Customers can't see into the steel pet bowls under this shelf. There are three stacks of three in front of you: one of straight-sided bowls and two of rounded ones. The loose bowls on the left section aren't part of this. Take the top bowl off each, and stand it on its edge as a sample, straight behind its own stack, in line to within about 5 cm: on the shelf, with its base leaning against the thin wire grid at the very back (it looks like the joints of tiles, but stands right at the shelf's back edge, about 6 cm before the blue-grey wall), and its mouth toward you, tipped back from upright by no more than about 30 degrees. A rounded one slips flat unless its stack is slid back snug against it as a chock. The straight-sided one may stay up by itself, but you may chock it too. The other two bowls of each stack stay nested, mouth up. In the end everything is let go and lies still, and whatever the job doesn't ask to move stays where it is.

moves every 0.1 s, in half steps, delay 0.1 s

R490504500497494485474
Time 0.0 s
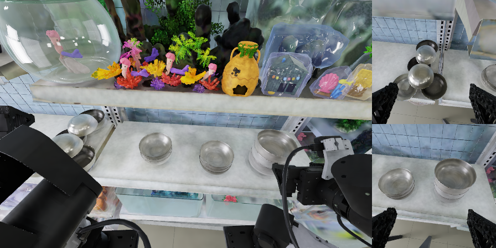C544 R569583301497556583600502503094 L401562315496555584600501504094

R480508499493488471474
R472512503492482460486
R463512511490474453500
R458512520488464451500
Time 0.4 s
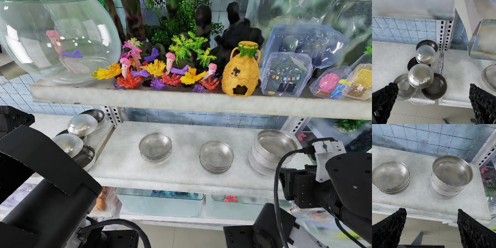C544 R568585300505560580599486505069 L401562315496555584600501504094

R457508524490460453500
R463508529490460453500
R469508531491462454500
R474508538491458454500
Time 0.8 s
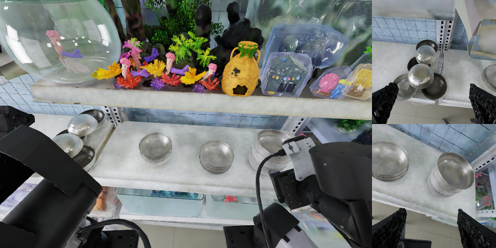C544 R566588302511565575592464518069 L401562315496555584600501504094

R478508542491456454500
R493510543493460452500
R504510545493464452500
R515512548494464454500
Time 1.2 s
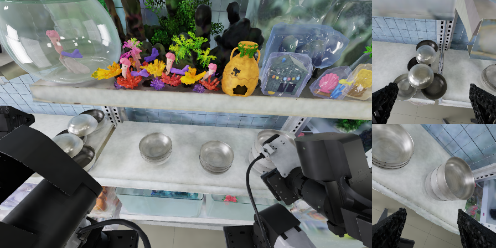C544 R567592306518568571578446532069 L401562315496555584600501504094

R510512554493450455500
R506514559493440455500
R511514559494438454500
R519516552495442452500
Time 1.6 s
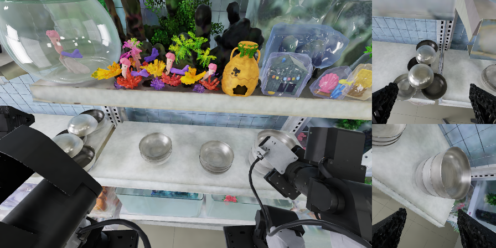C544 R572596311523571566560436548069 L401562315496555584600501504094

R522514546498446455500
R514506537501456464500
R508502538504464473500
R505502538505470478500
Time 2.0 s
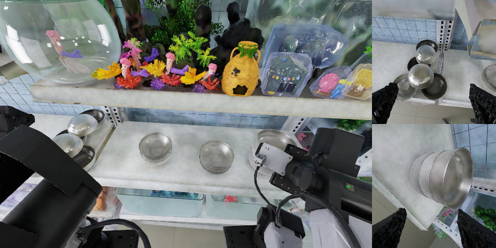C544 R575600314523570567538430560069 L401562315496555584600501504094

R508506535504478483500
R510504532504484485500
R510502529505486488500
R510502526506488489500
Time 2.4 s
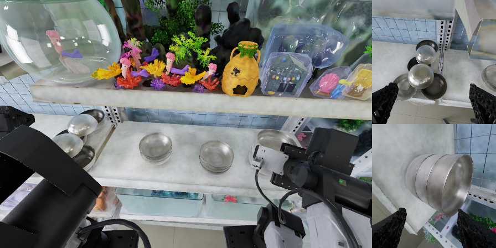C544 R577602317523569569527428564069 L401562315496555584600501504094

R510504526505490491500
R508502525505490491500
R506498521505492494500
R504496517505494497500
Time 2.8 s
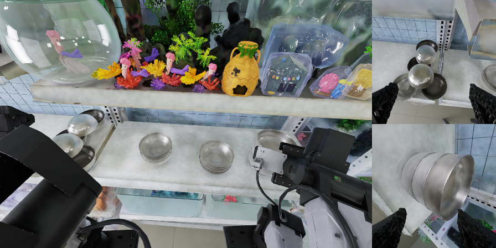C544 R578604319523569569522427565069 L401562315496555584600501504094

R501496514504496498500
R500496513506496499500
R498498512
R500498510
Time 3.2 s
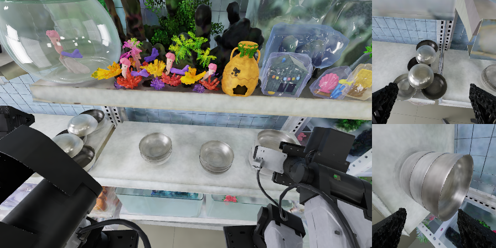C544 R579603320524568569521427564069 L401562315496555584600501504094

R498498509
R498496506
R499496504
hold
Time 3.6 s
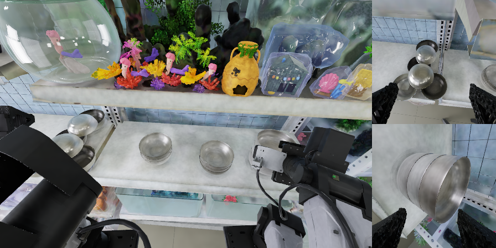C544 R578603321523567571520425563069 L401562315496555584600501504094

hold
hold
hold
R502510504496500502500
R505514509493500502500
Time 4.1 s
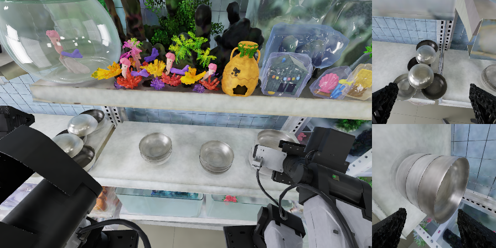C544 R578603321523566571520425563069 L401562315496555584600501504094

R507518514493502502500
R504510511
R505506509498502499475
R507504511498502499475
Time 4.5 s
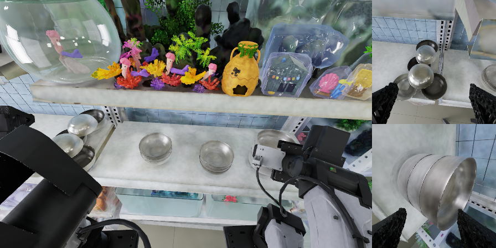C544 R579605323521569569521428566057 L401562315496555584600501504094

R508510512496504499487
R508514512494504501500
R506508508
R506504502
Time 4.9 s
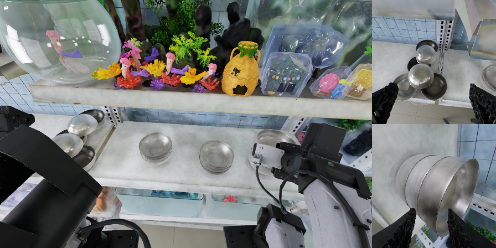C544 R580607325520571567522430568044 L401562315496555584600501504094

R504500501
R504500498
R504500498
hold
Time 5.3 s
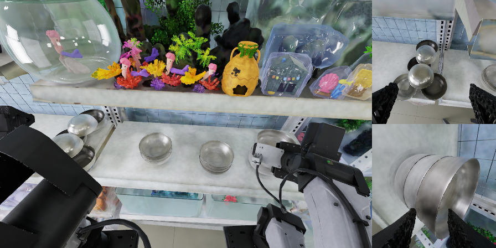C544 R580607325521571567522430568044 L401562315496555584600501504094

hold
hold
hold
hold
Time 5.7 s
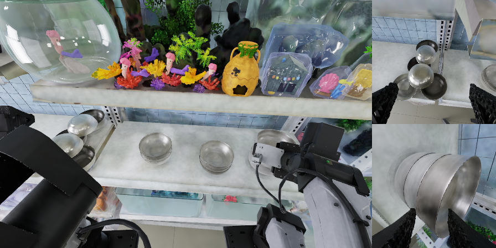C544 R580607325522571567523430568044 L401562315496555584600501504094

hold
R498498499500500500460
R497498500500498500460
R497498500500498500478
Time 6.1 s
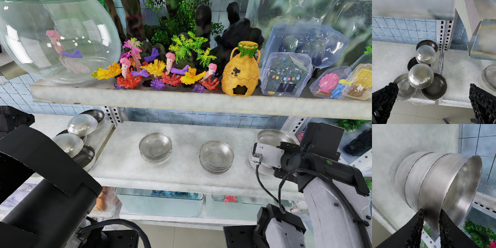C544 R580608324522572566523431568004 L401562315496555584600501504094

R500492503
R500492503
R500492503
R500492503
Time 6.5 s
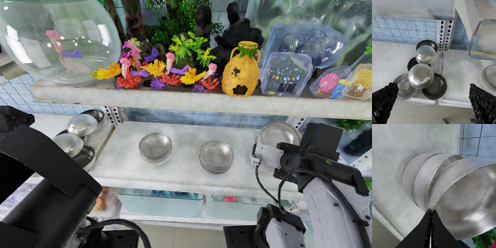C544 R580608324522572566523431568003 L401562315496555584600501504094

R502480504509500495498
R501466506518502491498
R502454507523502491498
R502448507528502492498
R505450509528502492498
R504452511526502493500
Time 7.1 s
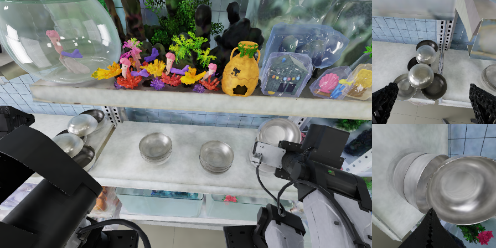C544 R580601325526561575518421559000 L401562315496555584600501504094

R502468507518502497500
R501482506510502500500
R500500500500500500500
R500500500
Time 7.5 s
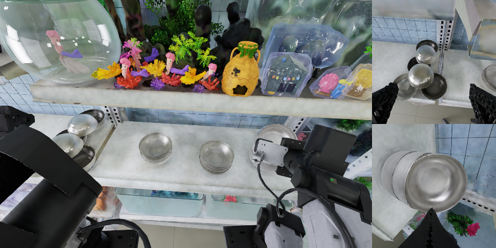C544 R580597325527556578516417554000 L401562315496555584600501504094

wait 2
R496506505505510512536
R492512509512520523536
R490516512517530532523
R493522512521536538500
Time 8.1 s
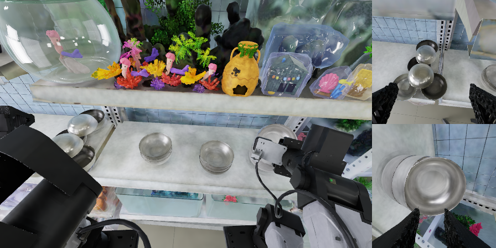C544 R578598326526555579522417551035 L401562315496555584600501504094

R498520512521542541500
R503516513523546542500
R504512514523548542500
R506512515524550543500
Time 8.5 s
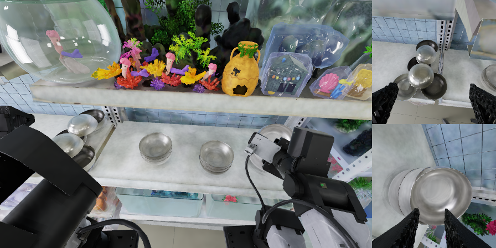C544 R574601329525554581544419540036 L401562315496555584600501504094

R506512515524550543500
R507514516521550543500
R507514516521550543500
R506512518523550542500
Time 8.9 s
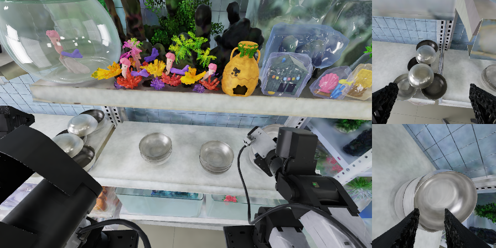C544 R572602331529551581567429521036 L401562315496555584600501504094

R505512519524548543500
R505510519525548542500
R508508519525548542500
R503506521525548542500
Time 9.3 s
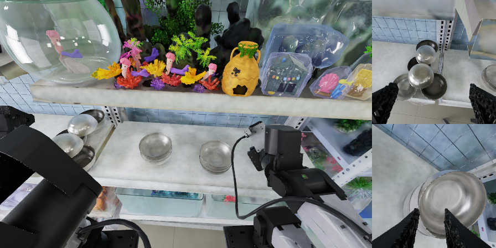C544 R570603334532551580581442504036 L401562315496555584600501504094

R505506522525548542500
R504504524525548542500
R507500526527548540500
R507494529528548541500
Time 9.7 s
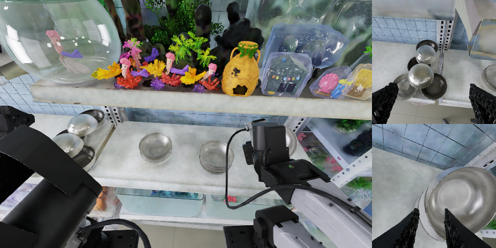C544 R568606338537552577591461482036 L401562315496555584600501504094

R510490535531544538500
R511482537530540535500
R511474537530532527500
R512474533524524518500
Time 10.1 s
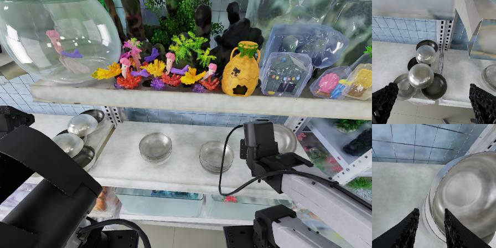C544 R568609342541554574591479465036 L401562315496555584600501504094

R514476530518518510500
R517478527515514504500
R520482527512512502500
R518484525510510500500
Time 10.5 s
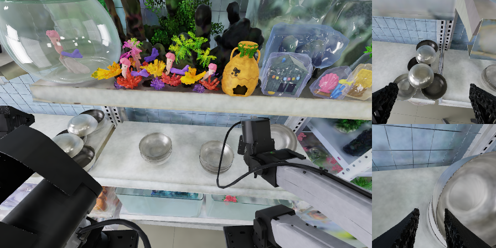C544 R569609345542553574591483461036 L401562315496555584600501504094

R513484521510506500500
R509482518507504501500
R507482514507504501500
R505486509
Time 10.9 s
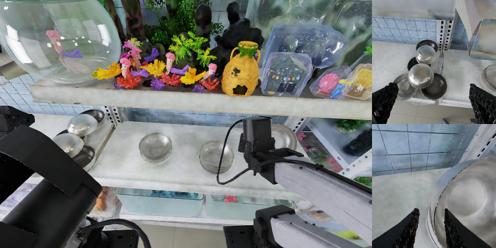C544 R570609347543552574590485459036 L401562315496555584600501504094

R505486509
R506486508
R506488508
R506490505
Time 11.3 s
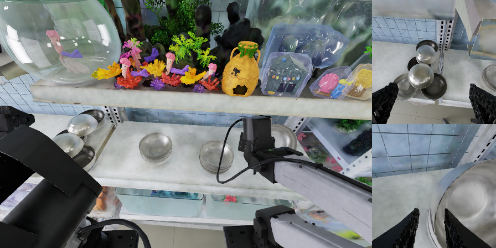C544 R570608347543551575590486458036 L401562315496555584600501504094

R504494501
R504498498
R504500498
R504498498
R504500498
hold
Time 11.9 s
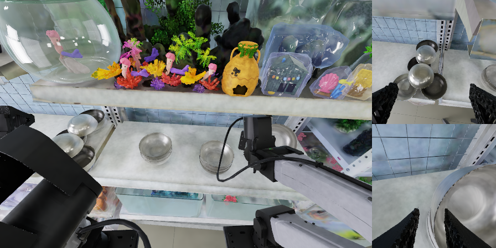C544 R570607348543550575589486458036 L401562315496555584600501504094

hold
hold
hold
R500500500498500499464
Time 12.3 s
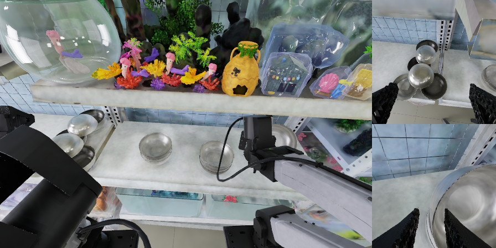C544 R571607348544550575589486457036 L401562315496555584600501504094

R500500500498500499464
R500500500500500500486
R498500499500498500495
R498500499500498500495
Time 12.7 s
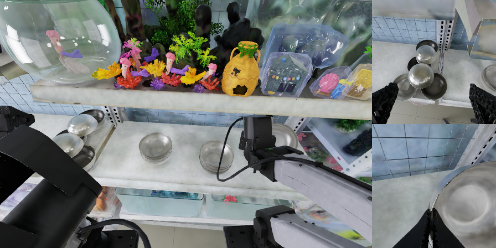C544 R571607348544550574589486457006 L401562315496555584600501504094

R498500499500498500495
R499488502507498498495
R499478502512498495495
R499462504522498492495
R501452506530500489495
R504448508534500487495
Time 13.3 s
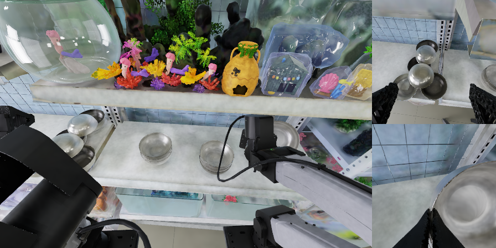C544 R571604348545545577589487456006 L401562315496555584600501504094

R501450508536500485495
R501446511538500482495
R500440513541500482495
R498452509531500487495
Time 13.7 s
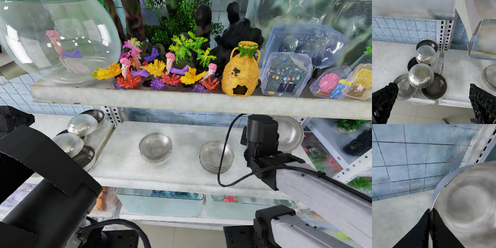C544 R572598350547530583588489454006 L401562315496555584600501504094

R496468505522498492495
R495484503512498495495
R493500499507498495495
R494506498
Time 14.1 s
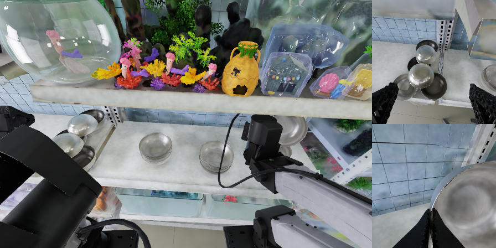C544 R572591352549519585587492452006 L401562315496555584600501504094

R494510495
R495508496
hold
hold
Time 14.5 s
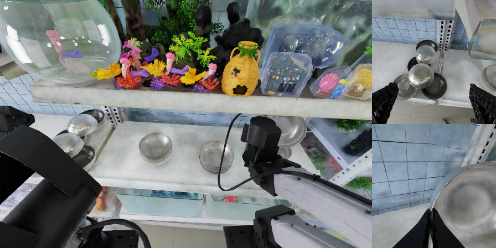C544 R572592351549518586587490452006 L401562315496555584600501504094

hold
hold
hold
hold
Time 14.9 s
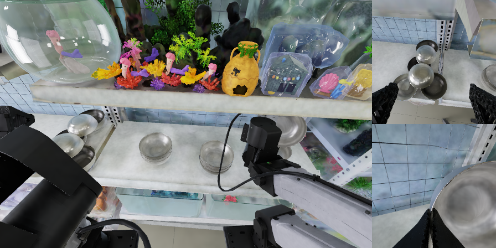C544 R572592351548517586587491453006 L401562315496555584600501504094

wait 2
R484504500502496494495 L517524498493496489474
R467508502507494488495 L531548497488492480474
R460500514520492498495 L548570495483488470486
R463480526531492510495 L552572494481486469500
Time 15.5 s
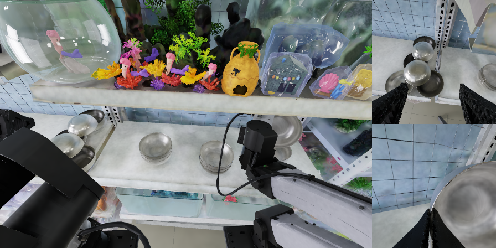C544 R568595351546516587589488456006 L404567315499558582600494505069

R474452544540494527495 L552570494479484469500
R477432556545492540495 L546570494479482469500
R475430568542488550495 L547572497477482468500
R471428580542484556495 L545572496477482468500
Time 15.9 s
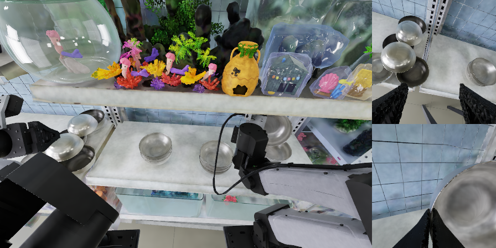C544 R564596356543511590590498457006 L413579314506566575597478511068

R474442582534480559495 L545568498476482470500
R474466579527476558495 L546568501476482470500
R479486573517476561495 L545566506474484471500
R480500569512478561495 L545564508474484471500
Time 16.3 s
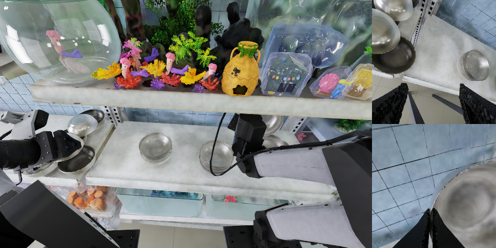C544 R562592366535510593590525463006 L423591314516573566591463519068

R492506560506482562495 L544562516476484472500
R502518554500486562495 L544562518476482472500
R516528547493492562495 L545560524477482471500
R521536543489496561495 L545556527479482469500
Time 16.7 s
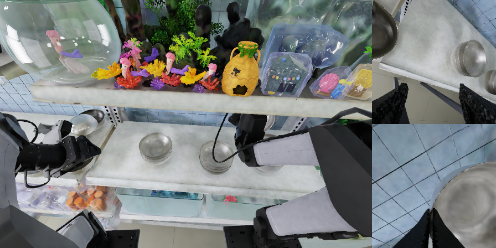C544 R563595374527517595579552468006 L434603316529579555582450528068

R525538542487498559495 L549554532479482469500
R527540540488500562495 L552552535479482469500
R527546540489502558495 L555546537476480472500
R524548543491502555495 L556540539473478476500
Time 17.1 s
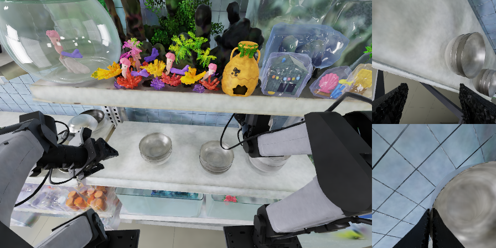C544 R569602378525529592562569462006 L445611320541579545572442538068

R514544540494500542495 L555528540474476484500
R508532535497500532495 L546518538475474492500
R501514530502498523495 L533510532478474498500
R501506527504498517495 L520506532486476501500
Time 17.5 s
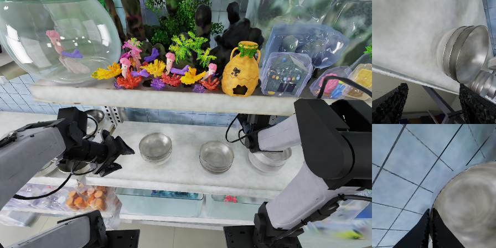C544 R571609382522536591551575458006 L456616323545582535565443550068

R501510521501498514495 L513498534492478504500
R500512518498496512495 L511492537498482506500
R500514518497496510495 L508490535501484506500
R500514516497496510495 L505488535502488507500
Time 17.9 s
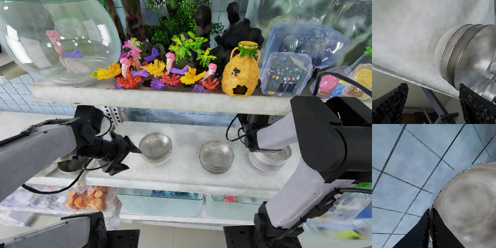C544 R571609384522534592550577460006 L460617325543584532562447558068

R500516516497498510495 L503488534502488507500
R501518514495498509495 L506486534505490507500
R501520514495498509495 L506486534505492507500
R501520511494498508495 L503486531505492507500
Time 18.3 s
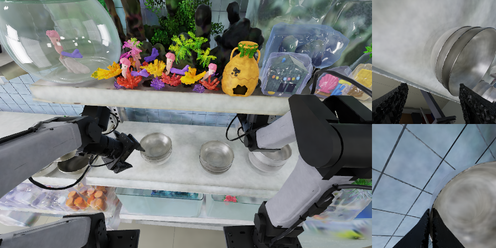C544 R571609385521533592549578461006 L462617327541586532560448561068

R501520508494498508495 L498486527506494505500
R501520508492496509495 L495486525506494505500
R501520508492498509495 L493486521506496505500
R501520508492498509495 L493486521508496506500
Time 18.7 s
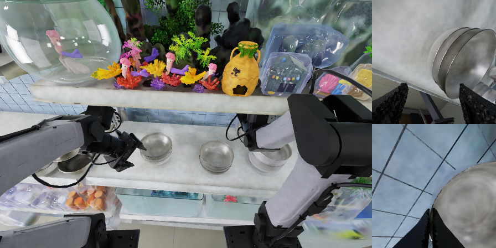C544 R571609386521532592549578461006 L462618328540586532559449562068

R501520506492498506495 L495486519509498505500
R500520503492498506495 L496488517507498504500
R500520503492496506495 L498492512
R500520503492496506495 L499494507
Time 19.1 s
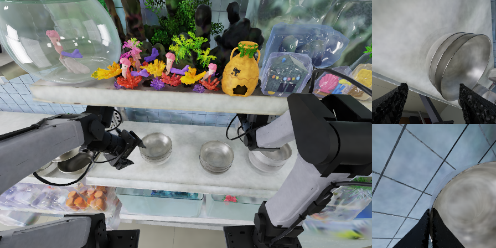C544 R572609386521532592549578461006 L462616330538586535560449562068

R500520503492496506495 L500498503
R499520502492496506495
R497520503492496506495
R499520502492496506495
R499512502492496506495
R498504499492496506495
R498504499492496506495
R498504499492496506495
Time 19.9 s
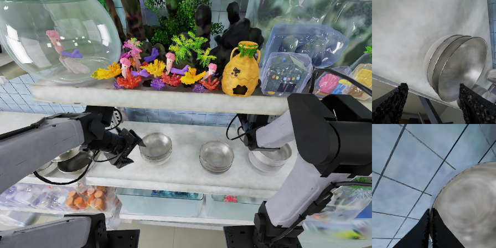C544 R572609386521532592548579461006 L462616330538586536560448561068

R497506500493498505495
R497506500493498505495
R497504500493498505495
R497504500493498505495
R497504500493498505495
R497504500493498505495
R497502495493498505495
R496500489493498505495
R496500489493498505520
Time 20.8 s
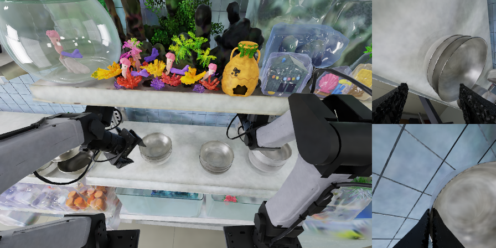C544 R572609386521533592548578461006 L462616330538586536560448561068

R496500489493498505520
R498500490495498503516
R501492493
R499488494
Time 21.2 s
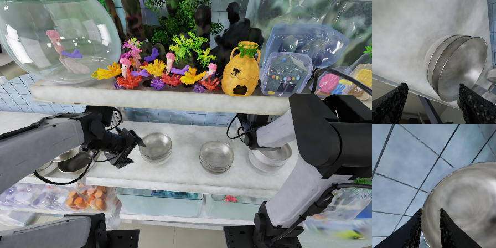C544 R571611385520536591547578459025 L462616330538586536560448561068

R502488494
R499484489
R497486482
R491484467 L504504501497500503500
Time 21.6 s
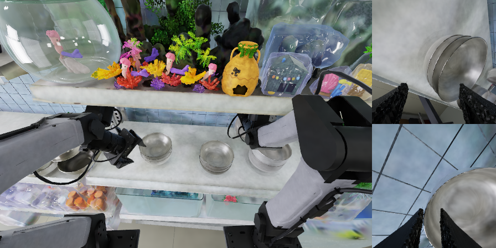C544 R571607384519535592547579460025 L462616330538586536560448561068

R487492453 L507508504495502503500
R484502450 L507512504496500505500
R483506458493500499500 L502512507496498505475
R481510466493500499500 L500508510498498506475
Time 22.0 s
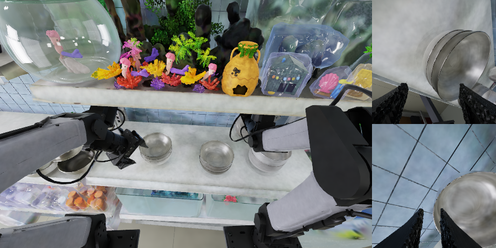C544 R570603379518533592546580462025 L464617330538586534561449561057

R484510469493500499500 L498510509496498505487
R490512471493502499500 L496510507496498505500
R490512474493504499500 L498506509498498506500
R489514475493504499500 L498504509498498506500
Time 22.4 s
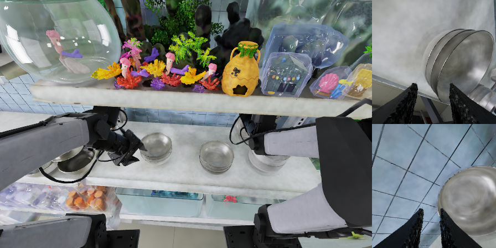C544 R568601376517534593546580462025 L464618330538587532561451562044

R489514475494504498500 L498504509498498506500
R492514475494504498500 L497504510
R497516479494504498500 L495502512
R499516486494504498500 L495500512
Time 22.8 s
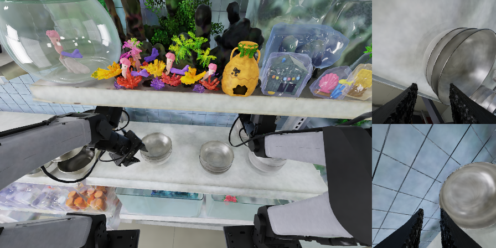C544 R567600374517534593546580462025 L465619330537588531562452562044

R499520489494504498500 L494500511
R499520489494502498500 L495498509
R498518490494502498500 L495498509
R498518490494502498500 L495498509
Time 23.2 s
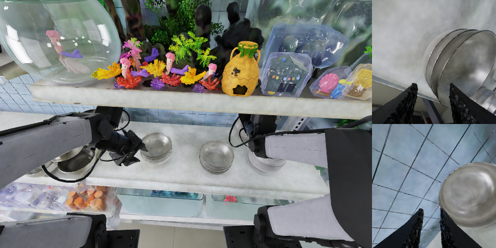C544 R567600373518534592546580461025 L465619331536588531562452562044

R499514492 L496498505
R501510496
R503504497
hold
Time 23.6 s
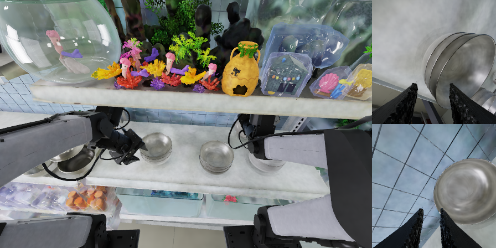C544 R567602372519536591546579459025 L464619331535588532562453563044

hold
hold
R501494477499496486500 L500500500500500500460
R505490453496492471500 L500500500500500500460
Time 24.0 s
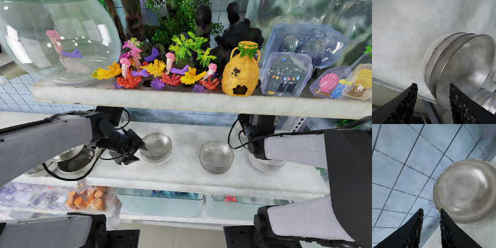C544 R567602372519536591547578459025 L464619331535588532562453563022

R509490442493488458500 L500500500500500500478
R512492448491486451500 L503500500498500499495
R513504456486484447500
R516514459483484445500
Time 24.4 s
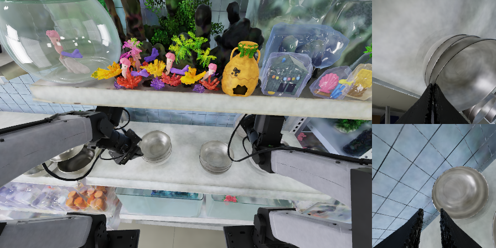C544 R567599363520533592564567462025 L464619332534589532562454563004

R516514461483484445540
R519512464483484445540
R521510465483482445525 L503486500510500488497
R521510465483480445505 L504472501522500477497
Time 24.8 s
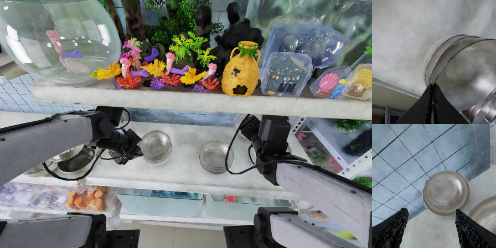C544 R570599356523532592581546463066 L464619332534588532562453563004

R519512464482478446500 L506460502534500465497
R516512464481476448500 L507454501540502461497
R515510463481474448500 L513452503543506457497
R516510461478472448500 L518448507546508457497
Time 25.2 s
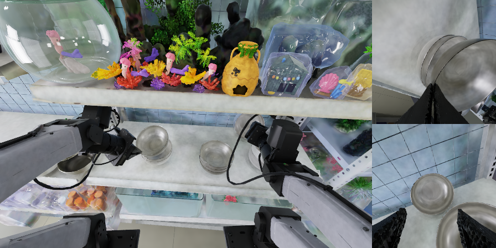C544 R574598350525531592592523467069 L463614332545577545551436558004

R517508451475470451500 L519458508537510468497
R517506444473466452500 L518470507528510479497
R508502431473462460500 L516478506519510487497
R495494424473460467500 L510488503515506491497
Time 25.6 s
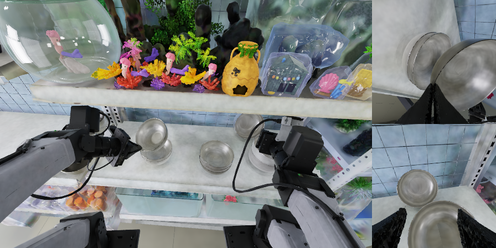C544 R582598340527534590596497472069 L465610333554566552544425550004

R480488439479460478500 L506492499511504493497
R460480441483458489500 L506494499509504495497
R447488436483456496500 L503494500508504496497
R448486447489464501500 L502494501507504498497
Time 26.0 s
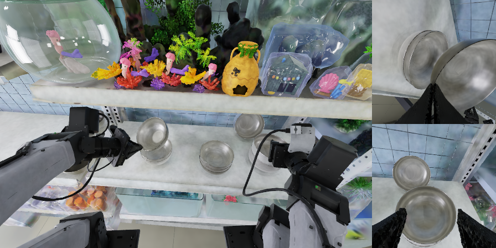C544 R583597329522540589597485482069 L465609333557563553542423547004

R438490452492460506500
R428502456494456513500
R451510462500460518500
R462512477505460525500
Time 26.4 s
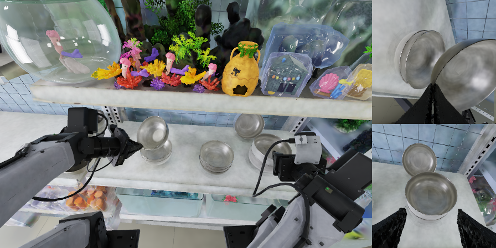C544 R581598321516546587598486490069 L465609333558561554542421545004

R484522494512460526500
R509520505519464521500
R512498510522472508500
R523502513526478500500
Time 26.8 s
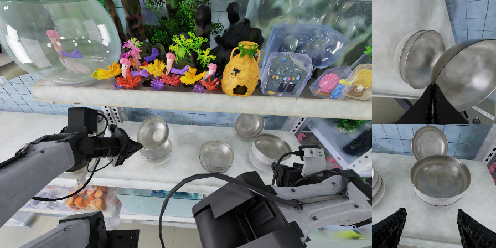C544 R582610318493551586600507503069 L465609333558561554543421544004

R535508514527482496500
R540508515525488498500
R538522513525488498500
R536518516528488492500
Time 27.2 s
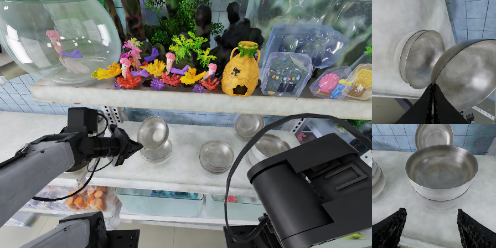C544 R585617318485548586599511512069 L465609333558561554543421544004

R533518517529490493500
R527508514525492495500
R521500515528494492500
R517498517529494493500
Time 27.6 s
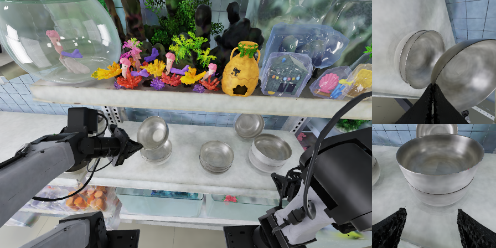C544 R587623319479544587598509519069 L465609333558561554543421544004

R514498517528496497500
R513494516525496498500
R511490515525496498500
R510490516523498501500
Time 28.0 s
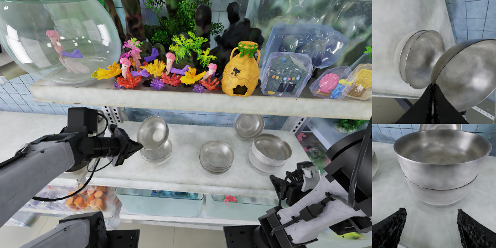C544 R587627320476540588597506524069 L465609333558561554543421544004

R510490516524498502500
R512490517524498502500
R511486515520500504500
R513480513519502502500
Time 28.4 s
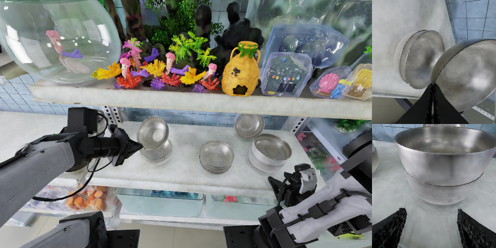C544 R587630320473538589596505527069 L465609333558561554543421544004

R513474513517504504500
R513474513516504506500
R511476512516504506500
R511476512515504507500
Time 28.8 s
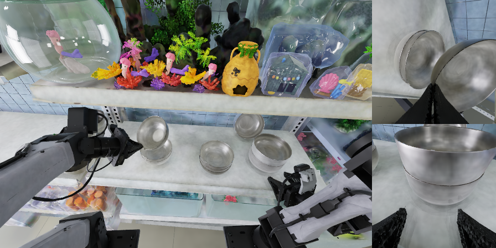C544 R588629321474537589596502527069 L465609333558561554543421544004

R508478509514504509500
R502484507511504509500
R497488503506502508500
R494492501504502508500
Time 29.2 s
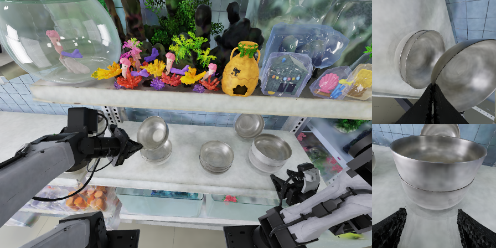C544 R589627322475532591596501526069 L465609333558561554543421544004

R494496501499500507500
hold
hold
hold
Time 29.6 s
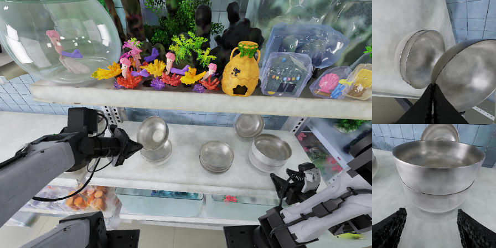C544 R589626322474530592597503526069 L465609333558562554543421545004

hold
hold
R497512523
R493522546497502503500
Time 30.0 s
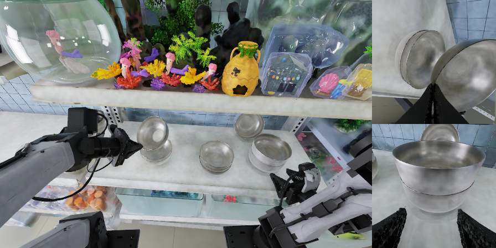C544 R588627323473530592596505526069 L465609333557562554543421545004

R484520567497500497500
R492508573501504493500
R516494562504506485500
R522490562506508484500
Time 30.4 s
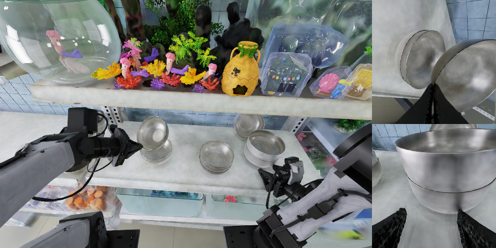C544 R581631330466532589594512531069 L465609333557562554543421545004

R519488559505508481500
R515488554507508482500
R516492544506510484500
R518492538506510484500
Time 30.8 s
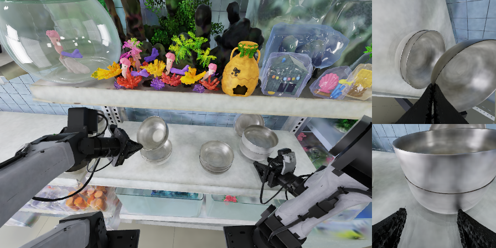C544 R579631338465533588594512533069 L465609333557562554543421545004

R517490532506510484500
R513488529508508484500
R515488520508508484500
R513490519508506484500
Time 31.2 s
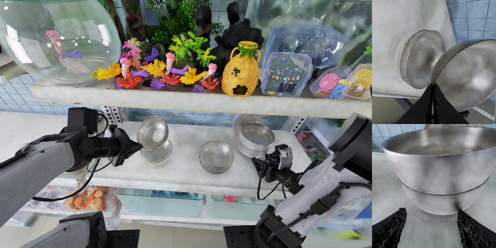C544 R578631342466534588594512532069 L465609333557562554543421545004

R510490519508506484500
R506490521507504485500
R506490521508504484500
R513488516508506484500
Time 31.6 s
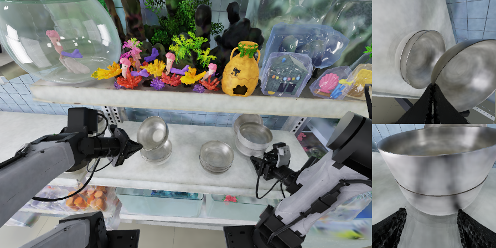C544 R577631344465534587594512532069 L465609333557562554543421545004

R515488513508506484500
R518488510510506485500
R518488510510506485500
R518488510510506485500
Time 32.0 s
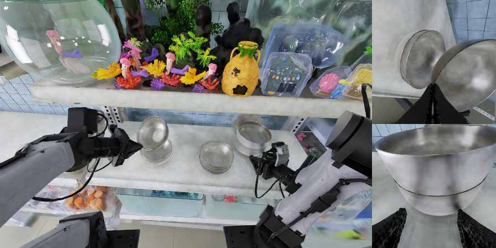C544 R577631344465535587594513532069 L465609333557562554543421545004

R518486510510506485500
R515488507510506485500
R511490506507504488500
R507492504506502489500
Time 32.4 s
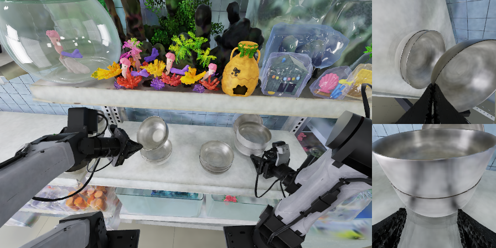C544 R578631345468534588595509531069 L465609333557562554543421545004

R505492504505500494500
R503494503504500495500
R502496501
hold
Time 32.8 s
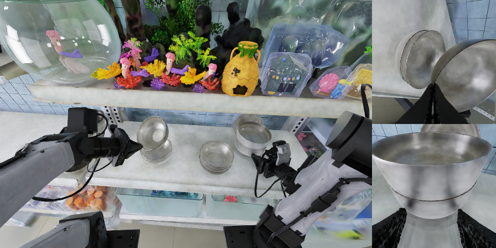C544 R579630345470533589595505530069 L465609333557562554543421545004

hold
hold
R507498485498500499500 L496504499509508492497
R514494473497500497500 L493510496516518484497
R513482462497500495500 L490520500530528483497
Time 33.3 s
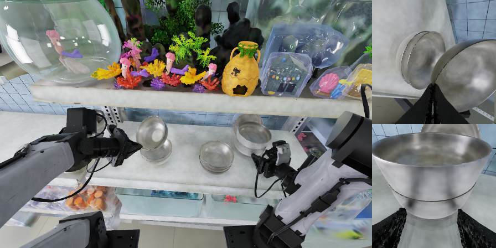C544 R580630345471534590596503529069 L463610333558560554540420545004

R510470456 L499520504544536484497
R494460457497498497500 L502500520558538496497
R483454458498496499500 L502480535565536507497
R470448465497496497500 L500462554567532519497
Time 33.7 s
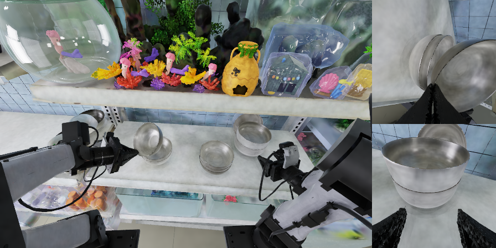C544 R583623339477535591596494527069 L460616334566551555541414531004

R459450469497496497500 L498460563564528526497
R442456476494494498500 L496456571559524533497
R430464481491494498500 L496450580556522539497
R416478488487490500500 L498448584555518540497
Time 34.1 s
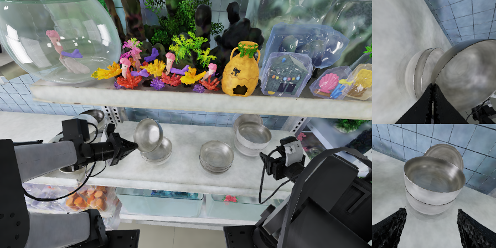C544 R577611337478533592594481529069 L458614342566547559553416507004

R412490490485492503500 L499456580551516542497
R432506491481496508500 L499466564542512534497
R435510493481500510500 L499470564539510535497
R436506499482500509500 L502468567542510537497
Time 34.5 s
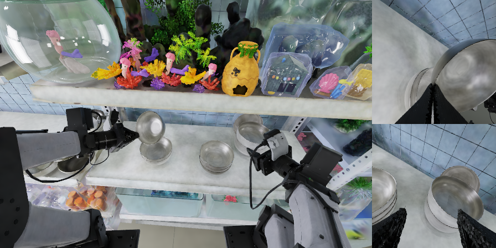C544 R563606337471534590589476538069 L458611350562547563566425491004

R448506501485500509500 L504470561537510533497
R451504503486504507500 L503468565540510536497
R448502506488506508500 L504468571544510538497
R459502505491506505500 L504470561539508532497
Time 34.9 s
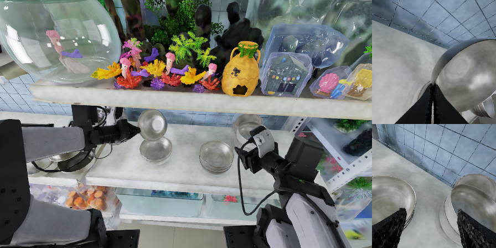C544 R552606337464536586587479545069 L458610356558548566574436482004

R464500506492510506500 L506470562539508535497
R463500511492514506500 L505468566544508538497
R437496510495508506500 L510468573547510544497
R436492515496512507500 L510468576549510548497
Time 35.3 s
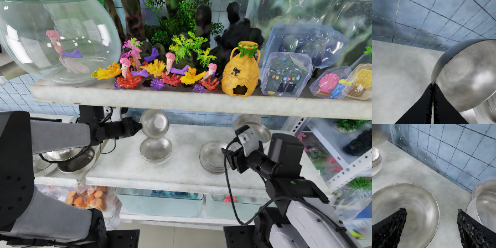C544 R540607337459540582584483551069 L459611362553549569582450472004

R444492518498520509500 L511466574549510551497
R445488520500524510500 L510464573549510551497
R471478523505524509500 L506466559541506539497
R471472523508526512500 L505470553538506539497
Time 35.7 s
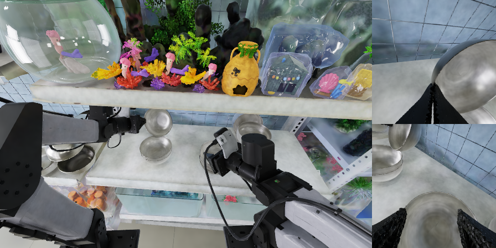C544 R524611334455547576582488557069 L460610370547547575588475460003

R462466521510528513500 L506474552537506540498
R456466516510520513500 L507478548532506537498
R452466515511524515500 L509480546531506538498
R449454518513528519500 L509480546531506541498
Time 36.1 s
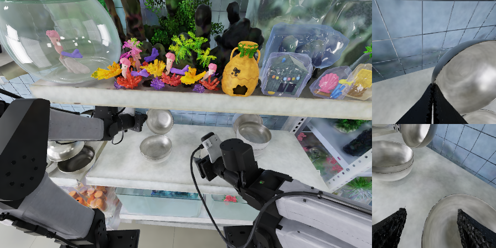C544 R518615332458550576584489554069 L461609374543546578590491456003

R443448515515524520500 L510482542529506537498
R439444517517528524500 L511480543531506538498
R436450515518532525500 L512470546535506539498
R437450510518528525500 L513464547533506535498
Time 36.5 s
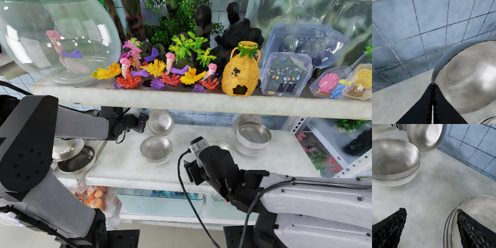C544 R507618329463550578586488549069 L462612377537549579588511453003

R434454508518528528500 L515460548535506536498
R431456505519532531500 L513460550535506539498
R435460503517528530500 L512462546533506535498
R433466499519528531500 L513464544534506538498
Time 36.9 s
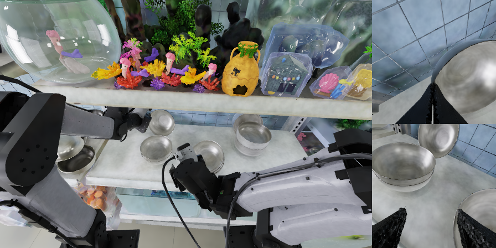C544 R498620326466547582589488544069 L463612379533548581583526451003

R434472498520532532500 L513464544535506539498
R442478499518528528500 L514462543533506535498
R446484500520530529500 L514464543533506535498
R455484504521530528500 L511462543532506534498
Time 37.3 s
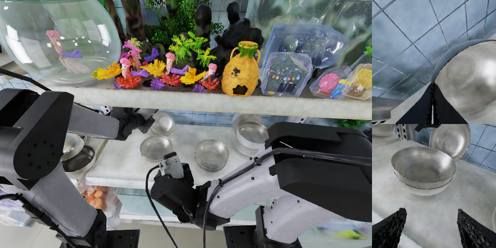C544 R488623323470539587593492536069 L464613382528548583574545449003

R453490500520528527500 L513462541530506533498
R466484503517524524500 L514462537528504526498
R474482512515522523500 L514466537528504523498
R481486520515520520500 L514472537526502519498
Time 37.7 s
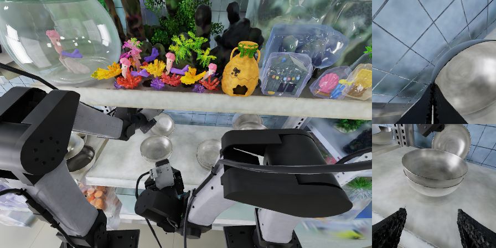C544 R482625322474532591595496529069 L465613383525547585565557449003

R482492522513516516500 L512476539524502518498
R483492520513514513500 L512476536524502515498
R483488520511514512500 L510482532521502515498
R483488520511514512500 L510488529519500515498
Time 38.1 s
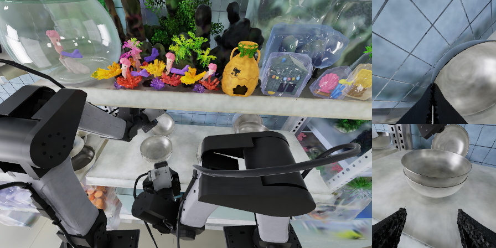C544 R479628323475529592596498526069 L466613386524543587561563452003

R486490520511514509500 L510492526516500516498
R489492520509512508500 L509496523513500516498
R492490516508512506500 L506498518511500512498
R494486516509510505500 L506500515508498509498
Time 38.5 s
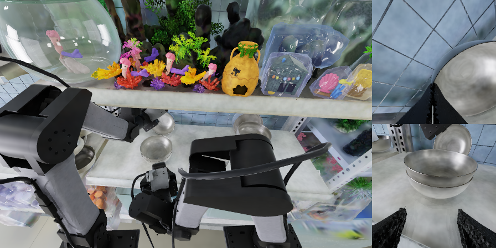C544 R477629323475527593597501525069 L466612388523540589558568454003

R499484514507510504500 L504500514506498508498
R500486513507510504500 L504500511505498507498
R501486514507510501500 L504502511505498507498
R501486514507510501500 L504502511505498507498
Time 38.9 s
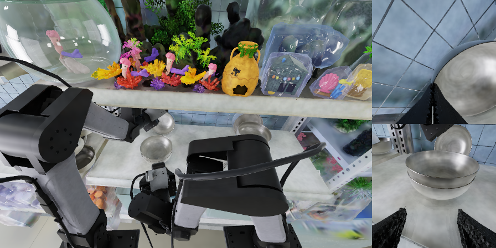C544 R477628324476526594597502525069 L466612388523540589557569455003

R501490511504508501500 L504502511503498505498
R502494510503506500500 L503502505
R503498505
R503500503
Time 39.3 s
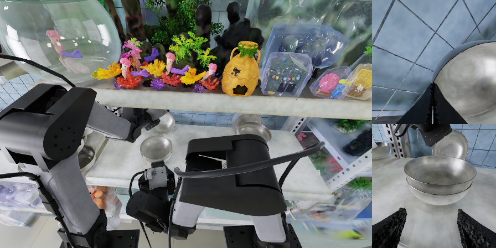C544 R477627325479523595598503521069 L467612389521538590556571457003

hold
hold
hold
hold
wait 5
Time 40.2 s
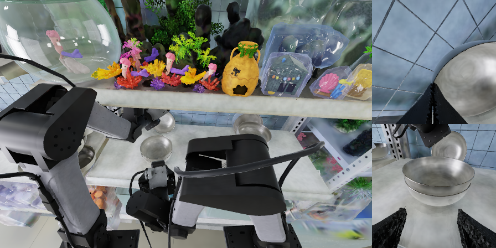C544 R477627325479523595598502521069 L467612389521538590556571457003

hold
hold
hold
hold
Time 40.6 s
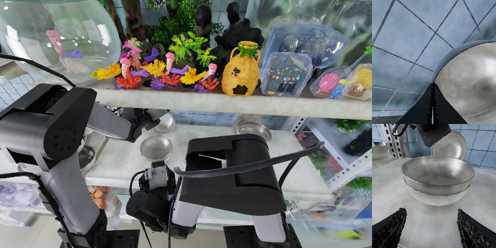C544 R477627325479523595598501521069 L467612389521538590556571457003

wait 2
R501506530
R504512558
R502512579
R492506579499494507500
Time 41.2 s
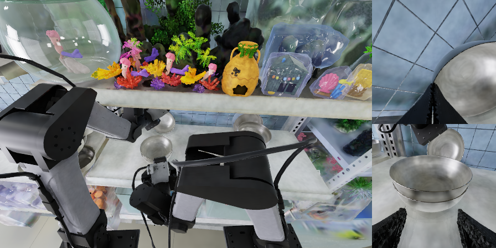C544 R480630333484525595598498517069 L467612389521538590556571457003

R482494576501490511500
R477486575503490513500
R476486576503490513500
R477488572504488511500
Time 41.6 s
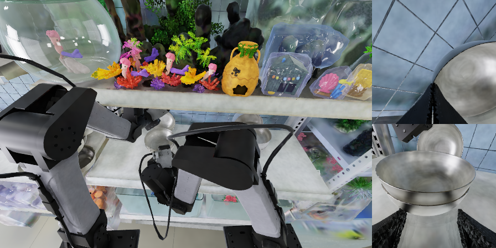C544 R481631346484527595599498517069 L467612389521538590556571457003

R478488549504488511500
R480488540504490511500
R478486536504490511500
R478486539504492511500
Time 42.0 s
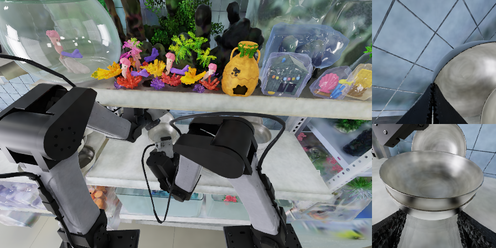C544 R481631354482527595598499519069 L467612389521538590556571457003

R482486537505492509500
R484488523505492509500
R483490517505492509500 L500502500500500500523
R486486520505496509500 L500502500500500500523
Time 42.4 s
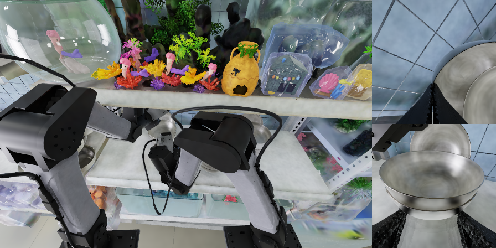C544 R480632358481528594598499520069 L467612390521538590556571457005

R487484523507496511500 L500500500500500500516
R485484524507496511500 L502486501
R487484525507496511500 L502480504507502498500
R487482523507496511500 L502478504507502498500
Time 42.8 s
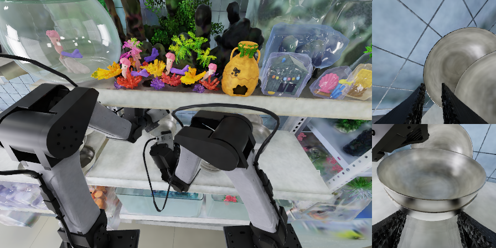C544 R480632361481529594598499521069 L467615389520542589555570455024

R486482517507496511500 L502480504507502498500
R485482511507496511500 L502480504507500498500
R486482507507496511500 L502480504507500498500
R486482507507498511500 L500480503507500498500
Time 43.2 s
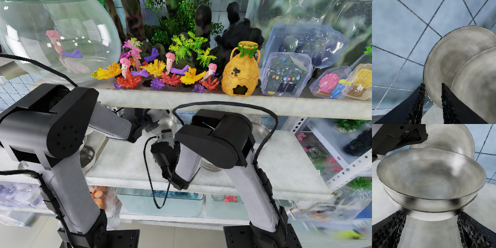C544 R480632363480529594598499521069 L467615389520542589555570455024

R486482507507498511500 L502482504507500498500
R486482507507498511500 L500484503
R488482505507498511500 L500486503
R491482505505498509500 L500490500
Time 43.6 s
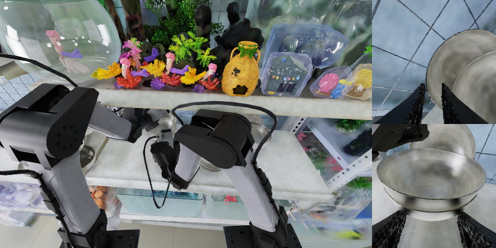C544 R480632363480528594598500521069 L467614389520540590555571456024

R492484504504498508500 L500492500
R493488502503498505500 L498496499
R497492500
hold
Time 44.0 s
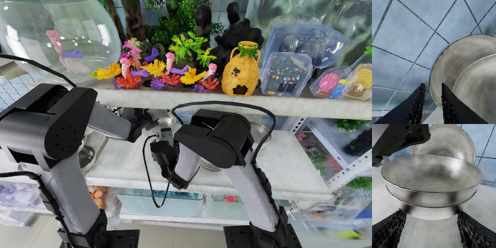C544 R479630364478525594597503522069 L467612390520538590555572457024

L500504497
L500504497
L498504499
L500504497
L501504498
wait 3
R508496475 L497496485
R514490449 L494492472
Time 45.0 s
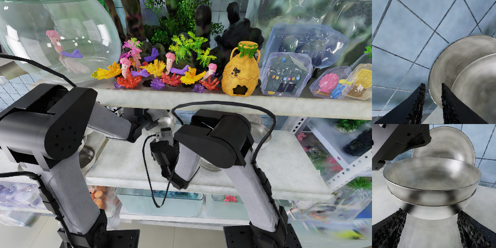C544 R478630364478525594597503522069 L467612389520538590555572457024

R527472432497502500500 L490484458
R533442429496504505500 L488478454
R534430440496508507500 L487484456
R551438467491510505500 L488490451
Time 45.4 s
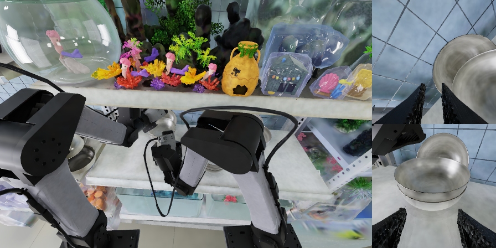C544 R481621355475524594597506524069 L465607382521535591555573460024

R565458487482510500500 L488498449492500501500
R575468500476510498500 L489502444489502501500
R585480507472506500500 L491508461489502501500
R589496508466502500500 L495518478489502501500
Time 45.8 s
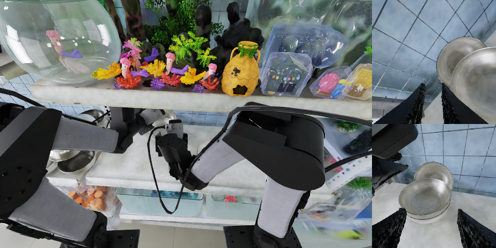C544 R490607356478524595597514519069 L464602375521533592556573461024

R588512503462498502500 L496528489487502500500
R587526499459496503500 L496532492486502501500
R586536493459496505500 L498530493489502501500
R586546490458496507500 L497526495489500501500
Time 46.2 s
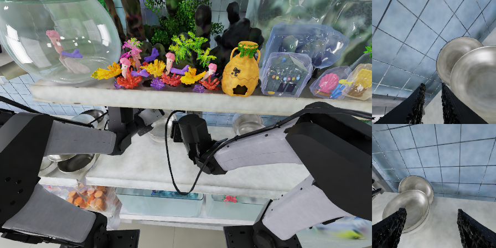C544 R503601361479531593597522514069 L464603374521535591555573460024

R556550482463494504500 L497522497492500501500
R553552476465496505500 L497518497492500501500
R560552474465496508500 L498512499
R582550476463502511500 L500510500
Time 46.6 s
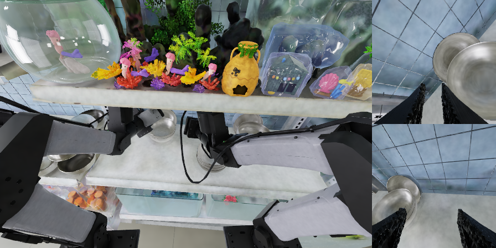C544 R515603363477542588595528511069 L464605373521538590555571457024

R562542476470502509500 L502504501
R552546465467498512500
R556554458463498514500
R574556454460502517500
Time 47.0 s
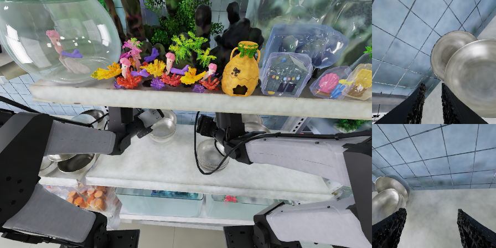C544 R527605363479548585594535504069 L464606373521539590555571456024

R573556443458504523500 L500498503
R563560430454500527500 L500496503
R542560431457498524500 L500496503
R532558420454498527500 L500496503
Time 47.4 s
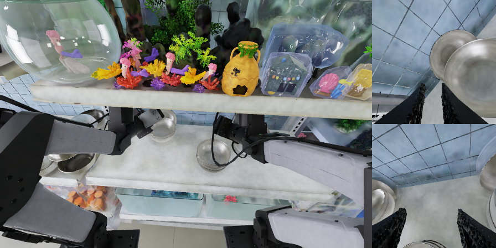C544 R542607360479556580590544493069 L464606373521540589555571456024

R527558408451500532500 L500496503
R527556398448504538500 L500494503
R518552390446506541500 L500494503
R499552388444504542500 L500494503
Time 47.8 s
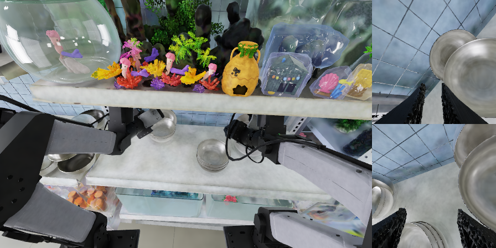C544 R550609352474564572582554482069 L464606373521540589555571456024

R489548385442506543500 L500494503
R479538384440508541500 L500494503
R475526389441510537500 L500494503
R475516414453508529500 L500496503
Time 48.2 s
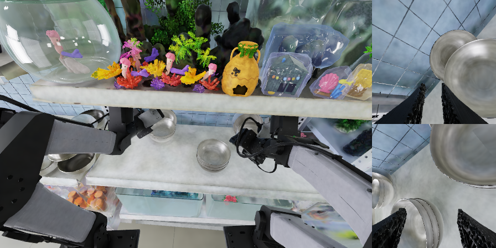C544 R552614340468573561573560467069 L464606373521540589555571456024

R474504424457508521500
R475502430459508518500
R478500433460508517500
R480500439463508514500
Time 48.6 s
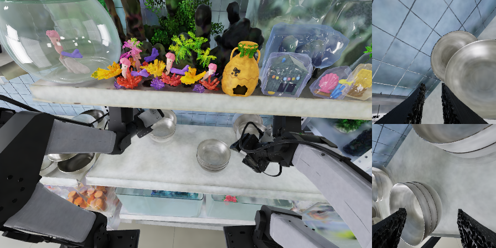C544 R550614332464579549566559453069 L464606373521539590555571456024

R477504443465508510500
R475504448468506507500
R475506451468506505500
R479506457469506503500
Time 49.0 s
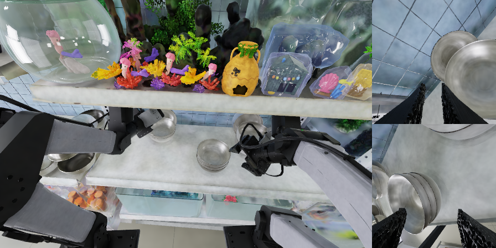C544 R548614329463582543563556447069 L464606373521539590555571456024

R483506458469508500500
R485508459469508500500
R489508460473506501500
R494508464477506499500
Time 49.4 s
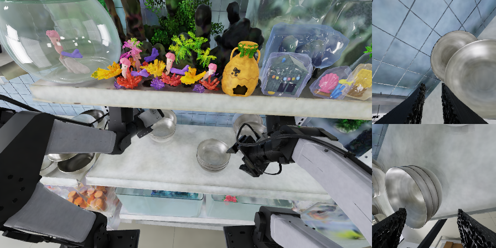C544 R546614327463585538562553442069 L464606373521539590555571456024

R495508468480504499500
R496506471482504500500
R496506471484502500500
R494506472484502500500
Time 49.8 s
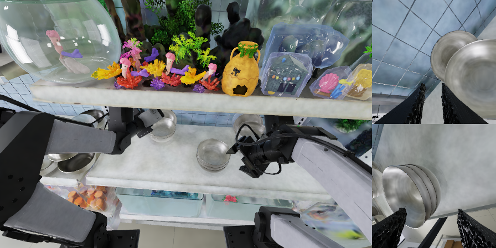C544 R546614326464586536561551440069 L464606373521539590555571456024

R496506473486502501500
R497504479489502501500
R499504486492500501500
R499502492
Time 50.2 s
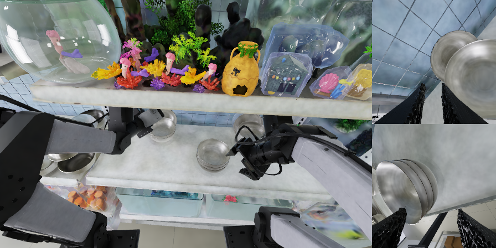C544 R545615323464588532561548437069 L464606373521539590555571456024

hold
hold
hold
hold
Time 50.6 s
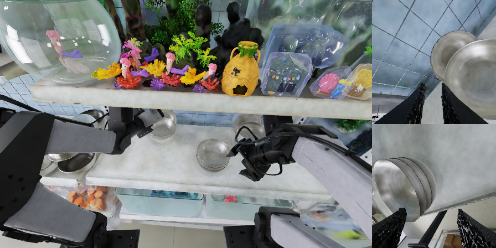C544 R545615323464588531561547436069 L464606373521539590555571456024

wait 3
R492504506
R487508510501500498500
R484512513
R492508516
R496510520504506498475
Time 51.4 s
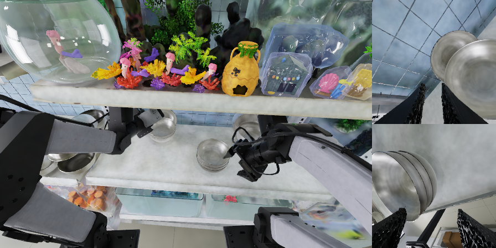C544 R543616323463589528562546437069 L464606373521539590555571456024

R493512521504506498475
R491514521504504498487
R489514522505504497500
R493514521504506498500
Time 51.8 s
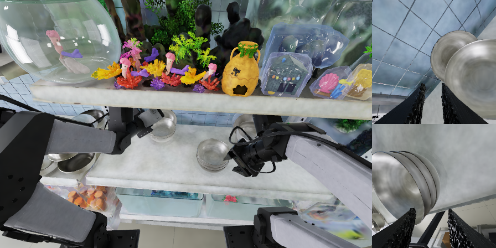C544 R541616324464589528563545437045 L464606373521539590555571456024

R497512516504506498500
R503510513504506498500
R502510510506504499500
R504510508
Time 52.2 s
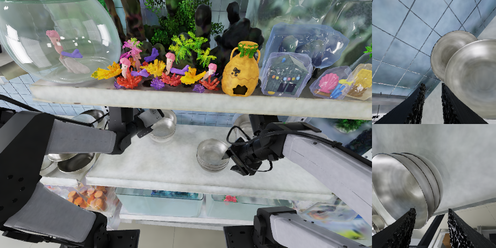C544 R540617325465589528563545436045 L464606373521539590555571456024

R502510507
R502510504
R502508501
hold
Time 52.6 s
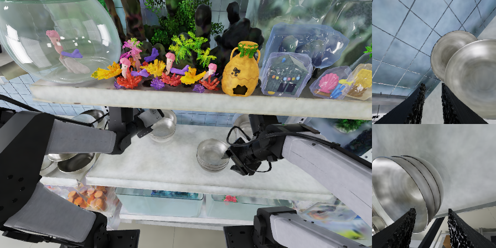C544 R541618326465589530562546436045 L464606373521539590555571456024

hold
hold
hold
hold
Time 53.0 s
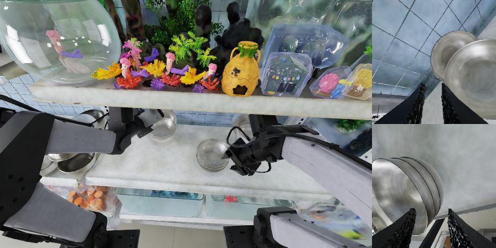C544 R541618326465589531562546436045 L464606373521539590555571456024

hold
hold
hold
R501500498498500499460
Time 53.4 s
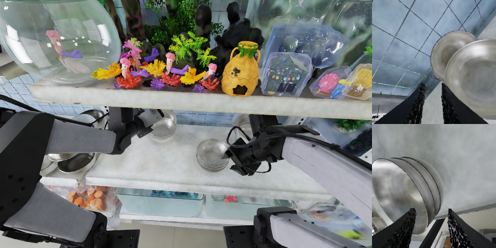C544 R541618326465589531562546437045 L464606373521539590555571456024

R501500498497500500460
R500500497497500500477
hold
hold
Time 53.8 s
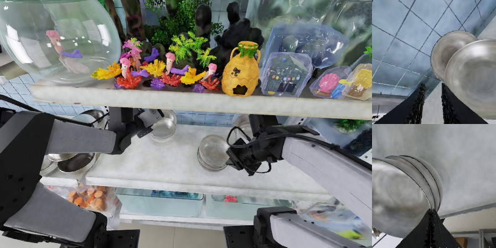C544 R541618326466589531562546436003 L464606373521539590555571456024

hold
hold
R497486500507500511498
R496472502515500520498
R495460503526500529498
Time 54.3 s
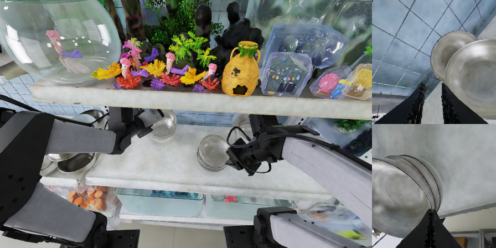C544 R541617326465588532561547436003 L464606373521539590555571456024

R492454501530498533498
R486454501533494535498
R482450506536492535498
R482460506530490527498
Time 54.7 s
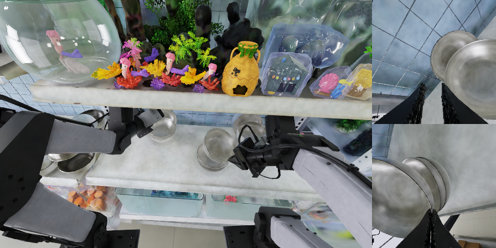C544 R542612326454577544549564441003 L464606373521539590555571456024

R482470509524490518498
R483478512517488511498
R490484512515492507498
R493486512515494504498
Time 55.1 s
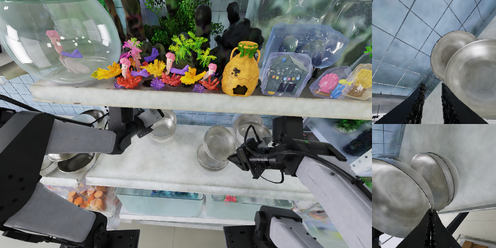C544 R540610325448572547546569444003 L464606373521539590555571456024

R494486513513494503498
R495488512512496502498
R498490509509496502498
R499494504
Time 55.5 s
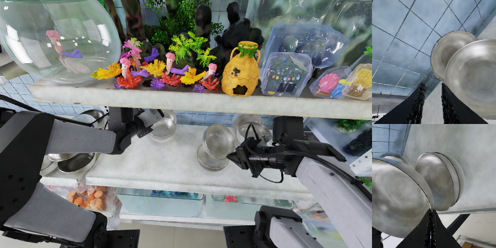C544 R540608327446568549546573449003 L464606373521539590555571456024

hold
hold
hold
hold
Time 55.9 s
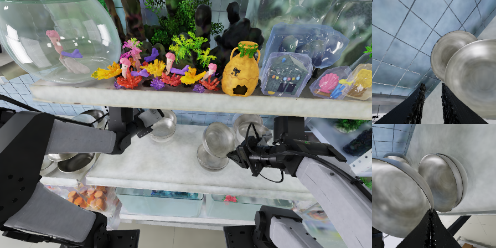C544 R540608327445568550546574450003 L464606373521539590555571456024

R506508508511494506498
R513514516520486514498
R517522524534480512498
R511522527543474507498
R506508536552470494498
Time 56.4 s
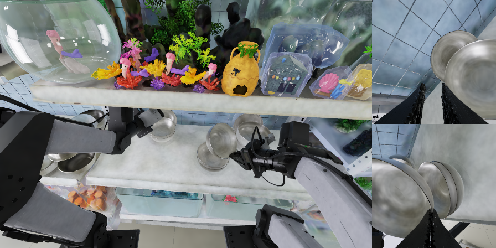C544 R543613329440559553543580459003 L464606373521539590555571456024

R507494548555472483498
R512476561554474472498
R515476567551480467498
R517474571545484462498
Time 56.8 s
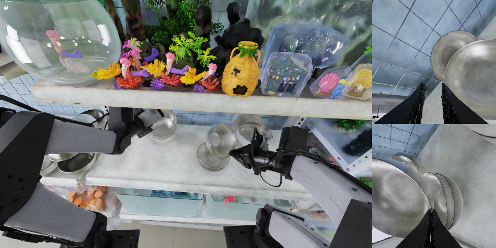C544 R545613335438553558552583481003 L464606373521539590555571456024

R518468579544486456498
R518464585542490452498
R522460593543494450498
R523462592543496447498
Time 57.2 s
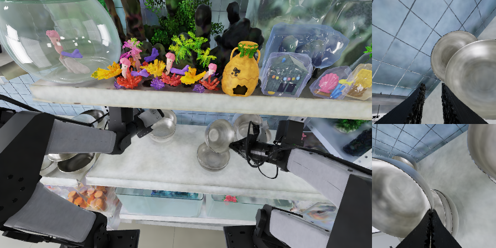C544 R546612343442552563567574500003 L464606373521539590555571456024

R522466590542498449498
R521468587542500446498
R521468587542502446498
R520466586542502446498
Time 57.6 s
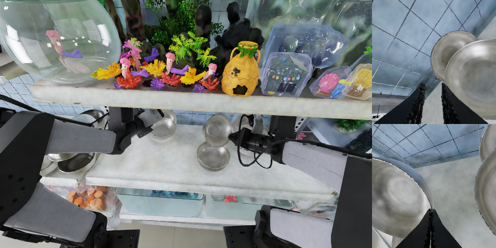C544 R546611352450553569581557515003 L464606373521539590555571456024

R521466585543504447498
R520464579543504447498 L522504479499498492540
R519464575540504448498 L544506459500494482540
R518466564533504457498 L545508452500494482527
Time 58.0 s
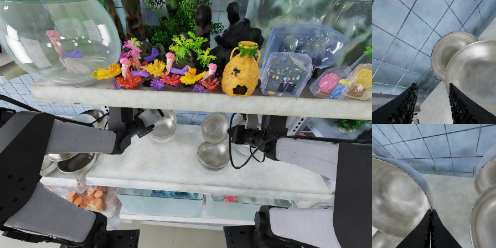C544 R546610360460551576591531527003 L466606373522539590558569456063

R517468561531506459498 L551510438498492477508
R517470558530506457498 L545502439500488474500
R514472553527506460498 L537500445501488477500
R514470553527506460498 L537506442499488476500
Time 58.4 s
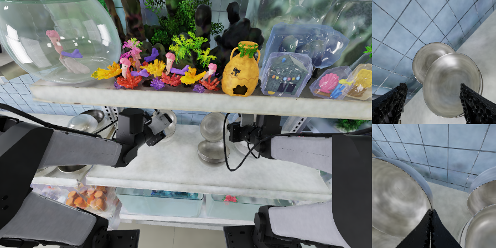C544 R546610365467550580594511531003 L476609363526538589564562454071

R512468554530506457498 L534508440499486473500
R511468550526506462498 L530508444499488476500
R509466549527506460498 L533508441499488476500
R509464552527506458498 L531506440499486473500
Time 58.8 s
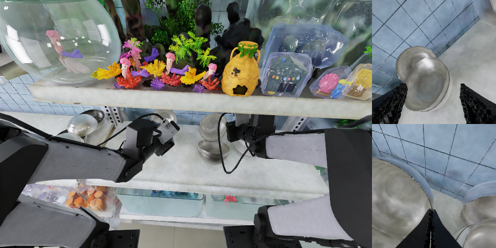C544 R546610368473548583594495534003 L483611356528538588571554454071

R509464549525506463498 L527506445499488476500
R509462549525506461498 L525510441498486475500
R507458548527506458498 L524512439498484475500
R506456546525506463498 L521510443498488477500
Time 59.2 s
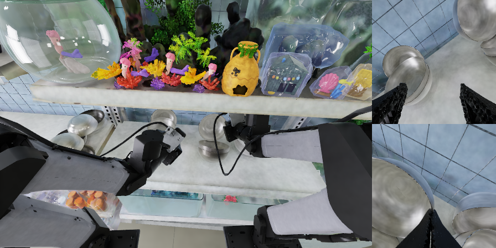C544 R545610371479546586589474536003 L491614346531536588578543454071

R506460546525506461498 L519514443496486476500
R506462546524506458498 L520516441496484473500
R506462543522506464498 L517516444498488477500
R503458544523504462498 L519526443495486478500
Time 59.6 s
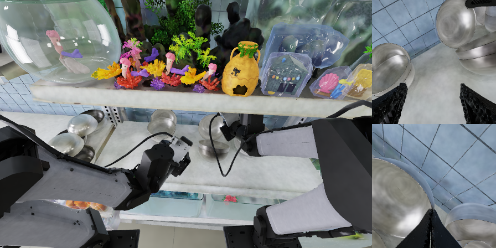C544 R544611373484545588581456538003 L499615336536534587583532453071

R503454547526504459498 L516530443493484476500
R502456545525506463498 L516526449495486481500
R500458544523506462498 L518526450494486479500
R500458544523506459498 L521526452496484476500
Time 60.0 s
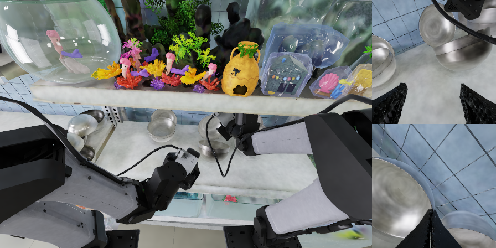C544 R543610375488543589570440539003 L506619328537533587586521454071

R500458544524506465498 L522524458497486479500
R498462543524506465498 L528516466498484477500
R500464541522506467498 L535502477502484473500
R498464540521506468498 L540502476503486474500
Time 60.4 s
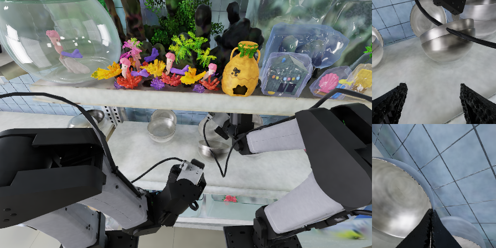C544 R542611377491542590559429539003 L511624322539533586589513455071

R501460540520508475498 L524504483502488481500
R501466540521508478498 L515502497503488484500
R502472538520508482498 L512500505503488487500
R501478537518508484498 L513506506502490491500
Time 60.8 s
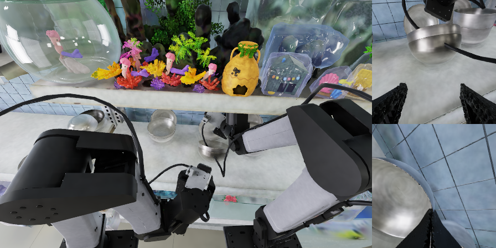C544 R541612379494539592547420537003 L518625320539529587591502458071

R500482534514508486498 L510506503502492494500
R501486530513508487498 L509506502501494496500
R503490528510510488498 L506510502503494497500
R502496525510510488498 L506510502
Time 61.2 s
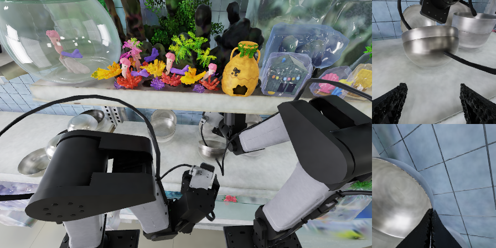C544 R540611381495536593542416535003 L521626321539527588592498460071

R504500524507510488498 L506512502503494500500
R506502521505510491498 L500506500
R507502516502510491498 L496504499
R509504515501510493498 L490504497
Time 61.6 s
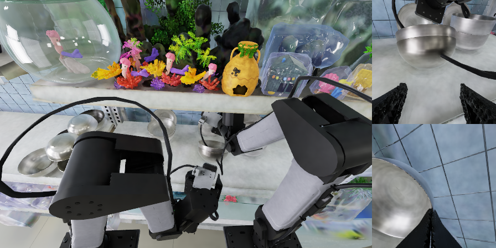C544 R539611383495533594539413532003 L524626321539526588592495460071

R507504514499512494498 L490506497502496504500
R509504515501512496498 L490508497501496506500
R507504514500512497498 L490508497501496506500
R510504510500510497498 L490508497502498507500
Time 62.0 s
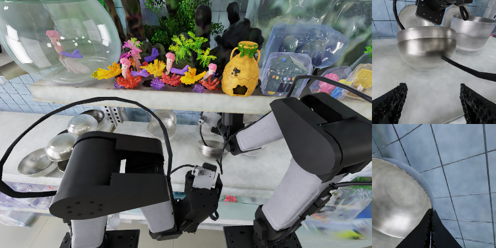C544 R539611384497532595538413531003 L524626321539525589592494461071

R507504504498508499498 L490508497501498506500
R507504501498506499498 L493508496501500506500
R506504499 L494506498
R503504500 L494506498
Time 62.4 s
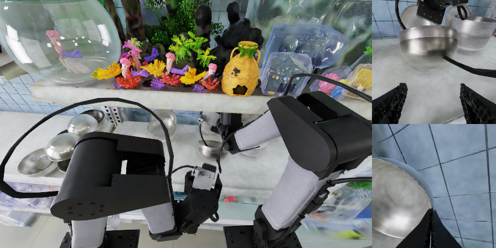C544 R540611385501531595537412529003 L523626321538525589592495462071

R501506498 L494506498
R500506500 L494506498
R498506499 L496506499
R498504499 L498504499
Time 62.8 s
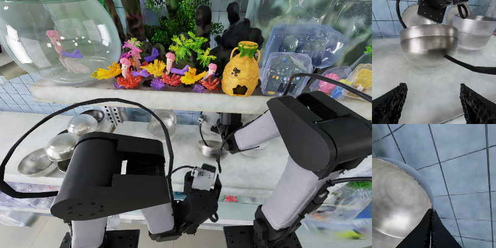C544 R540611385501531595538412529003 L523627321538526589592496462071

R498504499
R498504499
R500504497
R500504497
R498504499
R498504499
R498504499
R498504499
R498504499
R498504499
R498504499
R500504497 L488474511492502501500
R500504497 L478450521480504502500
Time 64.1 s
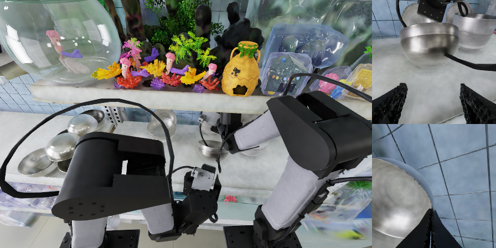C544 R540611385501531595538412529003 L522627321538526589592497462071

L468426536470506501500
R501504498 L461422548463506501500
R501504498 L458450551458510510500
L463466548453514513500
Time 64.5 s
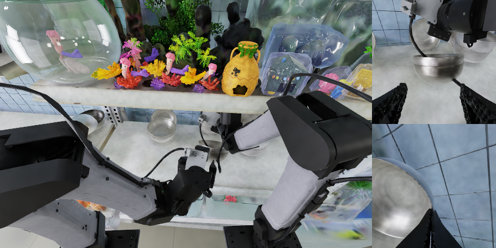C544 R540611385501531595538412529003 L516612329539534586592490462071

R501504498 L485478550461514512500
L506482549472514508500
R501504498 L522498549481514505500
L527508556489512504500
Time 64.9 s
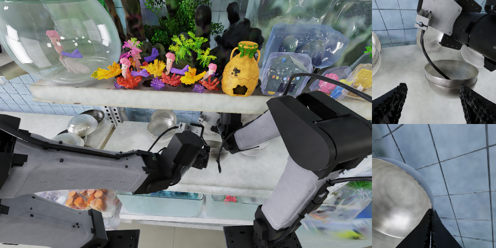C544 R540611385501531595538412529003 L514608338539548579592488461071

L522516549494508501500
L523512542498506496500
L521500522503506490500
L518492512506504487500
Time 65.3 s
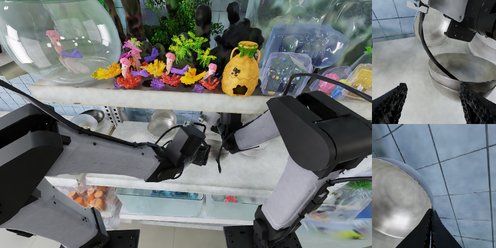C544 R540611385501531595538412529003 L515616342538555575591491460071

L513488497507502488500
L505494488506502489500
L499496486505500491500
L504486493506500489500
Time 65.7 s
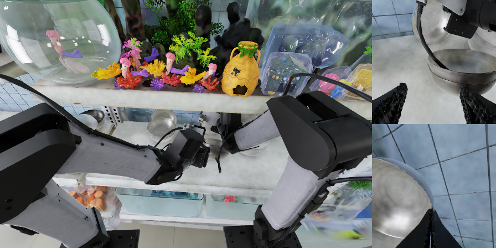C544 R540611385501531595538412529003 L514620341539554574591491459071

L505478497507498488500
L505474497507496488500
L502476494507496488500
L501476493507496488500
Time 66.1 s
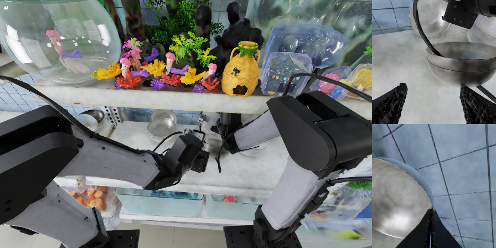C544 R540611385501531595538412529003 L515621338540555574590492457071

L499474494506494487500
L501468498507494485500
L505462504508494484500
L504460508508494484500
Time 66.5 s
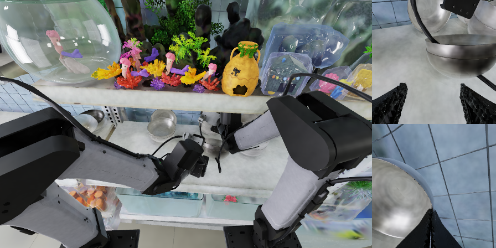C544 R540611385501531595538412529003 L514623336539556573590492457071

L505458509508494484500
L505458509507494485500
L505460509507494485500
L505466509506496487500
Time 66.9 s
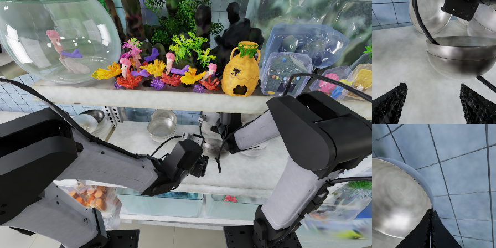C544 R540611385501532595538412529003 L514621336540553575590490458071

L505478507505498491500
L503490503
L502496501
hold
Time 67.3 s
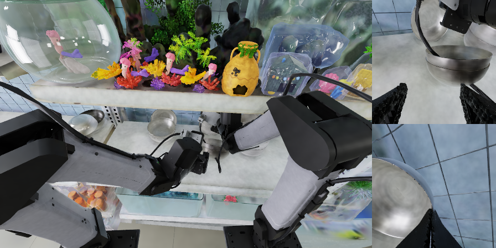C544 R540611385501532595538412529003 L515618337541550576590487459071

hold
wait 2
R504488495500492500498 L496474502510504513500
R509472492500486500498 L492448504519508524500
R513460487500470500498 L504434498521502522500
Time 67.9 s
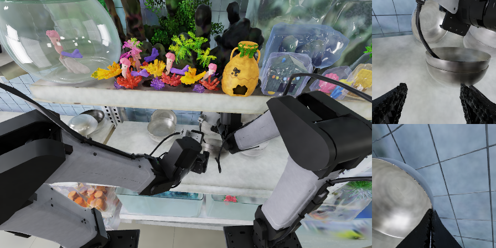C544 R541611385500532595538413530003 L514615337541547578590490458071

R518448484503460500498 L518434494517494517500
R518442491507456501498 L539452496513486513500
R505434497512452502498 L543468502511480512500
R493430502517458501498 L547490518505476512500
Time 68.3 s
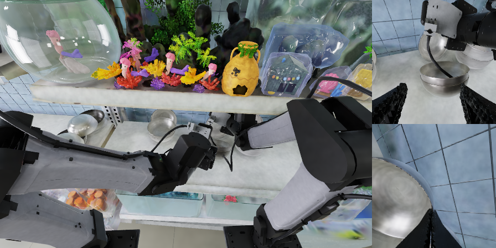C544 R547611382486540591534416542003 L521602336539539583591495459071

R485428506520464501498 L550512528499474514500
R481428513523474501498 L543526543494476513500
R483426514524482499498 L534530544491482514500
R486426517524488499498 L519532536491488514500
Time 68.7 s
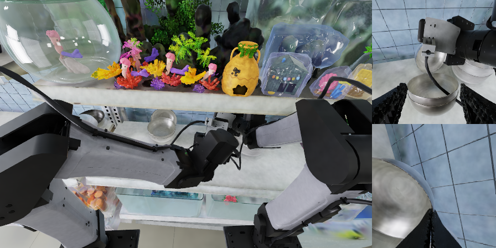C544 R547611380475541588530417547003 L531601341531538587595496468071

R489426520523490501498 L509538533490492515500
R492428519524492502498 L503542531490494515500
R496428520524494502498 L499546533489496514500
R499432520524498499498 L499544530489496514500
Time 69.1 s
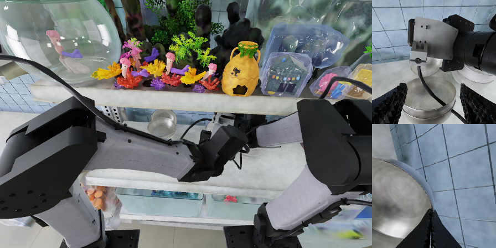C544 R545610380471540587529417548003 L533603344528540587595498470071

R502440520521500499498 L501544524487498513500
R503458515516502500498 L504544517485500511500
R502476510512502502498 L504548514485502511500
R502488507507502501498 L501550514484502513500
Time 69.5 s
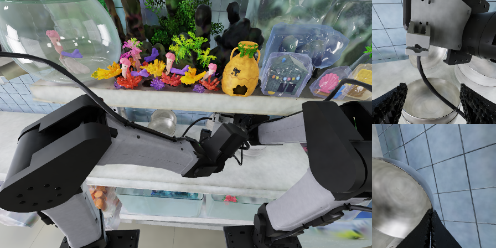C544 R545604382471534589528414542003 L533604346527542587596498472071

R502494504 L500548513485502511500
L500540510488502511500
R503504500 L501536508490502510500
R503508500 L501534506490502510500
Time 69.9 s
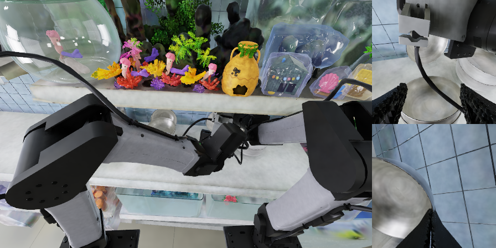C544 R545601383471531591528412539003 L533606347526544586596498471071

R501508498 L499534507490502510500
R501508498 L499534507490500510500
R501508498 L498528506492500509500
R501508498 L499518502495500506500
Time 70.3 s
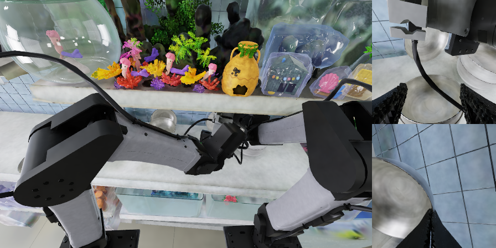C544 R545601383471530591528412539003 L533610348525547584596500471071

R501508498 L500508500
R501508498
R501508498
R501508498
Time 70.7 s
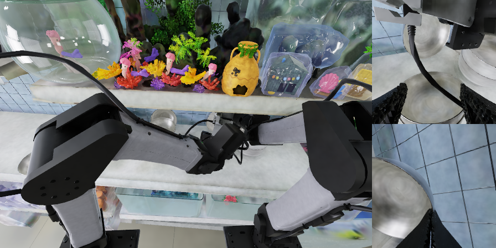C544 R545601383471530591529412539003 L533611347525549584596501471071

R501508498
R500508497
R500508497
R500508497
R500508497
R500508497
R500508497
R500508497
R500508497
R500508497
R500506497
R498506499
R500504500
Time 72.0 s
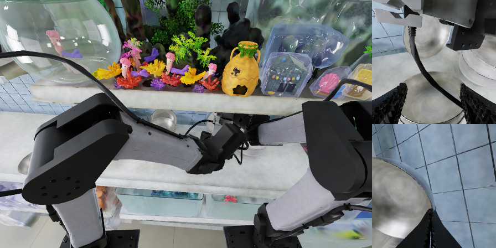C544 R545602383471531591529413539003 L533611347525549584596501471071

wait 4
L500508503
L499518504501500498500
L497522500
L496524492
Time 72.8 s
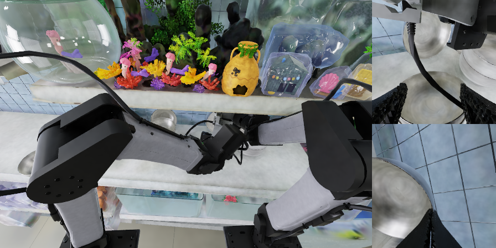C544 R545602383471531591529413539003 L533612348524549584596501471071

L491524477
L488528464
L486528457
L486528455
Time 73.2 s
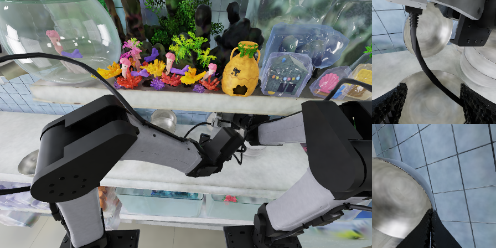C544 R545602383471531591529413539003 L532615347524549584596500472071

L490518456
L493504468
L493500474
L492500475
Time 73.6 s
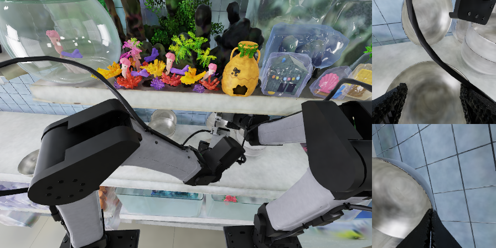C544 R545602383471531591529413539003 L531618343524550583596501472071

L492502472
L491502470
L491502470
L492498475
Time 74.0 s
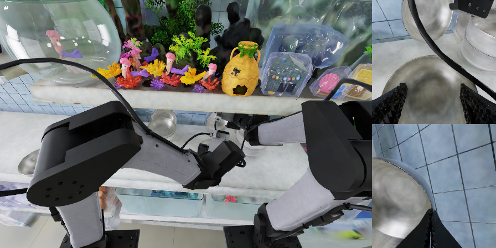C544 R545602383471531591529413539003 L531620340524550584596501472071

L494496479
L492496481
L492496481
L492496481
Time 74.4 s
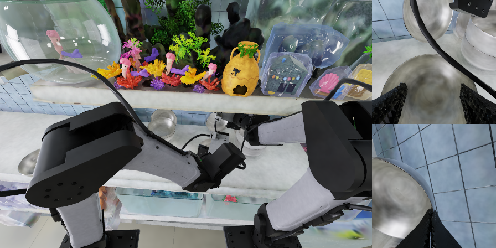C544 R545602383471531590529413539003 L531620340523549584596501473071

L494496482
L494494485
L496494492
L497496497
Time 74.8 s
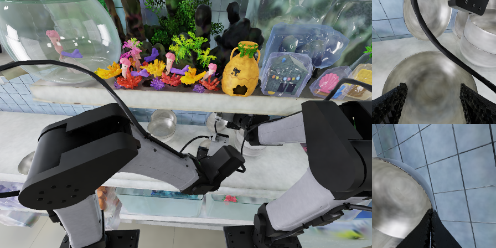C544 R545602383471531590529413539003 L530620338524548584596501472071

hold
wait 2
L498486496
L498474493
L495468481
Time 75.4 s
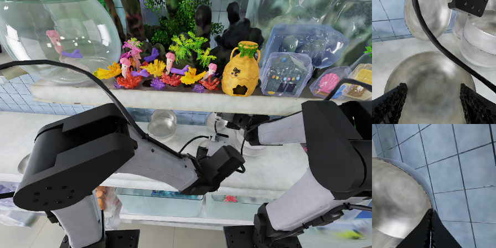C544 R545602383471531590529413539003 L530618337525548584596500471071

L494468472
R499500502501504498498 L487482456502500501500
R495500503501510498498 L480494442504500501500
R492504506500520497498 L471514435508502499500
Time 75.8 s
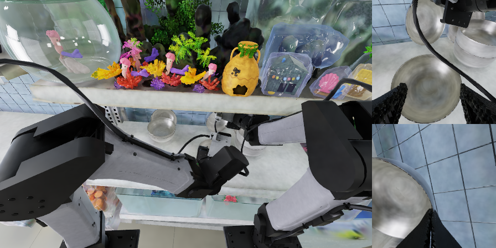C544 R546602383473532591529413539003 L530613331528546584595499469071

R489506507500528497498 L465524435514504496500
R488510508501532498498 L471534453523506488500
R497510510501534498498 L482530472527506480500
R506504508503530500498 L499512492525504479500
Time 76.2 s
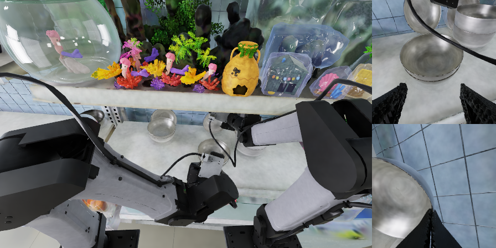C544 R542606383482535592530413539003 L522621320532541586593502464071

R510498510507530501498 L510508510523504478500
R505496512510530500498 L513504521522506479500
R501496511510524500498 L509504520518506484500
R500492510512522502498 L510504516515506489500
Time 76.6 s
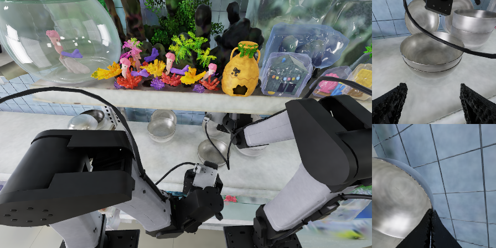C544 R542609383492538592532413538003 L522624320536532588592500462071

R504482511514520501498 L513500516510504488500
R501482511514518501498 L513510513508504491500
R500484510513514503498 L508516512505504494500
R501490508510510503498 L506514508
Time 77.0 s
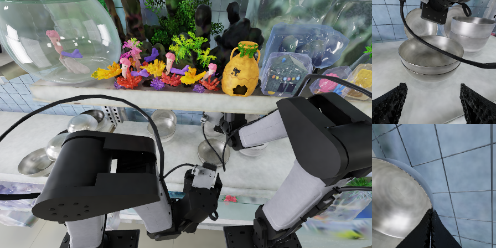C544 R542611384499536593534412535003 L523625321539525589592497461071

R501496506509508502498 L505510507
R499496504509506502498 L505508507
R499500502506504502498 L503514505
R497504500504504501498 L503518505499504504500
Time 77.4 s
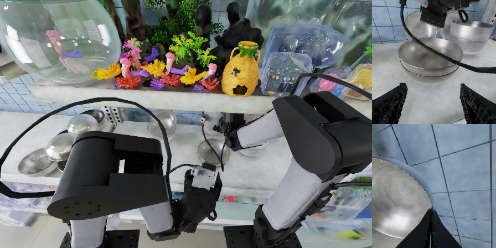C544 R542611385501534594535412532003 L523624322539522589592495461071

R498504499 L503518505498504506500
R498504499 L503516505499504504500
R498504496 L504508501
R498504496 L504504501
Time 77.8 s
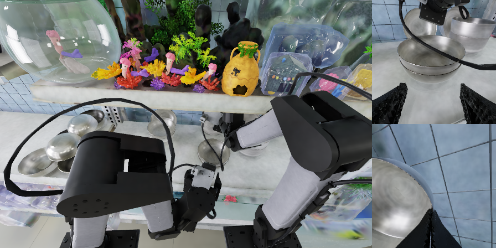C544 R542611385501533594535412531003 L523626322540524589591497460071

R498504496 L503500500
R498504496
R498504496
R498504496
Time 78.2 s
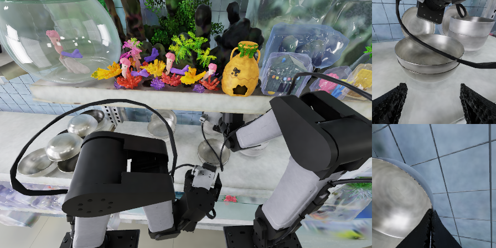C544 R542611385502533594535411530003 L524626322541523588591497459071

R500504497
hold
R498504499
R498504499
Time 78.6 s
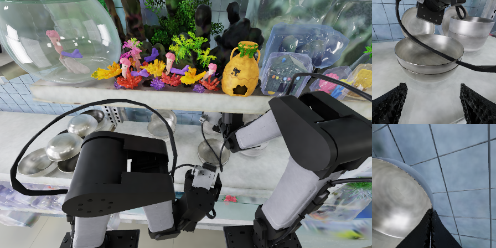C544 R542611385503532595536411529003 L524626322541523588591497459071

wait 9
L506510528499498502500
L508518556
L516516575498502499500
L526502576502508494500
L534492569505514491500
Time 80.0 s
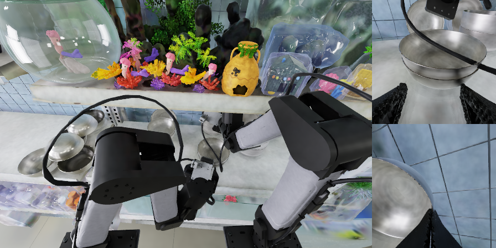C544 R542611385503532595536411529003 L522630333536526590593498463071

L538488567508518491500
L538488567508520491500
L537484569510520490500
L538482565510518490500
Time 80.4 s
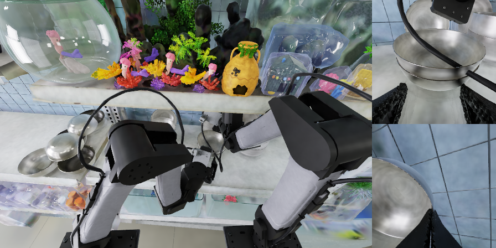C544 R542611385503532595536411529003 L524632344539524589592496461071

L537482556510518490500
L534482544508518491500
L530484535506516492500
L528484529506514492500
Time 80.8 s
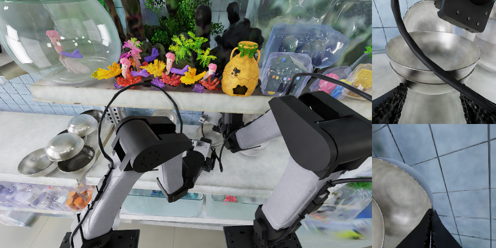C544 R542611385503532595536411529003 L526632355543520588590495457071

L528484526506512492500
L525484520506512492500
L523484519507510495500
L522484518507510495500
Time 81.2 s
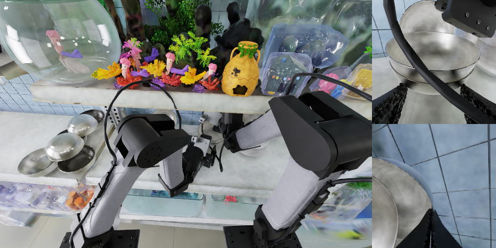C544 R542611385503532595536411529003 L527632359546519587589494455071

L520484517507508495500
R500502500500500500523 L519484515505508494500
R500502500500500500523 L519484515505508494500
R500500500500500500517 L515484513505506494500
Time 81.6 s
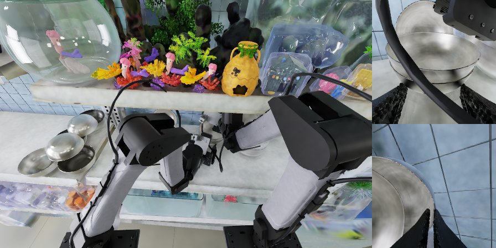C544 R542613385503534594535412531024 L528632361547518586588494453071

R502488501 L516484508505506497500
R502484504 L513484506505504497500
R502484504 L513482506505504497500
R502484504 L513482506504504495500
R502486504 L513482506504504495500
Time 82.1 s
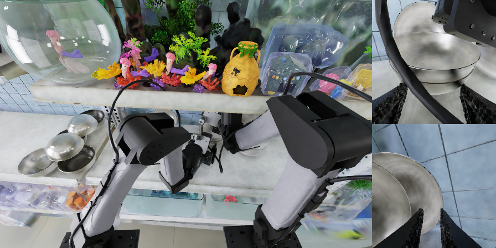C544 R542613385503534594535412531025 L528632361548518586588494452071

R503486503 L513484506504504495500
R502486504 L509488505
R500486503 L504492501
R500486503
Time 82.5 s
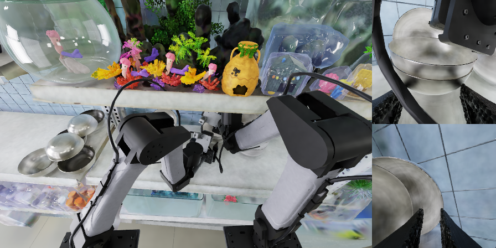C544 R542613385503534594535412531025 L530630362550516585587493451071

R500486503
R500486503
R499490502
R499494502
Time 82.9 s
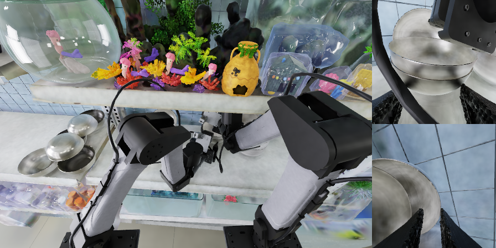C544 R542612385503533594535411530025 L530630362550516585587493451071

R499496502
R499496502
R500496503
hold
hold
R499496502
R499496502
R499496502
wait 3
R498490480 L483494473
R497482459 L468488451
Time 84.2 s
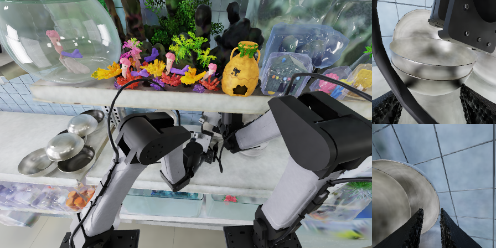C544 R542611385503533594536411530025 L530630362550516585587493451071

R500488459 L471488453
R500502443 L473462454
R501518433488502498500 L472448449505498494500
R504524420485502496500 L461448440
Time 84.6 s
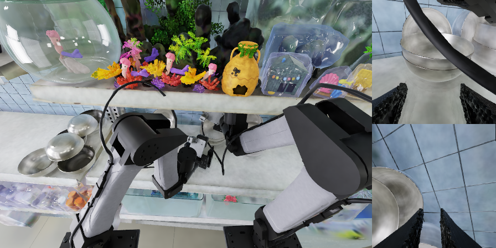C544 R541603380501526596537410524025 L523630355550518585586493450071

R505524437485504496500 L470458457
R509528445485506496540 L474464468503496497523
R509538451483506496540 L475470474500496500523
R511544449481506495540 L473472473500496500512
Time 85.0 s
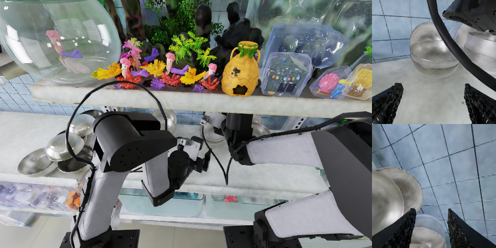C544 R540599371500525597537410523064 L518622347551515585586493450093

R511540455482504493530 L479478475
R512540460482504493520 L481492479
R511544465482504493506 L484498482496498505500
R508544468484504494500 L486498483496498505500
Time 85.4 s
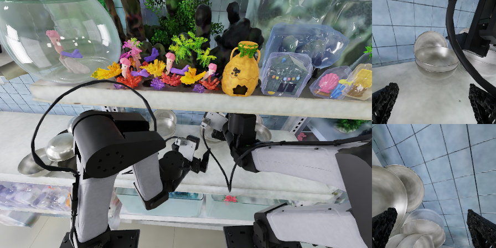C544 R541598367500525597537410523093 L515617344551512585586492450093

R507546469484504494500 L487500484495498506500
R507542469484506494500 L487504484494498508500
R509540471484506494500 L487508481494498508500
R510540475484506494500 L490518484492498509500
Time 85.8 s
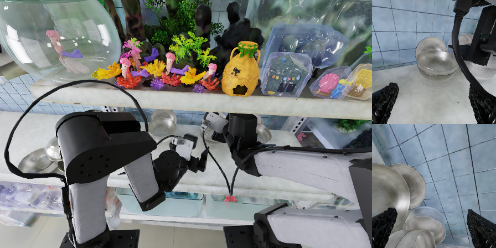C544 R540597364500526597537410524094 L514614343551510585586491450093

R512544479484504494500 L493524489491498511500
R511548483484504494500 L495524493492498509500
R510548485484504494500 L495522493492498509500
R510546485485504493500 L495522493492498509500
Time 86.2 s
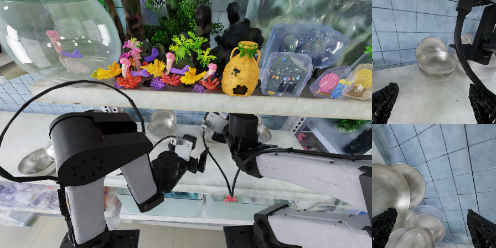C544 R540597363500526597538410524094 L513614342551510585586491450093

R510544485485504493500 L495522493492498509500
R507540488487504494500 L497520495494498508500
R504526493491502498500 L497516495495498506500
R503514497 L497510497
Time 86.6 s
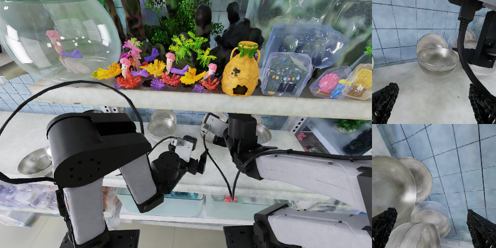C544 R541601362502531595536411528094 L513616342550514585586493450093

R501510498 L498504499
R500506500
hold
L502496501
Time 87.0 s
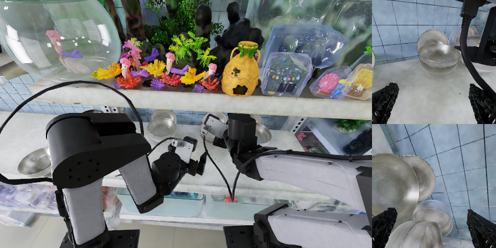C544 R542602361502532595536411529094 L512617341549516585587494451093

L502496501
L502496501
L502496501
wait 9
L476502504497488500478
L448506506495476503478
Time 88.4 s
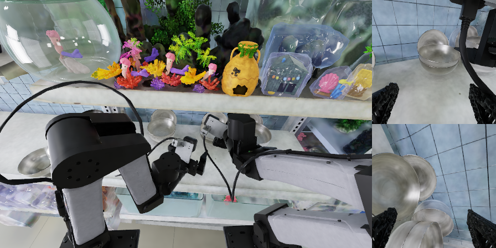C544 R542603361502532595536411529094 L512616342549515586587493451083

L428512508492468506488
L421524508490466510500
L428532508488470511500
L444532508490476512500
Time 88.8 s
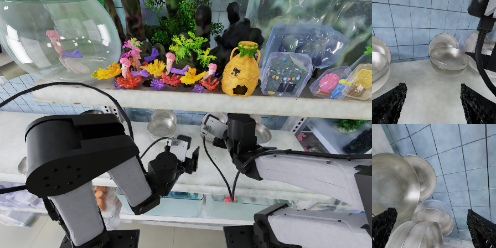C544 R542603361502532595536411529094 L505615342539516591592492462072

L450528508491478511500
L454524506491480511500
L452524505491482511500
L453524503492482509500
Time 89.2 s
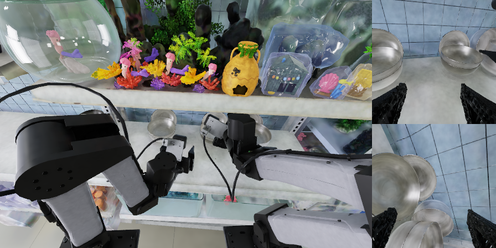C544 R542603361502532595536411530094 L500616343532519593595493469072

L456526503491484511500
L459528503491484511500
L459524503492484509500
L462524502492486509500
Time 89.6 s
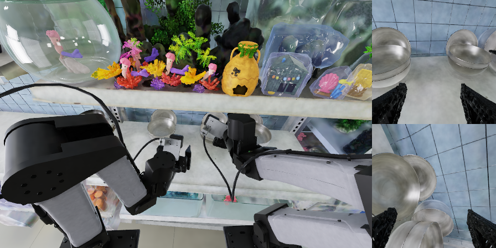C544 R542603361502532595536411530094 L497616343527520594596494474072

L466522500494488511500
L472520500495490509500
L477520499495492509500
L477520499495494509500
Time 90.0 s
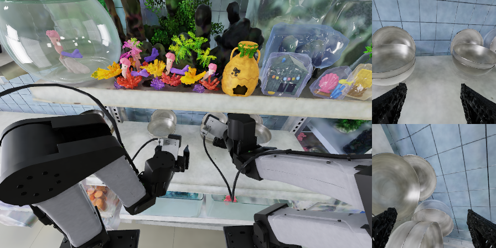C544 R542603361502532595536411530094 L496617343524521595597494476072

L480520499494494508500
L480520499495494506500
L483516499495494506500
L487510500
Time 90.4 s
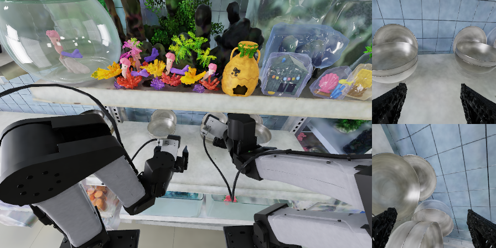C544 R542603361502532595536411530094 L494618343522523595597496478072

L494508501
L497502500
hold
hold
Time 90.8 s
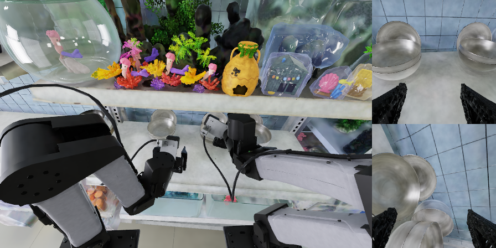C544 R542603361502532595536411530094 L493619343521524595598497479072

hold
hold
hold
hold
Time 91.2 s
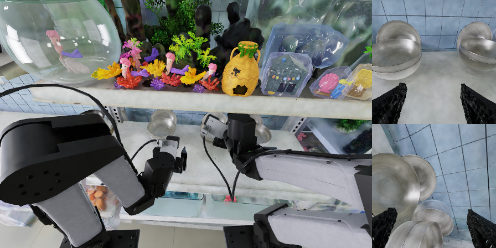C544 R542603361502532595536411529094 L493619343521525595598497480072

hold
hold
hold
hold
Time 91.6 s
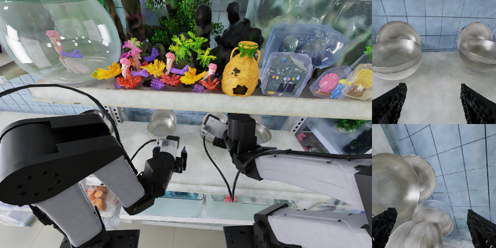C544 R542603361502532595536411529094 L493619343521524595598497480072

hold
hold
hold
hold
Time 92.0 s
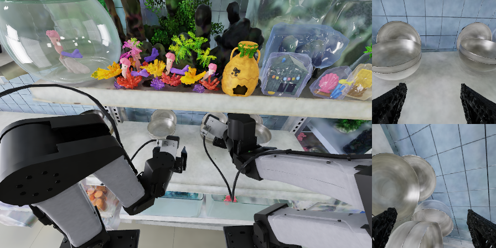C544 R542603361502532595536411529094 L493619343521524595598497480072

done
